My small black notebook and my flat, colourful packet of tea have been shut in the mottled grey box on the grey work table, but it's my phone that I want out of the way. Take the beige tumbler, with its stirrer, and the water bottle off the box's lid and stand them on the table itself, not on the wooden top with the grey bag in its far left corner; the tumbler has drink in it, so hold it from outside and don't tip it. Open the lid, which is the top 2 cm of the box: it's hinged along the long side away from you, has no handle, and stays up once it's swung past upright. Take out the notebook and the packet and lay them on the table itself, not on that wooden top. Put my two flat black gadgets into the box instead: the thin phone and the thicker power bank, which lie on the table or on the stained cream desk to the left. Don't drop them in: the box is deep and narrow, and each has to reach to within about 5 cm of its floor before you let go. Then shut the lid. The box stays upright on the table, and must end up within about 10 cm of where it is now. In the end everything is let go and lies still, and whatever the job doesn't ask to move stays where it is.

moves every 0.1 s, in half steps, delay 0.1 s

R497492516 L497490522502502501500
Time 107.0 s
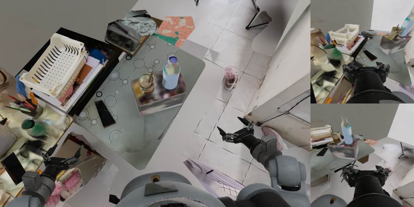C568 R579711316467559574591499542103e596672172 L410713291509559580599498490102e429662145

R493486531502496501500 L493480544
R488478540504494501500e552508541 L498474560504504499500e428516537
R488482540501494502500e558502543 L505472564505506497500e419506540
R486484540500494500500 L508476563504506499500
R492490525 L505486539
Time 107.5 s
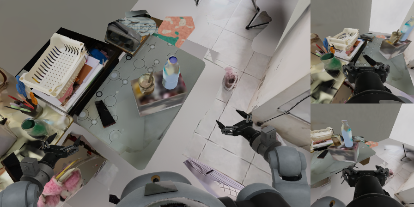C568 R577708324464558573589499545103e604674179 L410707304512557581599498487102e417666153

R485486527502496501500 L520488536502504499500e449488524
R479482535502494501500e554492544 L534488546502504499500e433484534
R476476545504494501500e565486553 L542484553504506501500
R486490525 L531488535504506499500
R482490524500496500500 L540490527504504499500e459486525
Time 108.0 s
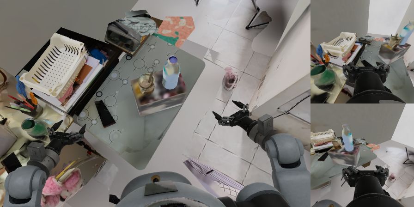C568 R572703332461556573588499548103e615674190 L416703315515554583599498483102e404667162

R472484531499494502500e548488548 L553496531502504499500e448480532
R465478538504492501500e561474559 L572494532502508499500
R480490523 L544494522
R475490520500496500500 L547496519504504499500e461484530
R466486527499494502500e539482550 L559498525504504499500e449480543
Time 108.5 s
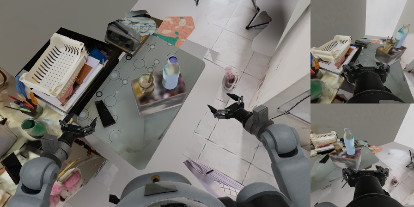C568 R566700339457555572586500552103e624671200 L428702322518551584598498480102e396667170

R459480531502492501500e544478560 L576498523502508499500
R475490520 L549496517
R471490514502496501500 L547496517502504499500e466488544
R459488517502496501500e531476547 L558498522504504499500e457488560
R452484521502494501500e540464560 L572498524504506499500
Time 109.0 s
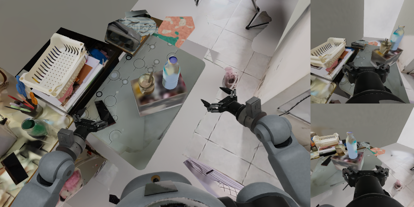C568 R558696344454554570584500555103e630669211 L441701328521549585597498477102e387665181

R465490510501494498500 L548498515
R467490511502494501500 L547496517502504499500e480504550
R457488516501494502500e527470554 L559496525504504501500e481514568
R452484519502494501500e533458569 L570498526504506501500
R471492512 L545500516
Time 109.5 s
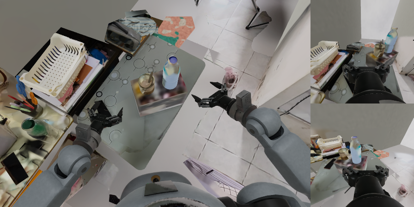C568 R547693348450552569581501559103e637663223 L456700334524546586596499474102e383669196

R469492511502496501500 L543500517502502499500e500518546
R459488517501496502500e514474557 L555500525502504499500e507526561
R452486519502494501500e515470567 L570500526502506499500
R473492513 L541500517
R476492511 L541500515502502499500e505512545
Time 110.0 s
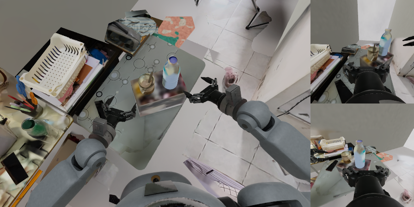C568 R538690352447551567578500562103e641657237 L470700339527543586596499470102e387679209

R473492513500498500500e501490538 L546500520504502501500e504510556
R469488511e505482539 L549500519502504501500
R482492511502496501500 L539500516
R483494507 L528500513502502501500e500500535
R492498506 L515502507e482480530
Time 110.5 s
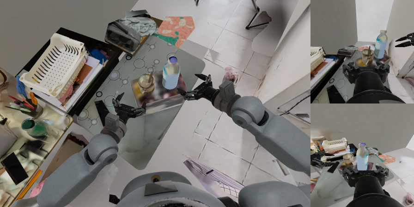C568 R531688354445551566577500564103e641656244 L481699343529542586595499469102e391684219

R490498505e509472524 L511504505
R490498505e513462527 L515502507
R494498505 L517500505501502498500e492490525
R493498504 L513500506e485482527
R493498504500498500500e504484516 L508502507
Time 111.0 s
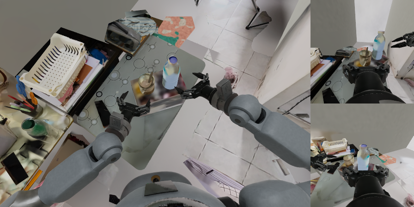C568 R529688355444551566577500564103e641653249 L484699345530541586595499468102e389682225

R493498504e505476518 L511502505
R498498508 L511502504502502501500
R496498505 L510502503e489484524
L504502501e487482521
Re503488505
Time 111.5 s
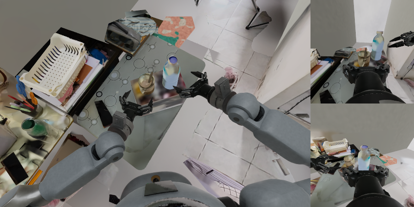C568 R527687356444550566576500565103e641652251 L487699346531540586594499467102e388680229

Re505486506
hold
hold
hold
R488512513 L507510519
R477522528 L512518537
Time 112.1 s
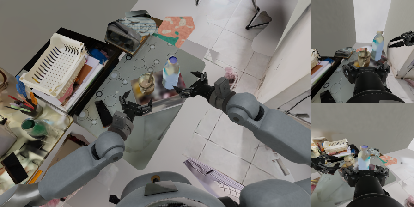C568 R527687357444551566576500565103e641652253 L487699347531540586594499467102e388680231

R465530538 L516526551
R462530543e470534549 L516530555e521508548
R464528537e475518549 L514528550e516502549
R471524533 L511524545
R481514519 L509516526
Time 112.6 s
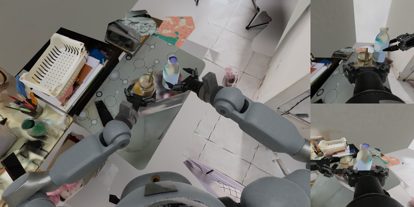C568 R519695366444551566576500565103e635660262 L491705359531540586594499467102e393682240

R492506506500498500460 L501506509500500500460
R499500502502498501460e506484508 L502500501500500500460e498494508
R500500500500500500460e506486506 L502498499500500500460
R502502501501500498477 L500500500500500500479
R500502500501500498479 L500500500500500500479
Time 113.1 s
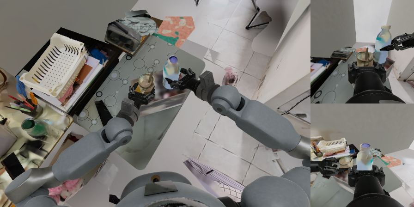C568 R518696367444550566576500565071e633661264 L492706361531540586594499467074e394682243

R499502498500500500480 L500500500500500500479
R497502497500500500480
R502484499 L496480499
R506464500 L492462498
R511450505 L492448500
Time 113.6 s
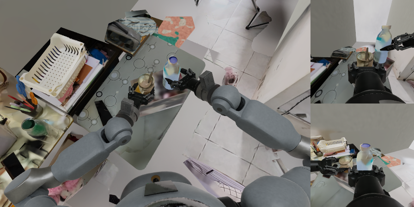C568 R518695367444551565576501565071e634660264 L491705360531541586594499467074e393682243

R512444508e515456511 L493446502
R508466507e514462509 L498466501e485478516
R505484506 L499482502e487482515
R499494502 L502492501
R501492502 L504494499
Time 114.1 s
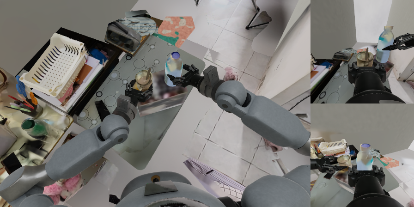C568 R520688367444551565576500565071e636655266 L489699360530541586594499467074e391678245

R501492502 L502494501
R501492502 L502494501
R501494502 L502496501
R499496502
hold
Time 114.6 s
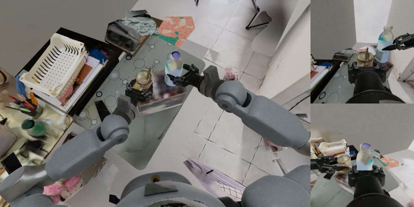C568 R520688367444550566576500565071e636654266 L490698360531540586594499467074e390678244

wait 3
R521502515 L476496503
R542506527500504500490 L454494507
R567512541501508498490 L431490512
R565516539498506499490 L432492510
R569518542498506499490e516468490 L428494511e456448474
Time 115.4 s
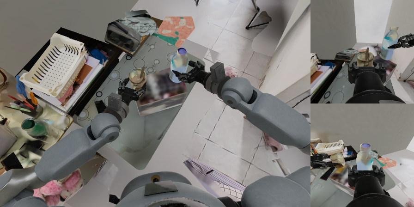C568 R527688373445550567577500564071e638651264 L481696362531540586594499466074e385672241

R549512530e512474495 L451498508e469460486
R548516529499506498490 L450508512
R552518535 L446520513
R564520545501506498490 L425526521
R550516534501506498490 L447518515
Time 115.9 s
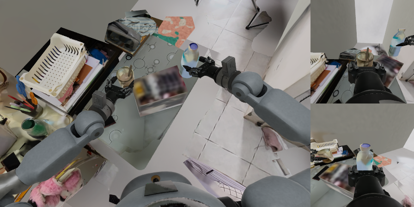C568 R540691381447550569579501561071e640647263 L467697364532540586594499466074e377663236

R536526534498506499490 L459530517
R533536544498506499490 L463546520
R534544552500506500490 L451562525
R523532534 L464546516
R510540535498506499490 L474548515
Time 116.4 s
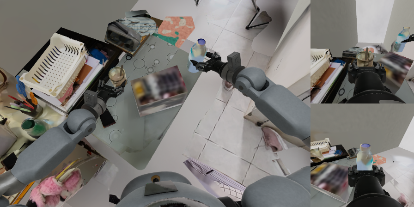C568 R549698392451550571582500557071e638650265 L457706369531540586594499466074e376662234

R501548544 L481558519
R496558547498504501490 L475576521e521534500
R502542534 L477554514e516528496
R497544530500504500490 L479550513
R495552538500506500490 L480554519
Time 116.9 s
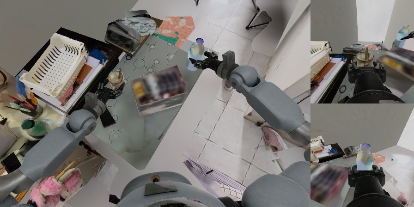C568 R550708402453550573584500554071e632657271 L454719373531540586594499466074e379667234

R492566539498506499490 L478574518
R496546528 L482558511
R500550515498504499490 L486554504
R501564511500506500490 L493560502
R499578504 L494574498e526534497
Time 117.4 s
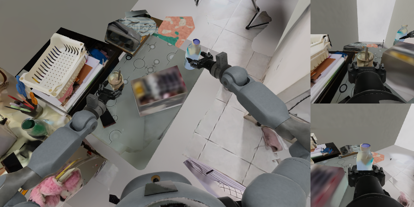C568 R549719409457549575587500550071e626664276 L451731377531539587594499466074e383672236

R499572498 L492562498e522530496
R501556498498502499490 L489548501
R501546498 L491538503
R499546496 L494540498
R499528496498500499528 L497526497498500501525
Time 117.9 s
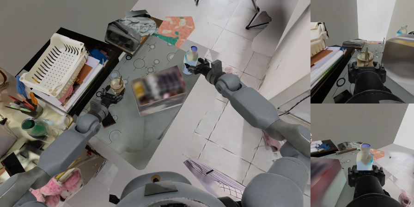C568 R549733410458550576588500548071e622669276 L451744377531539587594499467074e387677236

R499514496498500499528 L495512496498500501525
R499506498500500500523 L496504499500500500520
R497506497500500500507 L497506497500500500506
R499506498 L495508496
R499506498 L495510496
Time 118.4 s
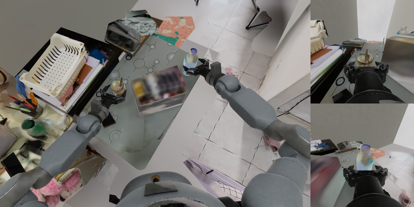C568 R549735410458550576588500548098e621669276 L451745377531539587594499466097e388678236

R501504498 L497508497
R510492480 L490494478
R519480464 L485484460
R533452445 L479460439
R537432434 L481438425
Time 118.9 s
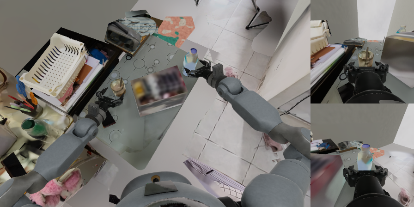C568 R551733404459550576588501548098e625667273 L447744371530540586594500467097e384675232

R528434448e545466449 L490438443e464458447
R515446465e528478463 L503446463e480472463
R503470482 L505470483
R504488495 L501488496
hold
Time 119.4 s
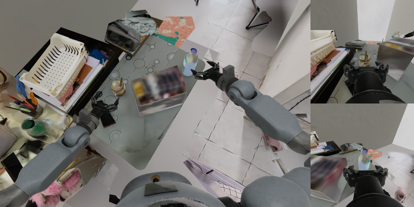C568 R556721395458550576588500548098e634660263 L444733360531540586594500467097e377666222

hold
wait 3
R497498482502496501460 L512498481500500500460
R492494464503492503460 L522496461502500499460
R489492453505488506460 L538492445505502497460
R486492450505488506460 L542494438505502497460
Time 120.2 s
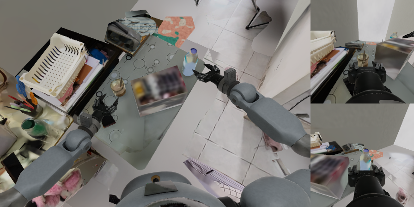C568 R555720390455548575586501551063e636658261 L447732356530538587594500467062e376665220

R490494451505490504460 L542492438505502497460
R487490448505488506460 L542492438505502497460
R486492443505486506471 L545490436505502497471
R486492443506486506487 L547492437503502497487e504502466
R485494441506486506500 L551490442503502497500e510512467
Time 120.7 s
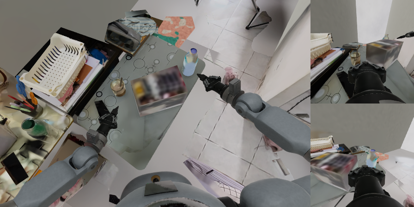C568 R552717378444541572580502560000e641651254 L457730340532534589594500466000e376663213

R487494440505486504500 L555486450506502495500
R487494440505486504500e513478472 L558486455507502496500
R485494441506486506500e510482476 L564492463506502495500
R485494441506488506500 L571490472506502495500
R485496441505488504500 L572488476506502495500
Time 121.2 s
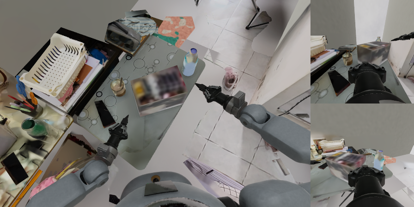C568 R549714363434533568572503569000e644645248 L471727329533528590594500465000e380669208

R476502442505486506500 L574492485505502497500
R473506446506484506500 L572492497505502497500e547558491
R472510448506486506500 L572490503505502497500e550558492
R470516455506488506500 L567494508505500497500
R462518459505486506500 L568496510
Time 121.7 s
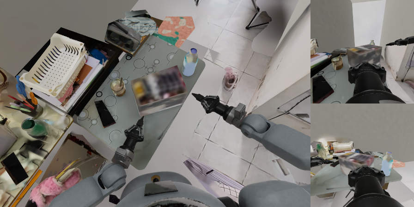C568 R543715350425526561563501577000e645643246 L490724327535522591593499464000e390682207

R459518462505486506500 L569496513505502497500
R466516475506488506500 L561494521505502497500
R469516484505492506500e487542494 L547498525502500499500e547538510
R477512493503494503500 L537496524504500499500e541530509
R480508496501494502500 L528500519
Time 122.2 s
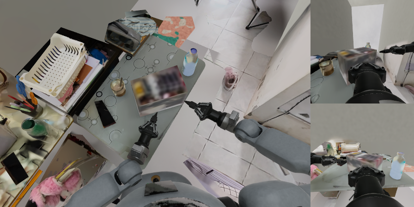C568 R534718342418520554555500584000e643650246 L505722332536518591593499463000e402693210

R486506498 L521502515
R488502505501498502500 L512500516
R489502509 L503502518
R492502512 L497502516
R493500510 L498500514
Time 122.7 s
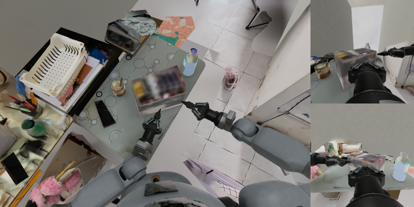C568 R531720343417518552553501585000e641654246 L508722336536517591593499463000e406696213

R493500510 L498500514
R493500510 L498500514
R493500510 L498500514
R494500506 L500500508
R498498501 L501502504
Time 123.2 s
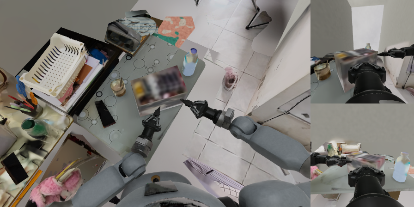C568 R530720345417518552553501585000e640656247 L507722339536517592593499463000e407696214

R498500499
hold
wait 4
L493500515
L487502529502502501500
L484498533
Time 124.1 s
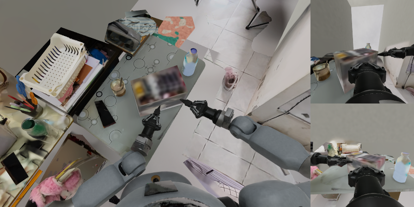C568 R530720346417518552553501585000e640657247 L507722341537517591593499462000e407696215

L486500525
L493486517
L494474513
L491460514
L491454516
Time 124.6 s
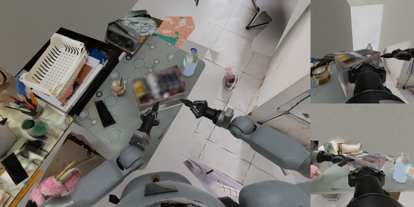C568 R530720346416518552553501585000e640657247 L506720345538518591592499462000e406696218

L489458515
L489462515e502502499
L490476512e504502495
L492488506
L495498503
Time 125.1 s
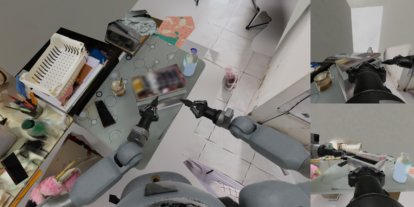C568 R530720346416518552553501585000e640657248 L505712348538517591592499462000e406696219

L495498503
L495498503
L495498503
L495498503
L496500501
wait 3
R494498521
R485496541
R483494555
R484498558
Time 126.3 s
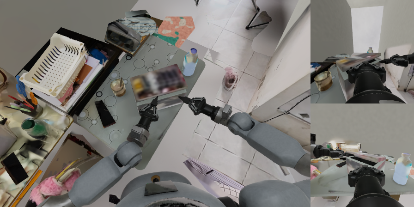C568 R528720351416518552553501585000e638660250 L504712348537517591593500462000e406696219

R486486552
R488470545
R491450537
R492436533e498500506
R489430534e498502508 L504504501494500500500
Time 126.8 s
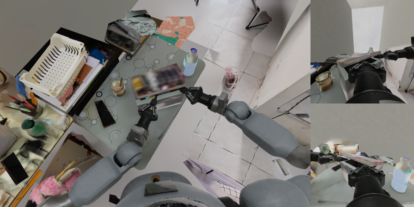C568 R524714362417519552553501585000e635664255 L504712348537516592593500463000e406696219

R488434538 L503502503489498501500
R486446531 L505490506492498500500
R486450538 L504490507488496498500
R481452547 L501494511484494499500
R485454548 L503488509487494500500
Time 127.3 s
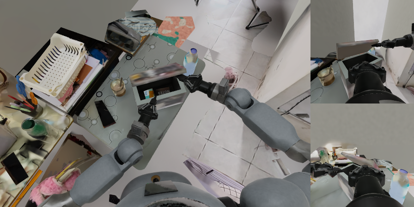C568 R521701371416519552553501585000e633665259 L503714350533527590594497466000e409697221

R486462552499508498500 L503492511485494502500
R484470560494514492500 L505496512479494500500
R482470545495512494500 L502488513485494500500
R480476544494516492500e474522523 L502490513483492501500
R482488553487524488500e463528531 L502498513475490501500e532508558
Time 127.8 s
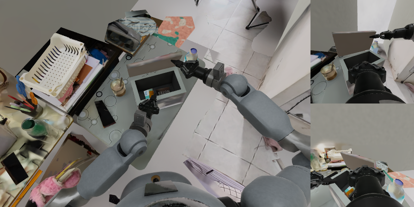C568 R518693384423525558561501580000e628667267 L502714352526543586596494473000e416700227

R473480553487528488500 L505492518475490501500e500484601
R475484549488528486500 L502494520474492504500
R475488532491520489500 L502498520474492504500
R480490523492514491500 L502498521475490505500
R506498506492502491500e511466524 L505502518474490504500e512460596
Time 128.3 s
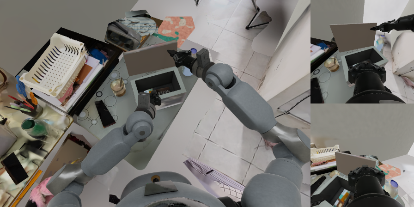C568 R514692396442541571577500563000e619672276 L501715356517565574598490486000e419696250

R525498493495490494500e542438513 L504502520474490504500e522462586
R567504493494484486500 L502502520474490503540
R576508486490480484500 L505504516474490503540
R562500496495488488500 L502502513485494502540e507464552
R562506494493488488500e534440498 L502502515485494502540e462414583
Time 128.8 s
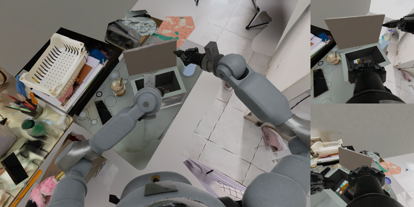C568 R523691394438550560569498572000e626660278 L502716360510581558599490497033e426688269

R564508482490480486500e534430500 L500508513478492504540
R566500495493486488500 L494500519486494506537
R564502497493486488500 L498506514484494505523e494418561
R565508485490480486500 L505510510476492503510e503406566
R566502497493488489500 L495498522486492506500
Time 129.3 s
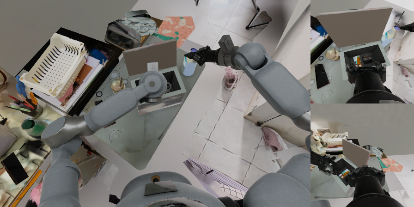C568 R536693389435561544555498584000e632648279 L503717362506590543600492504087e421667287

R564500497495488488500 L497506516484492505500
R565506485491480487500e506460506 L506510508479492502500e526438539
R561500493493486489500e506464508 L499502518484492504500e519440535
R557500499495490490500 L495504515486492504500
R544502493494488492500 L501508509487494502500
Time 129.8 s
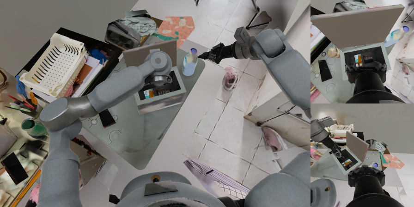C568 R551693386435570530541498591000e633640280 L503718365501596528599496512088e426652297

R541502496496492493500 L501506509489496501500e515460519
R530502497497494495500 L500504506491496501500e511452520
R525502495497494495500 L497500510495496503500
R515502498
R509500499499496498500 L502502501496500501500e505464510
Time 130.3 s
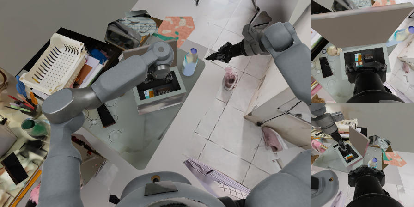C568 R559693384437574523534499594000e633637282 L504719367499598520599498516088e430645300

R509502497497496497500 L502502499495500503500e507456512
R513502500497498497500 L498500508497498503500
R513502498499496498500 L501504502
R514502496499496498500 L501504502496498501500
R513502498499496498500 L504502501e512478508
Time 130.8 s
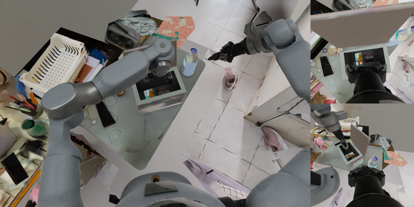C568 R562693384438576520530500595000e632636283 L504719367498599516599499517088e431639302

R506500500 Le506478506
Re501488502
Re502488501
R504502499
R504502499
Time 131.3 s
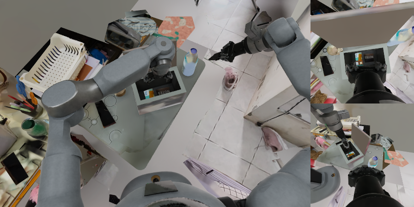C568 R562693383439577518528500596000e632635284 L504719367498599515598500517088e432637303

R504502499
hold
hold
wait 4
L487512494498494499478
L472526489496490499478
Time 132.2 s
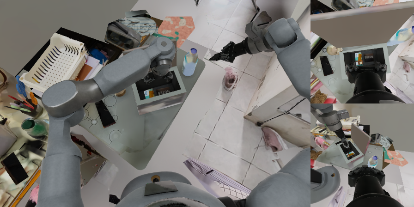C568 R563693383439577518529500596000e632634283 L504719367498599515598500518085e432637303

L459546483494486500484
L458556481494486500495
L464552481496488499500
L476558489498492499500
L492568493
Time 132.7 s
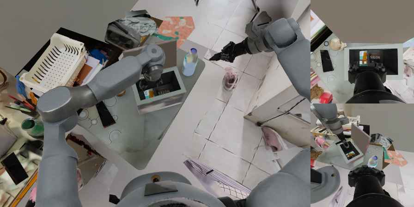C568 R563693383439577518529500596000e632634283 L495731364497599511596500529067e427643300

L494568494
L495560496e509540490
L496552499e511538491
L501546496
L498534499
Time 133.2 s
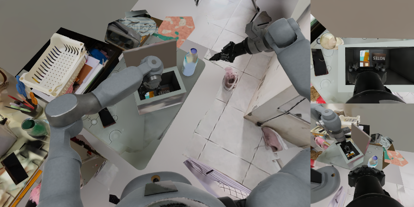C568 R563693383439577518529500596000e632634283 L494746363497599511595500530067e428651298

L498528499
L499520498
L499516498
L498516499
L499518498
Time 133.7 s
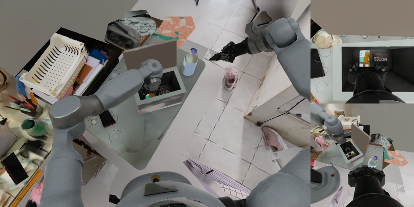C568 R563693383439577518529500596000e632634283 L494751363497599511595500530067e430653297

L499516498
L499514498
L498516499
L498514499
L499508498
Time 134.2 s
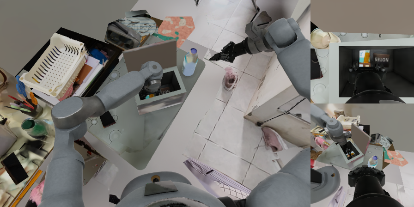C568 R563693383439577518529500596000e632634283 L494755363497599511595500530067e431655297

hold
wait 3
L499504498
L498506499
L500508500
L500508500
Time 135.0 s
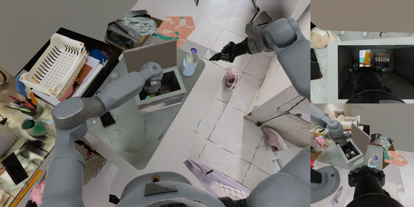C568 R563693383439577518529500596000e632634283 L494756363497599511595500530067e431655297

L500508500
L498508499
L498508499
L498508499
L500500500
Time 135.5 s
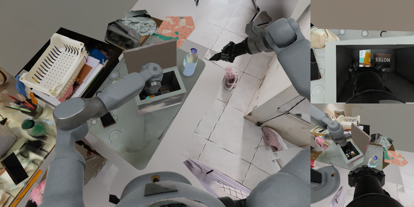C568 R563693383439577518529500596000e632634283 L494757363497599511595500530067e431656297

L500500500
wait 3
L500500500
L500500500500500500473
L500500500500500500473
L496500499500500500481
L496500499500500500487
L496500499500500500487
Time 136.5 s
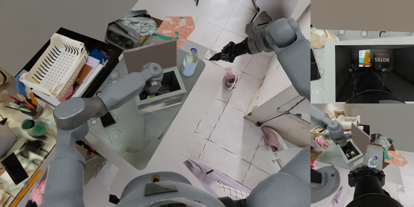C568 R563693383439577518529500596000e632634283 L495757363497599511596499530054e431655297

L496500499500500500487
L498478499
L499458502
L506428508
L508412507
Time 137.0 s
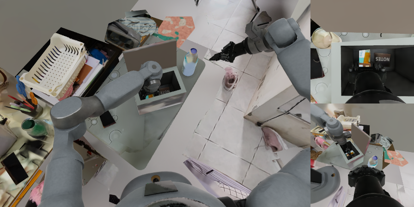C568 R563693383439577518529500596000e632634283 L493752363496599510595501530054e429653297

L508406507504500499490
L509408505506502500490
L510408503511502499490
L507408504513502500490
L510408501513502500490
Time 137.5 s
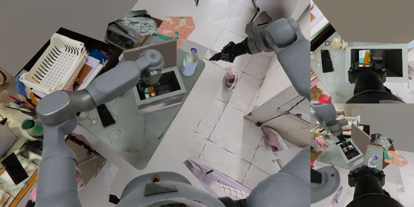C568 R563693383439577518529500596000e632634283 L493730363495599515595500530054e424645299

L510408501515502500490
L510422501513502500490
L508436502510502501490
L506464502
L506484502
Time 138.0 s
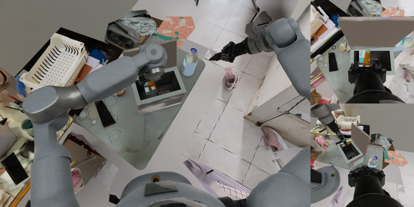C568 R563693383439577518529500596000e632634283 L494712364494597524595499530054e420637299

L504494501
L504496501
L504496501
L502496501
hold
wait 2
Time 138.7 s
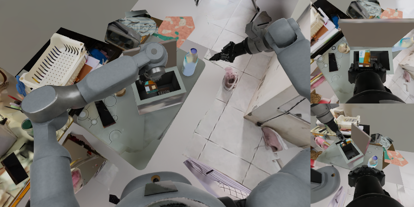C568 R563693383439577518529500596000e632634283 L494711364494597524596499529054e419637299

hold
L494502479
L490504457498500499490
R494502500498504499540 L486508437496502499490
R486504498496508499540 L486508429496502499490e457486483
R481506494497506497540 L486508431496502499490e459480483
R480506492497506497540 L485506433
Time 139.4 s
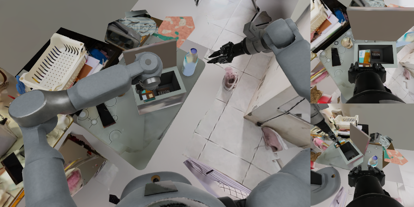C568 R561694383440578520532501595034e633635283 L490712351495597522595498530054e412636295

R480506492497508497540 L482510428496502501490
R478506491497508497533 L484510424
R473508492497510497518 L483510426496502499490e465486479
R467510490495512496506e499490504 L483510426e467482479
R466510488495510494500e498488506 L482508430498502501490
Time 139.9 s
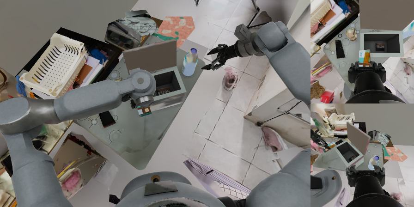C568 R556696382444580522541503591085e633634283 L486714334496598520595498530054e402634290

R470510489496510493500 L484520428496502501490
R464508489495512494500 L484530430494502498490
R468510488494512494500 L483534432e475498480
R474510490495510490500 L489546446496500501490e485500487
R472512489497510491500 L490558457496500501490
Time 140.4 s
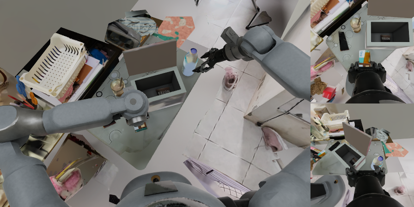C568 R547698379450583525552506585086e632622286 L482720318497599517595498530054e395635284

R470512489496510493500 L490564464494500500490
R471512487494510492500e471438525 L493568475494502500490
R468510488494510492500e466438527 L497572489
R467508490496510493500 L496576493496500501490
R467512490496512493500 L498576493
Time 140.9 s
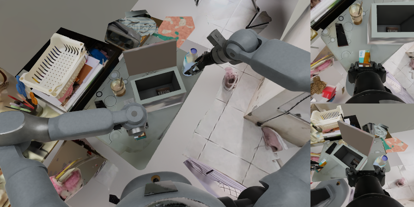C568 R540701377458587526562506578086e625606292 L481736312497599514595498530054e395641282

R464514487494512492500 L496576499496498501490
R466510488496508493500e461460526 L495566496
R464510489494512492500 L494554498496500501490
R458514487492516491500 L499548498
R448516484492516491500 L498544499
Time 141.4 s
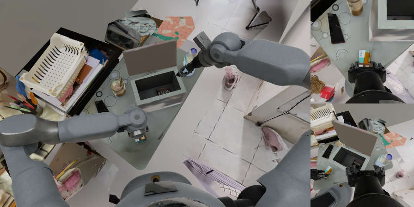C568 R531704375467590527573506568086e616598298 L480752312498599511595499530054e397647282

R451516483494516492500 L497540497
R449516482494516492500e429462535 L497524497499500502519
R446516484492516491500e416454535 L497510497499500502519
R457516491493516488500 L501482498500500500514
R462520495495518490500 L499460498500500500505
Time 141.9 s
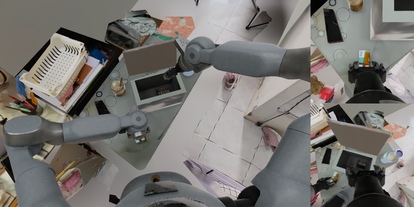C568 R519708371478594525584505554086e600592307 L480757312497599510595500530068e398649282

R468524494494516492500 L489442509502500501509
R473522494495512494500e438486519 L478438516502498501509
R480516498497510495500e448484513 L476446516504498501506
R490514499497508495500 L463472524506496502500
R491516501497508495500 L449490530506496502500
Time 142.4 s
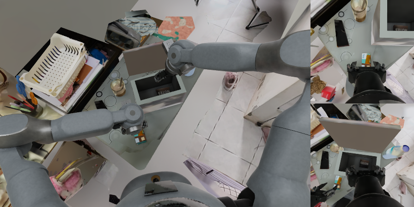C568 R512713369487597522591503542086e586590312 L475744315496599513595499532079e393643280

R494518500497508495500 L441496536505494504500
R492516500499506498500 L440498538507492504500
R496516501499506498500 L438502539507492504500
R496518499497506497500 L437504535505494504500
R496510501e506526508 L438502538507494504500
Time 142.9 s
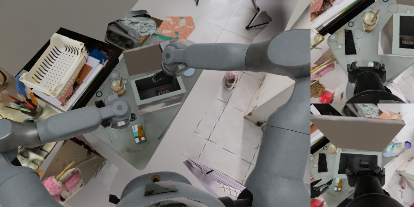C568 R511717369491597521594501535086e582592314 L461743324493598518593500538079e387640274

R499504502e515526505 L436502537507492504500
L439502536505494504500e481502473
L436502537505494504500e481502473
L436502537508492502500
L439502536507492504500
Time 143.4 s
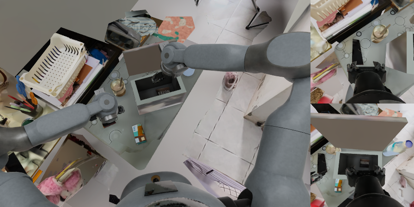C568 R511718369492598520594501534086e583595315 L445743334489596524590499543079e382638268

L444506533505492504500
Re510514501 L453506531505494504500
Re512516502 L456506526503496503500
L469506520504496501500
L470506516
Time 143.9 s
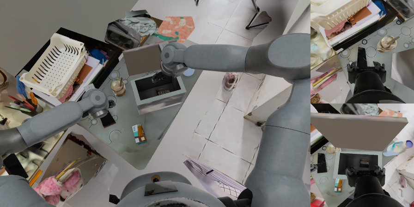C568 R511718369492598520594501534086e584597315 L434743342486595528588499548079e380637265

L483506507
L486508506
L488510507501498502500
L486510506
L491510503
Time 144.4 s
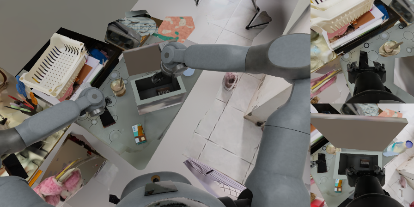C568 R511718369492598521594501535086e584597315 L429744345484594530587499549079e379637265

Re508512500 L490508505
Re510514501 L490510505499500502500
L491510503501498502500
L494508500e499510496
L499506498
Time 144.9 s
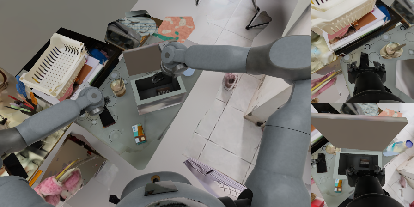C568 R511718369492598520594501534086e586598315 L427745347483594531586499550079e379638265

hold
L496502499
L496502499
L496502499
hold
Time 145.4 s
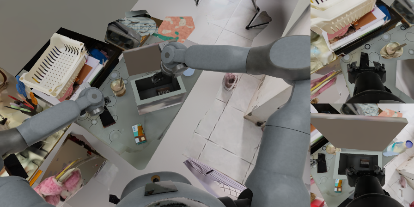C568 R511718369492598521594501534086e585599315 L427746347483594530586499550079e379639265

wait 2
R500526500497504497500
R502550499496508493500
R501570496496508493500
R501574496495506494500e485568516
R502576499495506494500e491578514
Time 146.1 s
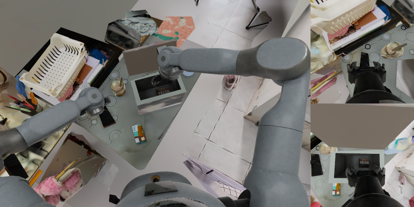C568 R512728369497598519595497530086e581605318 L427746347483594530586499550079e379639265

R497552495496504499500
R498546499498502499500
R497548503
R499552498499502498500e495552503
R501544498e499550502
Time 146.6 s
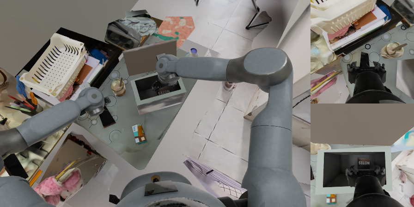C568 R513742369500599517596495528086e579617320 L427746347483594530586499550079e379639265

R495530496
R500522500
R498518501
R498518501
R498516499
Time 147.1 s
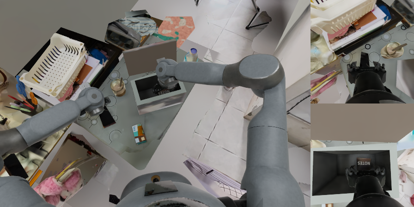C568 R513749369501599516596495527086e579624320 L427746347483594530586499550079e379639265

R498514499e502518499
R496514499e502520499
R499514498
R502510501
R499504502
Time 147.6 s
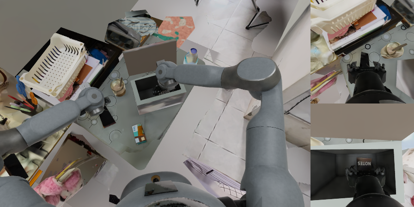C568 R513752369501599516596495527086e579628320 L427746347483594530586499550079e379639265

hold
hold
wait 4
R498510499 L502518499500502500500
R498518499 L505534497
R501522498 L504542495498502499500
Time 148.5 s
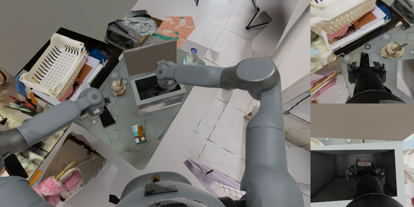C568 R513754369500599516596495527086e579629320 L427748347483594531587499550079e380640265

R501520498 L502540499
R500512500498500506492 L500536500
R498504499496500511492 L502534499
R506500502498502508481 L501520498500500500460e503516497
R506500502499502502485 L501508498500500500460e500512494
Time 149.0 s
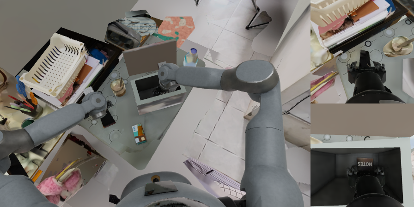C568 R513757369496599515596500527078e580631320 L427757347483594530587500549074e382643266

R500500500500500500490 L502500501501500498462
R500500500500500500490 L501498502500500500479
R501500498500500500490 L502498501500500500479
L504498501500500500479
R496480499 L504486501
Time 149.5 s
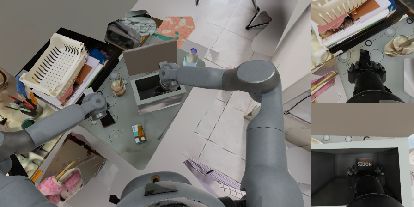C568 R513757369496599515596500527075e581630319 L427757346483594530587500549052e382644265

R494460498 L502474501
R491436501 L503466505
R493426502 L501466504
R493438502 L503472503
R495438503 L501470502
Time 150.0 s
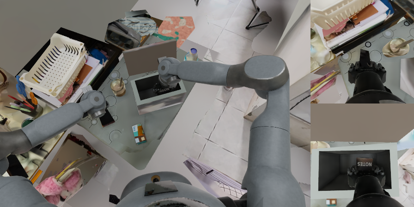C568 R512745368496599515596500527075e583624319 L427752346483594530587500549052e380642265

R498432499 L501466502
R497422503e526472491 L501462502
R498426501504500501490e528478490 L503466503
R496438499 L503474503e495500490
R498448499 L501480502e495502490
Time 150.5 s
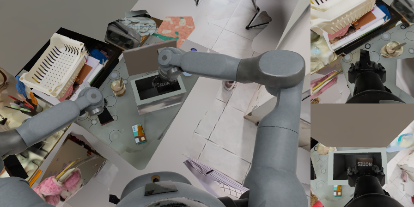C568 R511729368496599516596500527075e587617318 L427744346483594530587500549052e379640264

R500458500504500501490 L502486501
R500466500 L502488499
R501480498 L501490502
R499470502e512498495 L499482502
R502456499e517494493 L499472502
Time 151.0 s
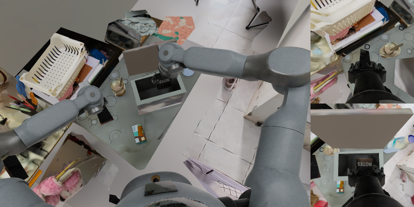C568 R511720367495598517596500527075e590613317 L427742346483594530587500549052e379640263

R498468501 L501478504
R499486502 L503490503
hold
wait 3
R496500480
R490500459
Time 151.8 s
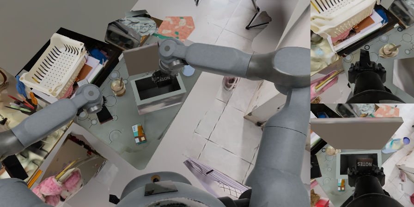C568 R511716367495598517596500527075e592612316 L428739346483594530587500549052e378639262

R483500438
R482500430e516518496
R482500430e516526496
R478504428
R480502429
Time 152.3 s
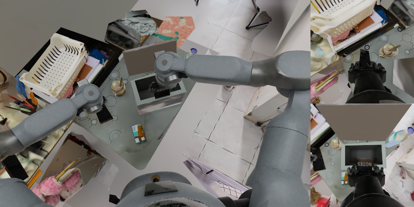C568 R507716352495598518596500526075e594615315 L428739346483594530587500549052e378639262

R481502427
R482514430e499536502
R481526431498498499490e497548503
R481532431
R484544451 Le499488502
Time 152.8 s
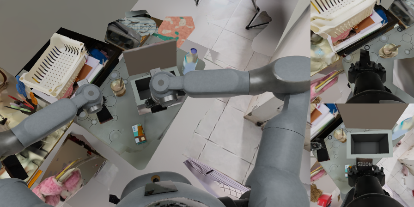C568 R503719335496598517597500526075e594621315 L428739346483594530587500549052e378639262

R486560462498498501490 Le499488502
R492568464e489556501
R494568479e490560499
R495572488
R497572495
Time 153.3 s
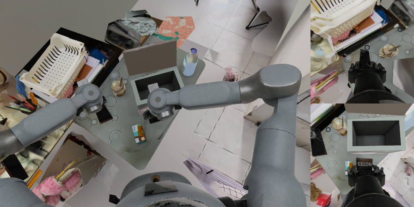C568 R501734328495599516596501527075e592632316 L427739346483594530587500549052e378637263

R499574496496500499490 L509488497500508500490
R499574498 L517476493500514500490
R498562499e492552491 L517474493501512498490
R499548496e495548490 L524464489500518500490
R497538497 L534448483500526500490
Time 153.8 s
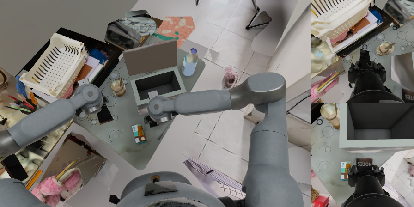C568 R501751327495599515596500527075e589642315 L431734345486594531591500541052e377635262

R496528501 L533450487502524499490
R496526499 L535452488502524499490
R497526497 L542448486500528500490
R499522498 L538454491500522500490
R498512499500500500519 L537456495500522500490
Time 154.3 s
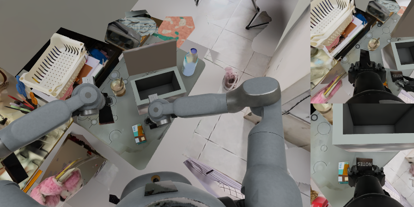C568 R501757327495599515596501527075e588646314 L440722341494594534598499519052e375631260

R496504501500500500519 L546454493500528500490
R496502501500500500515 L540458498502524499490
R496478499 L549460498500526500490
R496454499 L561454498500534500490e513466527
R508436502503496503500e533480494 L565454507502532499490e516462530
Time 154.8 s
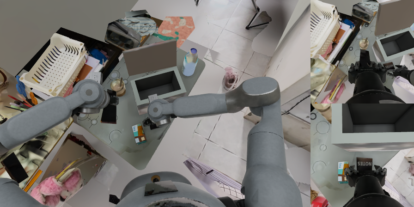C568 R501756327496599514596500527093e589646314 L452711340502594534600499495052e376627263

R527434502507494504500e552476487 L551468505499526502490
R534440500507496504500 L547476504499524502490
R542448498509492505500 L547474510500524500490
R554458500513490506500 L548474515500524500490e532406533
R562466494511490505500 L543476517501522502490
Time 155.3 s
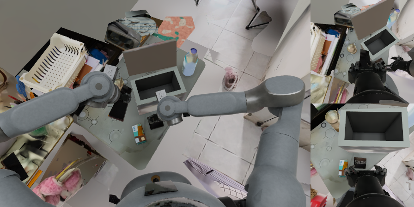C568 R509741328492597521595501532093e601639310 L468703341512594532595498470052e382616270

R536480492506494502500 L519488512501512502490
R537478495508494502500 L524490511499512502490e535430517
R551470499511490505500e571488445 L540486514500520500490e553406525
R568468496511490505500e587484426 L547476523502524501490
R537480495505494504500 L518488516501512502490
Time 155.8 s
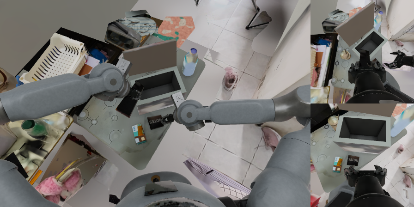C568 R523734328486595529592501540093e618633299 L479699343518594530588498453052e393595277

R538480493505494504500 L522490517501512502490
R551472499511492505500 L538490518499518502490e564434517
R570472496511492505500 L549482523502522501490e576428519
R540484493505494504500 L521486521502512501490
R543484496506496502500 L518496522501512502490
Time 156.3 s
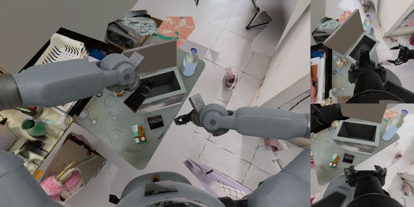C568 R535728328480592535589501546093e634629281 L490696346522594527579498439052e407581282

R552476499511490505500 L532502526499520502490e552478520
R570474498511492505500 L544502528500522500490e563476521
R560480495509494505500 L536510545502524501490
R549482496507496504500 L540522552502530501490
R532492497 L524518537500518500490e551500524
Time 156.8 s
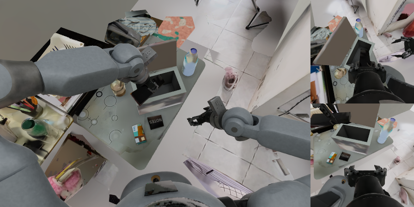C568 R548722328474587541585501553093e644625261 L500698352527594521563499423052e419579288

R513496500 L521520540501516498490e556498521
L520534550502524501490
L514536548502518501490
L514530542502514501490
L513526540502516501490e542522521
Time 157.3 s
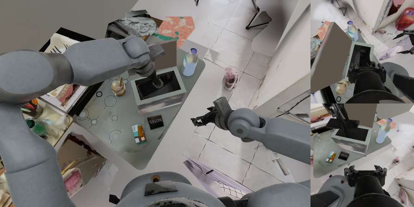C568 R551721327473587541585501553093e646624255 L507706360531594515547499411052e431584295

L513524533500514500490e538522518
L505518531500510500490
L504514528502508501490
L500508519
L499508510500502500490
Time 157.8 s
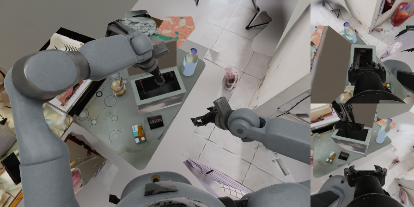C568 R551721327473587541585501553093e646624255 L510711366532594511536499407052e439589300

L498510508501504498490
L498514508500504500490e494520506
L498512508500504500490
L501508509501504498490
L500508508502504499490
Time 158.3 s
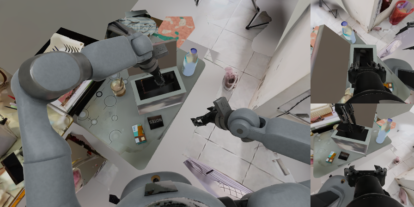C568 R551721327473587541585501553093e646624255 L510714367533594510531499405052e439593301

L498506508
Re499490504 L496504505
Re499490504 L496500505
L497500503
L497500503
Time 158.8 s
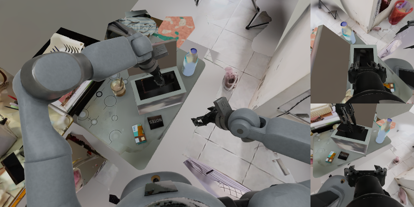C568 R552721327474587542585500553093e646623255 L511715367533594510530499405052e439594301

L499498504
hold
Le495508503
Le495508503
hold
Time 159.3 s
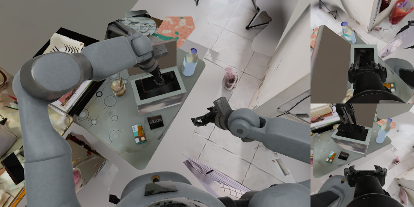C568 R551721327473587541585501553093e646623256 L510715368533594510530500405052e439595301

hold
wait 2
L492526500
L483550501
L484570497
L492572500
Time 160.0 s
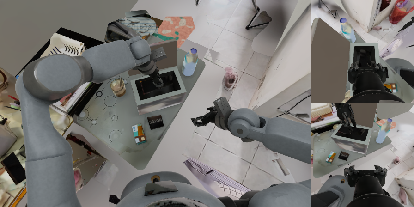C568 R551721327473587541585501553093e646623256 L509722368534594510530500405052e438599302

L498572499e490568512
L500548500e487556509
L502548501
L503558505
L501574498
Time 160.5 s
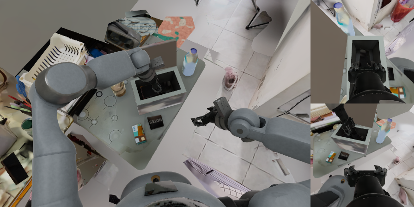C568 R551721327473587541585501553093e646623256 L508737368534594510530500405052e437611305

L499548498e499550504
L499538504e494548500
L503542505
L501548498
L502542501
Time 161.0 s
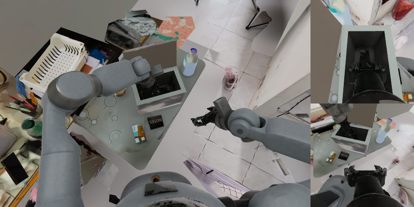C568 R551721327473587541585501553093e646623256 L508751368533594510530499405052e437623305

L501522504499500502514
L499506502499500502508e496516499
L499498502500500500505e490510497
L499504496
L499504496
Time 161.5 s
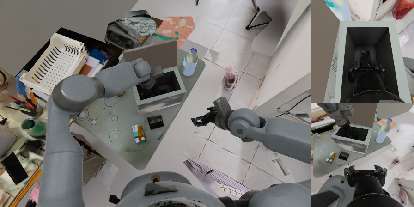C568 R551721327473587541585501553093e646623256 L508754368533594510530499405059e438628305

L501502496
L501482496
L501462498
L501428502
L500410500
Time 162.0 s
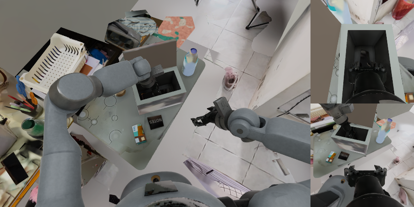C568 R551721327473587541585501553093e646623256 L508749368533594510530499405059e437624305

L503400497e465444491
L503400497e468446488
L505400497
L505402497
L503426497
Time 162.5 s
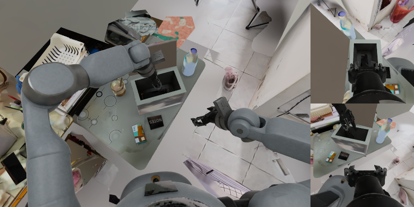C568 R551721327473587541585501553093e646623256 L508724368533594510531499405059e430610303

L503448497
L501476496
L500490500e505486497
Le504490499
hold
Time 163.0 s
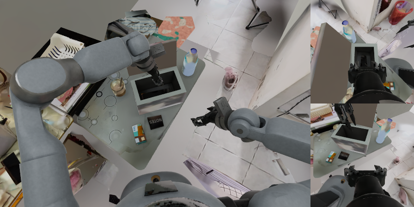C568 R551721327473587541585501553093e646623256 L508715368533594509530499405059e429603302

hold
hold
L482500482501506502528
L464500466501510502528
L450500453499512504520
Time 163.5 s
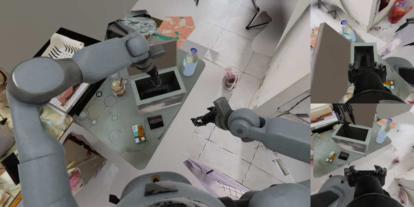C568 R551721327473587541585501553093e646623256 L506715366533594509528500404074e428601301

L447500446498514506506e467462477
L448500444499514504500e470458476
L466500462499508502500
L464502462499508504500
L456500453499512504500
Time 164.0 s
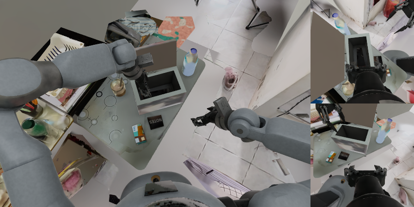C568 R551721327473587541585501553093e646623256 L494714355530595506518501402087e420593295

L445500448498512506500
L464500462499508504500e489470482
L468500461499510502500e489468480
L453500454501512504500
L444500445498512506500
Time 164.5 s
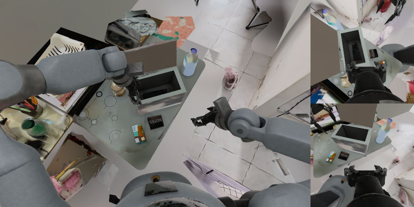C568 R551721327473587541585501553093e646623256 L483714345528596504508502400087e414586290

L466500460497510503500
L466500462499510502500
L453500454501512504500
L446500446499512504500
L468500461498508501500
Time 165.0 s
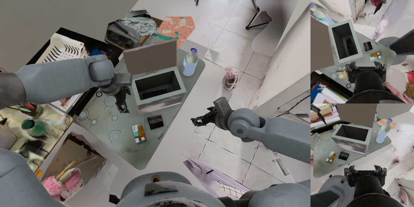C568 R551721327473587541585501553093e646623256 L471714335524597501498502400087e407582283

L463502464499508504500
L453500456499512504500
L445500448499512504500
L465502464499506502500
L467502463499506502500e467504471
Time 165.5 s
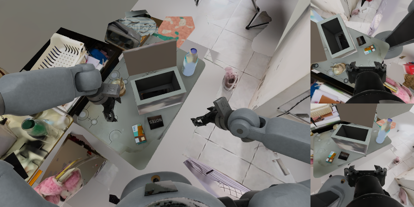C568 R551721327473587541585501553093e646623256 L459714325521598499489502401087e400579275

L453502456499510504500e459504462
L446502450499512504500
L464502466499508502500
L465502464499506502500
L452504460501510504500
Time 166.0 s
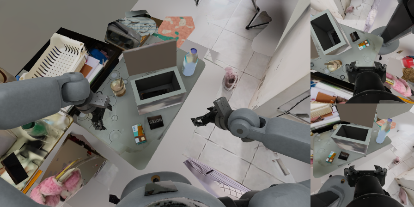C568 R551721327473587541585501553093e646623256 L448714316518598498480502402087e393578267

L444506451499510504500
L464504466499508502500e471508466
L462504467499506502500e467512463
L451504462501508504500
L443506453499510504500
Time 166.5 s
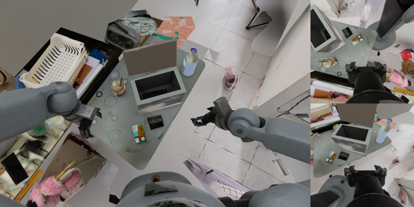C568 R551721327473587541585501553093e646623256 L436715307514599498472502404087e386579257

L466504467499506502500
L463506470499506502500
L450508466501510502500e470516449
L440510458501508504500e465520437
L465506470
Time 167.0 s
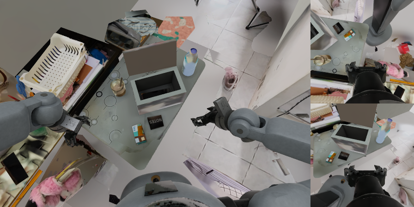C568 R551721327473587541585501553093e646623256 L422717299510599497464501407087e380580245

L465506470499504502500
L448508465501508502500
L441512459501508502500
L465508472e477526451
L464508474499504502500e478530449
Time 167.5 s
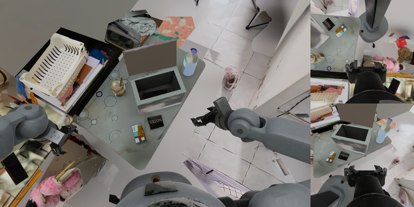C568 R551721327473587541585501553093e646623256 L410719291507600498458501409087e375582232

L449510470501508502500
L440512465501508504500
L459508477
L459510483494504505500
L471506491494504505500
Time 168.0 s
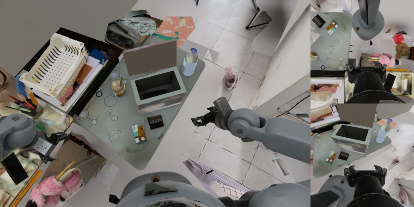C568 R551721327473587541585501553093e646623256 L399722284504600497452500412087e373584223

L485504495
hold
hold
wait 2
L506504500501502498500e496506499
L527514502501508496500e488528498
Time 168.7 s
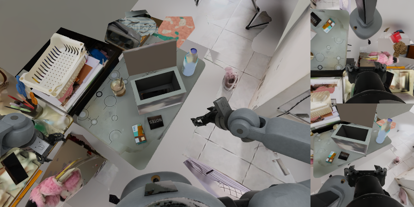C568 R551721327473587541585501553093e646623256 L396722283503600496451498413087e373586224

L551526505500518492500e476558495
L569532507504524489500e468586488
L571534513508524488500e468608475
L566532516510522488500e472624462
L547524519514516494500e484630445
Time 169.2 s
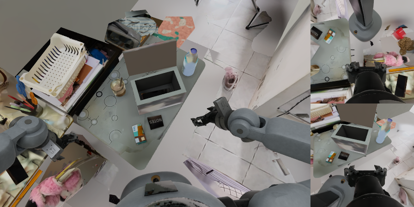C568 R551721327473587541585501553093e646623256 L408730286509600499437505423087e367604219

L516516517517508499500e496630424
L480510511517498505500e512622405
L437504500517488514500e527604393
L408496480515482519500e539584386
L385490458509476524500e549564387
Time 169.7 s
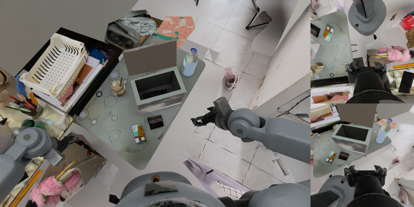C568 R551721327473587541585501553093e646623256 L402733288502599513436511424087e369635198

L378486442504474526500e552544399
L388482436501476525500e547528414
L412482439500482521500e539514435
L449488461500490513500e525506460
L484496483e511502485
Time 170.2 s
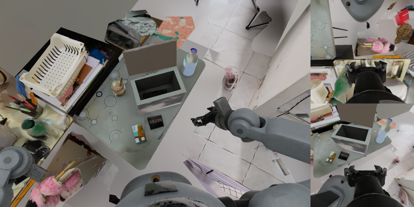C568 R551721327473587541585501553093e646623256 L374730274477596514450501413087e380644176

hold
hold
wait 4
L478504491499504498500
L455510482497508495500
L437516472497508497500e506472479
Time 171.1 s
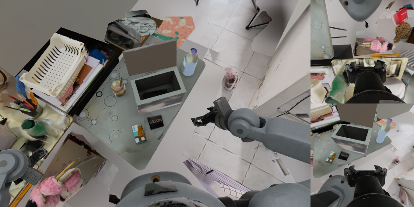C568 R551721327473587541585501553093e646623256 L370730272478597514448500414087e382644173

L434518471497508497500e499460483
L428516468495508496500
L450510480497504497500
L452512479497504497500
L442514476497510497500e489458501
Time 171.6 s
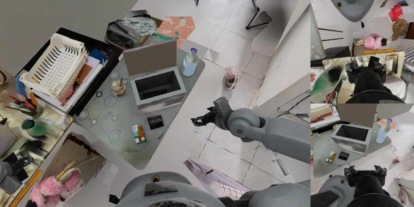C568 R551721327473587541585501553093e646623256 L356733266483598513441500419087e383639169

L428518468497508497500e486448504
L451512477496506499500
L458522481495506496500
L464532487497510495500e480468523
L460536479497506497500e477456526
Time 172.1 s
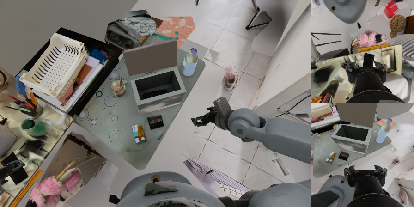C568 R551721327473587541585501553093e646623256 L345738262487598512434501425087e380632170

L467530479494506498500
L472520487496506499500
L486520491
L494522494499502498500e484468526
L499520498e482462530
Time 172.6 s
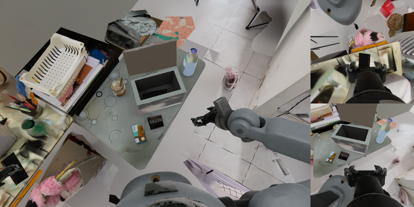C568 R551721327473587541585501553093e646623256 L339744259490599511430501429087e377626175

L493514496498502499500
L496512499
L496514499498502499500
L499516498e487474528
L496512499e487470528
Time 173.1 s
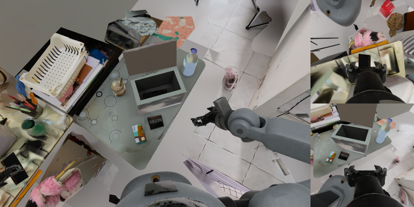C568 R551721327473587541585501553093e646623256 L339748258491599510429501430087e374621180

L496504499
hold
hold
hold
L499504502
L501510502
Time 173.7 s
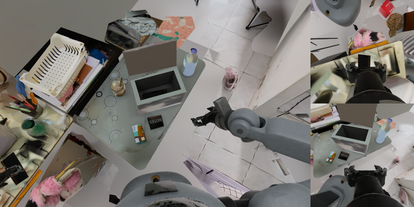C568 R551721327473587541585501553093e646623256 L338749258491599510428500430087e372618183

L504514501
L504514501e492488520
L502514501e491484522
L500512500
L499510498
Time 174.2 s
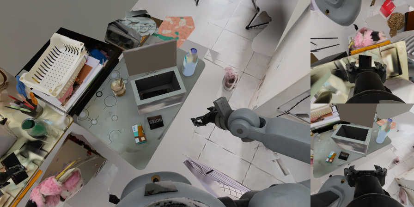C568 R551721327473587541585501553093e646623256 L339752259491599510428501430087e371616187

L499508498
L499508498
L500508500
L501508498e495490515
L501508498e495488515
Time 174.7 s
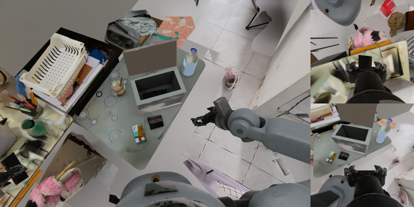C568 R551721327473587541585501553093e646623256 L339754259491599510429501430087e370616188

L498506499
L500500500
hold
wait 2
L502498501
L502494501
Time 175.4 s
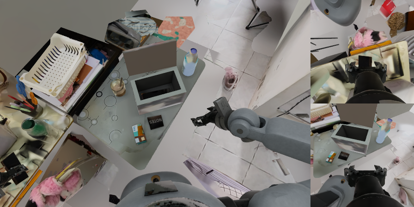C568 R551721327473587541585501553093e646623256 L339754259491599510429500430088e370615190

L500494500500500500460
L500498500500500500460
L502500501500500500467
L506498502501500498482
L502496501501500498482
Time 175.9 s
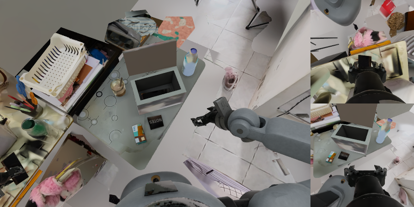C568 R551721327473587541585501553093e646623256 L339753259491599510429500430064e370614189

L502498501501500498482
L499482502
L499466502
L498446506
L502434507e515474473
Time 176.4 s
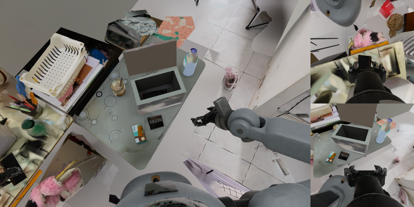C568 R551721327473587541585501553093e646623256 L339748258492599509429501430064e372613186

L502442507e512472483
L501458502
L502480501
L499492504
L501498502
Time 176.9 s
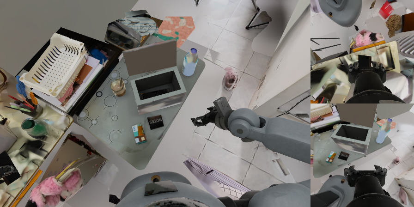C568 R551721327473587541585501553093e646623256 L339738258492599510429501430064e374609182

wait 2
L527494502497494497490
L552490501494486492490
L569488507495484488490
L568486504495482488490
L570486503495482488490e500482508
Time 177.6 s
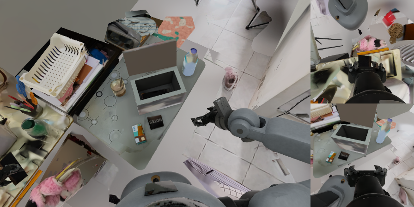C568 R551721327473587541585501553093e646623256 L350736258498600505437503422064e374609182

L547490502496490493490e499480510
L548490500496490493490
L560488502495484490490
L572486503493482488490
L549490503496488493490
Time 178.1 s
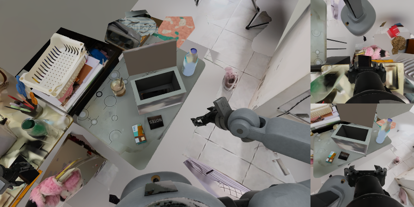C568 R551721327473587541585501553093e646623256 L365733259507600501450504414064e374607183

L549492505496490493490
L561488504495484490490
L573486508495484488490
L551490505497490491490
L550490509498490493490
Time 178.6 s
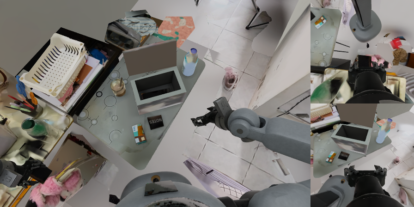C568 R551721327473587541585501553093e646623256 L380730259516599498462504407064e373607184

L559488512496484493490
L574486517495484488490
L550490513498490493490
L545488516497492495490
L558484522496488493490
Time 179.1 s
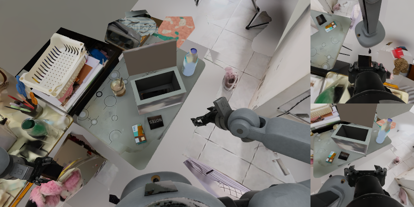C568 R551721327473587541585501553093e646623256 L394727262523597497475503403064e372608186

L571484528499488491490
L547490519500492494490
L546488520499492496490
L553486531497488495490
L569482536498490493490
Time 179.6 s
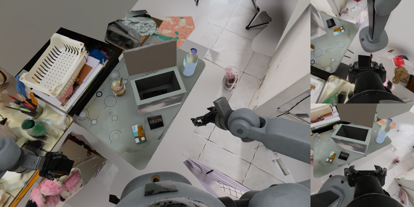C568 R551721327473587541585501553093e646623256 L408724268529596497486501401064e370612191

L543488524499494496490
L542488527499494496490
L549488538499490498490
L559484545499492496490
L542488527
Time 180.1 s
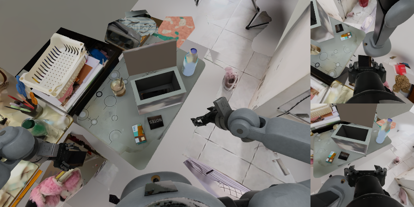C568 R551721327473587541585501553093e646623256 L422720276533594498495500400064e367617200

L536488532501496498490
L543486543500494500490
L553484552501494498490
L536488534
L530488539500496500490
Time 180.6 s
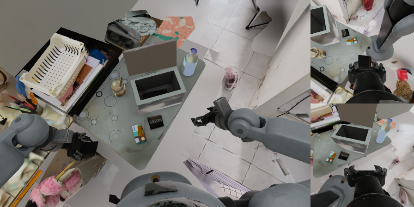C568 R551721327473587541585501553093e646623256 L433717286535594499500499400064e365622212

L537486549
L548484556502496499490
L530490539
L529490540500496500490
L537486551500494500490
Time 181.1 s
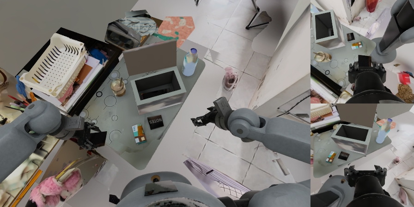C568 R551721327473587541585501553093e646623256 L442714296535594501503499400064e365627225

L545482558502494501490e511504572
L529488540e508494550
L528492538500498500490
L535490549500494500490
L545486558
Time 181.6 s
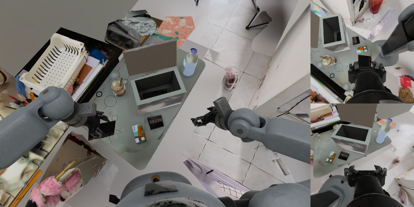C568 R551721327473587541585501553093e646623256 L452711307535594502508499400064e368628240

L529488542
L523492541499496502490
L535490549499492502490e529418568
L536486559501494502490
L519492541
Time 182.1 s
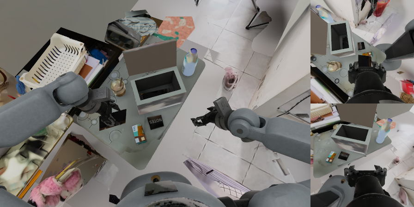C568 R551721327473587541585501553093e646623256 L464708319536593503511499401064e374616257

L523492541501496502490e531458543
L535488550501494502490e542448555
L540484560502494501490
L522492544
L523492542501496502490e537466536
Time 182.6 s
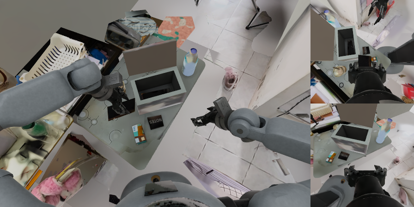C568 R551721327473587541585501553093e646623256 L473705330535594505515499401064e383607271

L537488551499494502490e550458547
L542482561502494501490
L521490546
L526492544e543470530
L542492548500494500490e560462542
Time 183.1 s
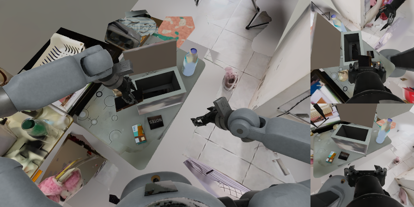C568 R551721327473587541585501553093e646623256 L482702341535594506519499402064e393601280

L544486562503494503490
L524492545
L529496542500494500490
L542498546500492500490e563474532
L553496554502494501490e579468535
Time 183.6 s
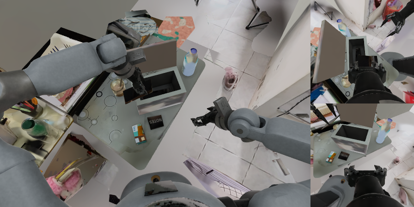C568 R551721327473587541585501553093e646623256 L493701352534594507523499403064e406597289

L526494546
L526500544502494501490
L536504540500494500490e560488523
L541504536e567480521
L524498539504496501490
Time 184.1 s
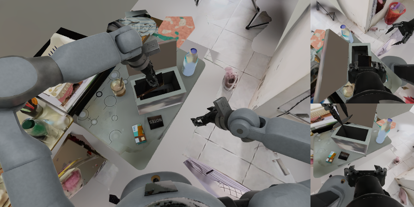C568 R551721327473587541585501553093e646623256 L504701360534594508526498403064e422593296

L515498532
L516502524e538490507
L518502518500498500490e540486506
L507500519
L505498516
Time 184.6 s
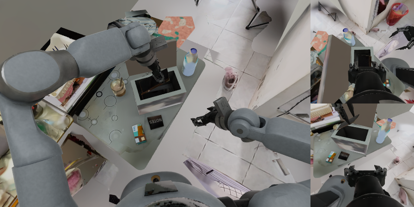C568 R551721327473587541585501553093e646623256 L509702366534594509528499404064e431591298

L509498513
L510500509500498500490
L507500511e525490501
L507500511e525488501
L498498512
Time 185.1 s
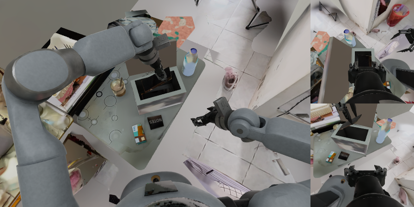C568 R551721327473587541585501553093e646623256 L512702368534594509529499404064e435591299

L497496510
L498498506
hold
L499498504
L499498504
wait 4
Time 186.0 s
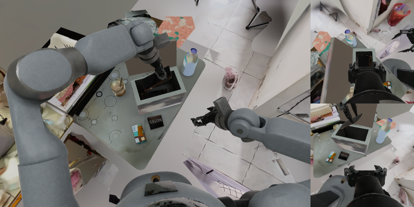C568 R551721327473587541585501553093e646623256 L512702369534594510529500404064e436591300

hold
L498520499501498498490
L494540498501498496490
L494564492499500496490
L496574493499502496490
L495556494
L494554500501498496490
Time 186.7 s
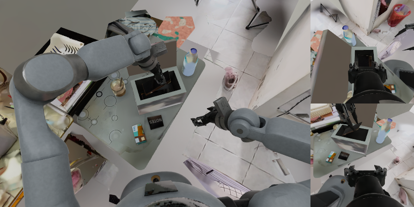C568 R551721327473587541585501553093e646623256 L512714368537592510529499404064e435597301

L498562506504498495490
L497556495
L499542496
L501536504501500498490e490538505
L498542499e488542505
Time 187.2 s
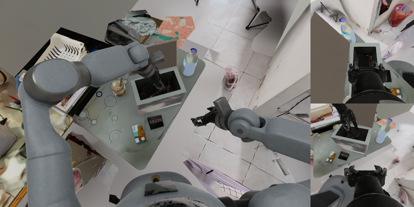C568 R551721327473587541585501553093e646623256 L511726369539591512529500404064e434605303

L499538498
L501532502
L502532501
L501520498500500500514
L498508499500500500512
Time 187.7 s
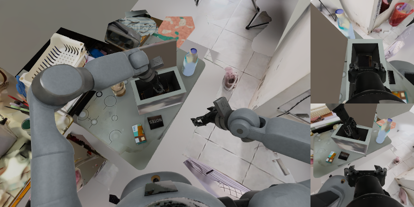C568 R551721327473587541585501553093e646623256 L511735369540591512530499405065e434613304

L499502502500500500509
hold
hold
L499504496
L501504496
L501478498
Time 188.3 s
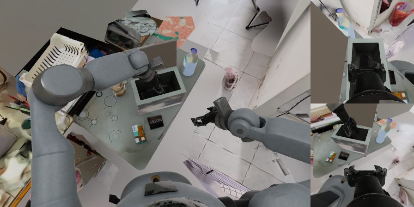C568 R551721327473587541585501553093e646623256 L511735369540591512530499405074e433612304

L501450498
L501412502e472454487
L500392500e472444483
L504408501
L504432499
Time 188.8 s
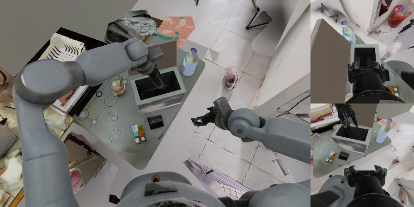C568 R551721327473587541585501553093e646623256 L511718369539591512530499405074e430604302

L499470496
L500488500
hold
hold
L487480500501500498479
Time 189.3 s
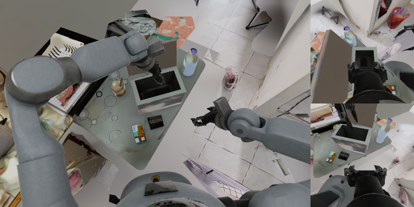C568 R551721327473587541585501553093e646623256 L511712369539591512530500404074e428599300

L475458501502500494479
L460426509505500491485
L451410508505502489500
L446400511505500489500
L446402513505500489500e457448457
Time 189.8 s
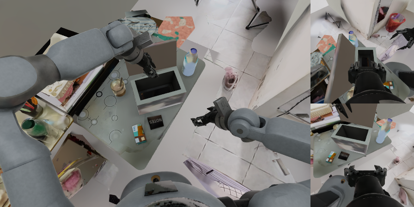C568 R551721327473587541585501553093e646623256 L502696370545588514529499404054e419593295

L444416533506502487500e473464471
L437432556506500487500
L440462574507496492500
L456482576506498494500
L464496570504500493500
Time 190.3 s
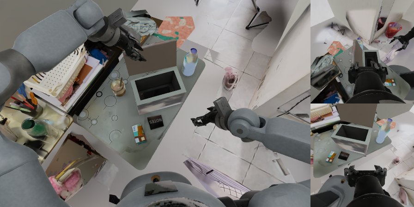C568 R551721327473587541585501553093e646623256 L489679381555582517528501404054e413588290

L472496550
L472502552503496497500
L476508558502500494500
L473512553504498495500
L483530528
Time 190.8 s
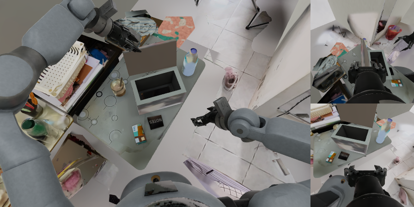C568 R551721327473587541585501553093e646623256 L483681393559579517528500404054e418597296

L498554499
L504546489
L504538489e489526501
L501538496e489528501
L508528481506500502486
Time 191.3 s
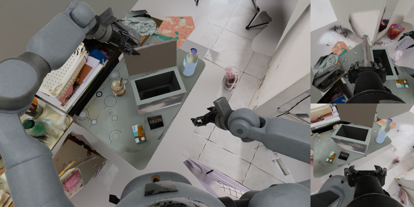C568 R551721327473587541585501553093e646623256 L481690394559578520529502404054e415602296

L511504472515502505486
L519484453527502508490
L524488434533502510500
L535498412533506510500
L536506411533506510500
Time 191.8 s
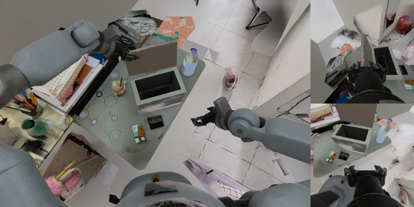C568 R551721327473587541585501553093e646623256 L482690388553575539531527409040e403596287

L536516409530506511500
L534520410530506511500e459510464
L533528414533504510500e465524477
L532532418533504508500
L525526441515504505500
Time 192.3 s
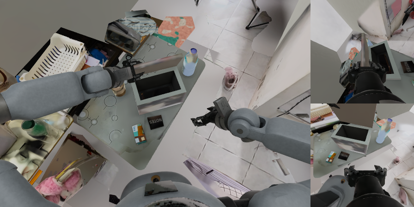C568 R551721327473587541585501553093e646623256 L488692371546563563525559423040e392596277

L518534449517502507500
L513534458533500510500
L517540451515502505500
L515542457515502505500
L512544468533500510500
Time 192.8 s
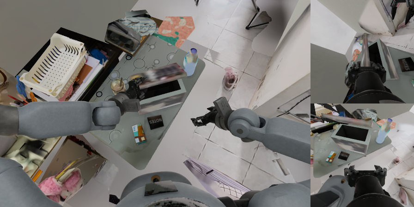C568 R551721327473587541585501553093e646623256 L492700360543552574520574436040e393603280

L510548461515502507500
L509544469513502506500
L507538485529500509500e542558540
L507564471526500510500e551574545
L505556478526500510500
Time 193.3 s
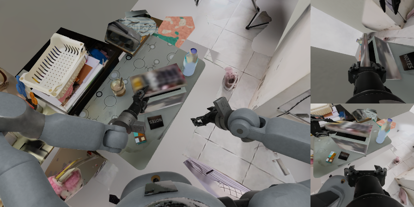C568 R551721327473587541585501553093e646623256 L494711353540536584514588455040e399617289

L506536473515500505500
L510518461
L513500458e521506513
L517498453e524504516
L520488450
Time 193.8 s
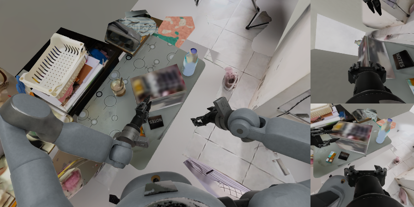C568 R551721327473587541585501553093e646623256 L496716345538529588512593464040e406629293

L517486451
L518486455
L512486466
L506492479e514496509
L505494485e517492512
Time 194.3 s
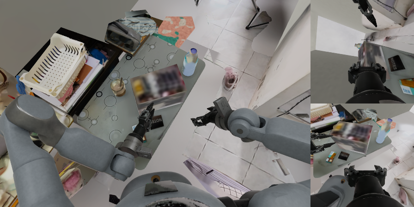C568 R551721327473587541585501553093e646623256 L499713335538530587511592464040e407631293

L507492483
L507494483
L507494485
L506494487
L505494489e514496509
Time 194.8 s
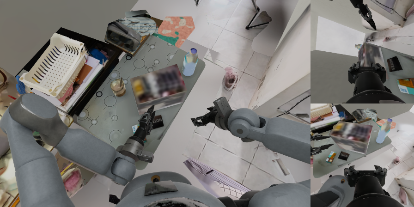C568 R551721327473587541585501553093e646623256 L500712331538530587511593464040e409631295

L504496489e516494509
L505494491
L502498494
hold
hold
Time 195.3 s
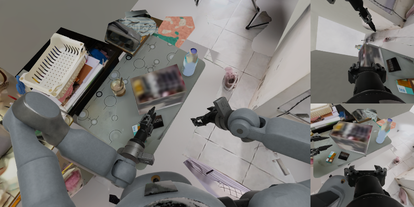C568 R551721327473587541585501553093e646623256 L501711329539530587512592464040e411631296

hold
hold
hold
hold
hold
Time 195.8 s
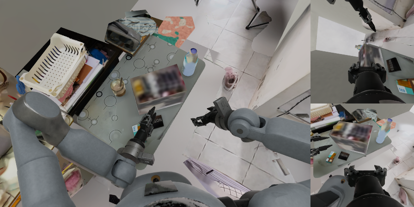C568 R551721327473587541585501553093e646623256 L501711329539529587512592464040e411631296

hold
hold
hold
hold
hold
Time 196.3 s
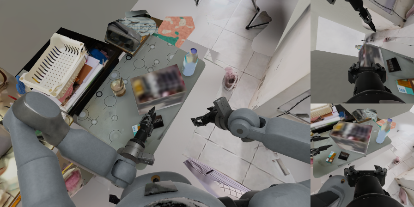C568 R551721327473587541585501553093e646623256 L501711329539529587512592464040e411631296

done
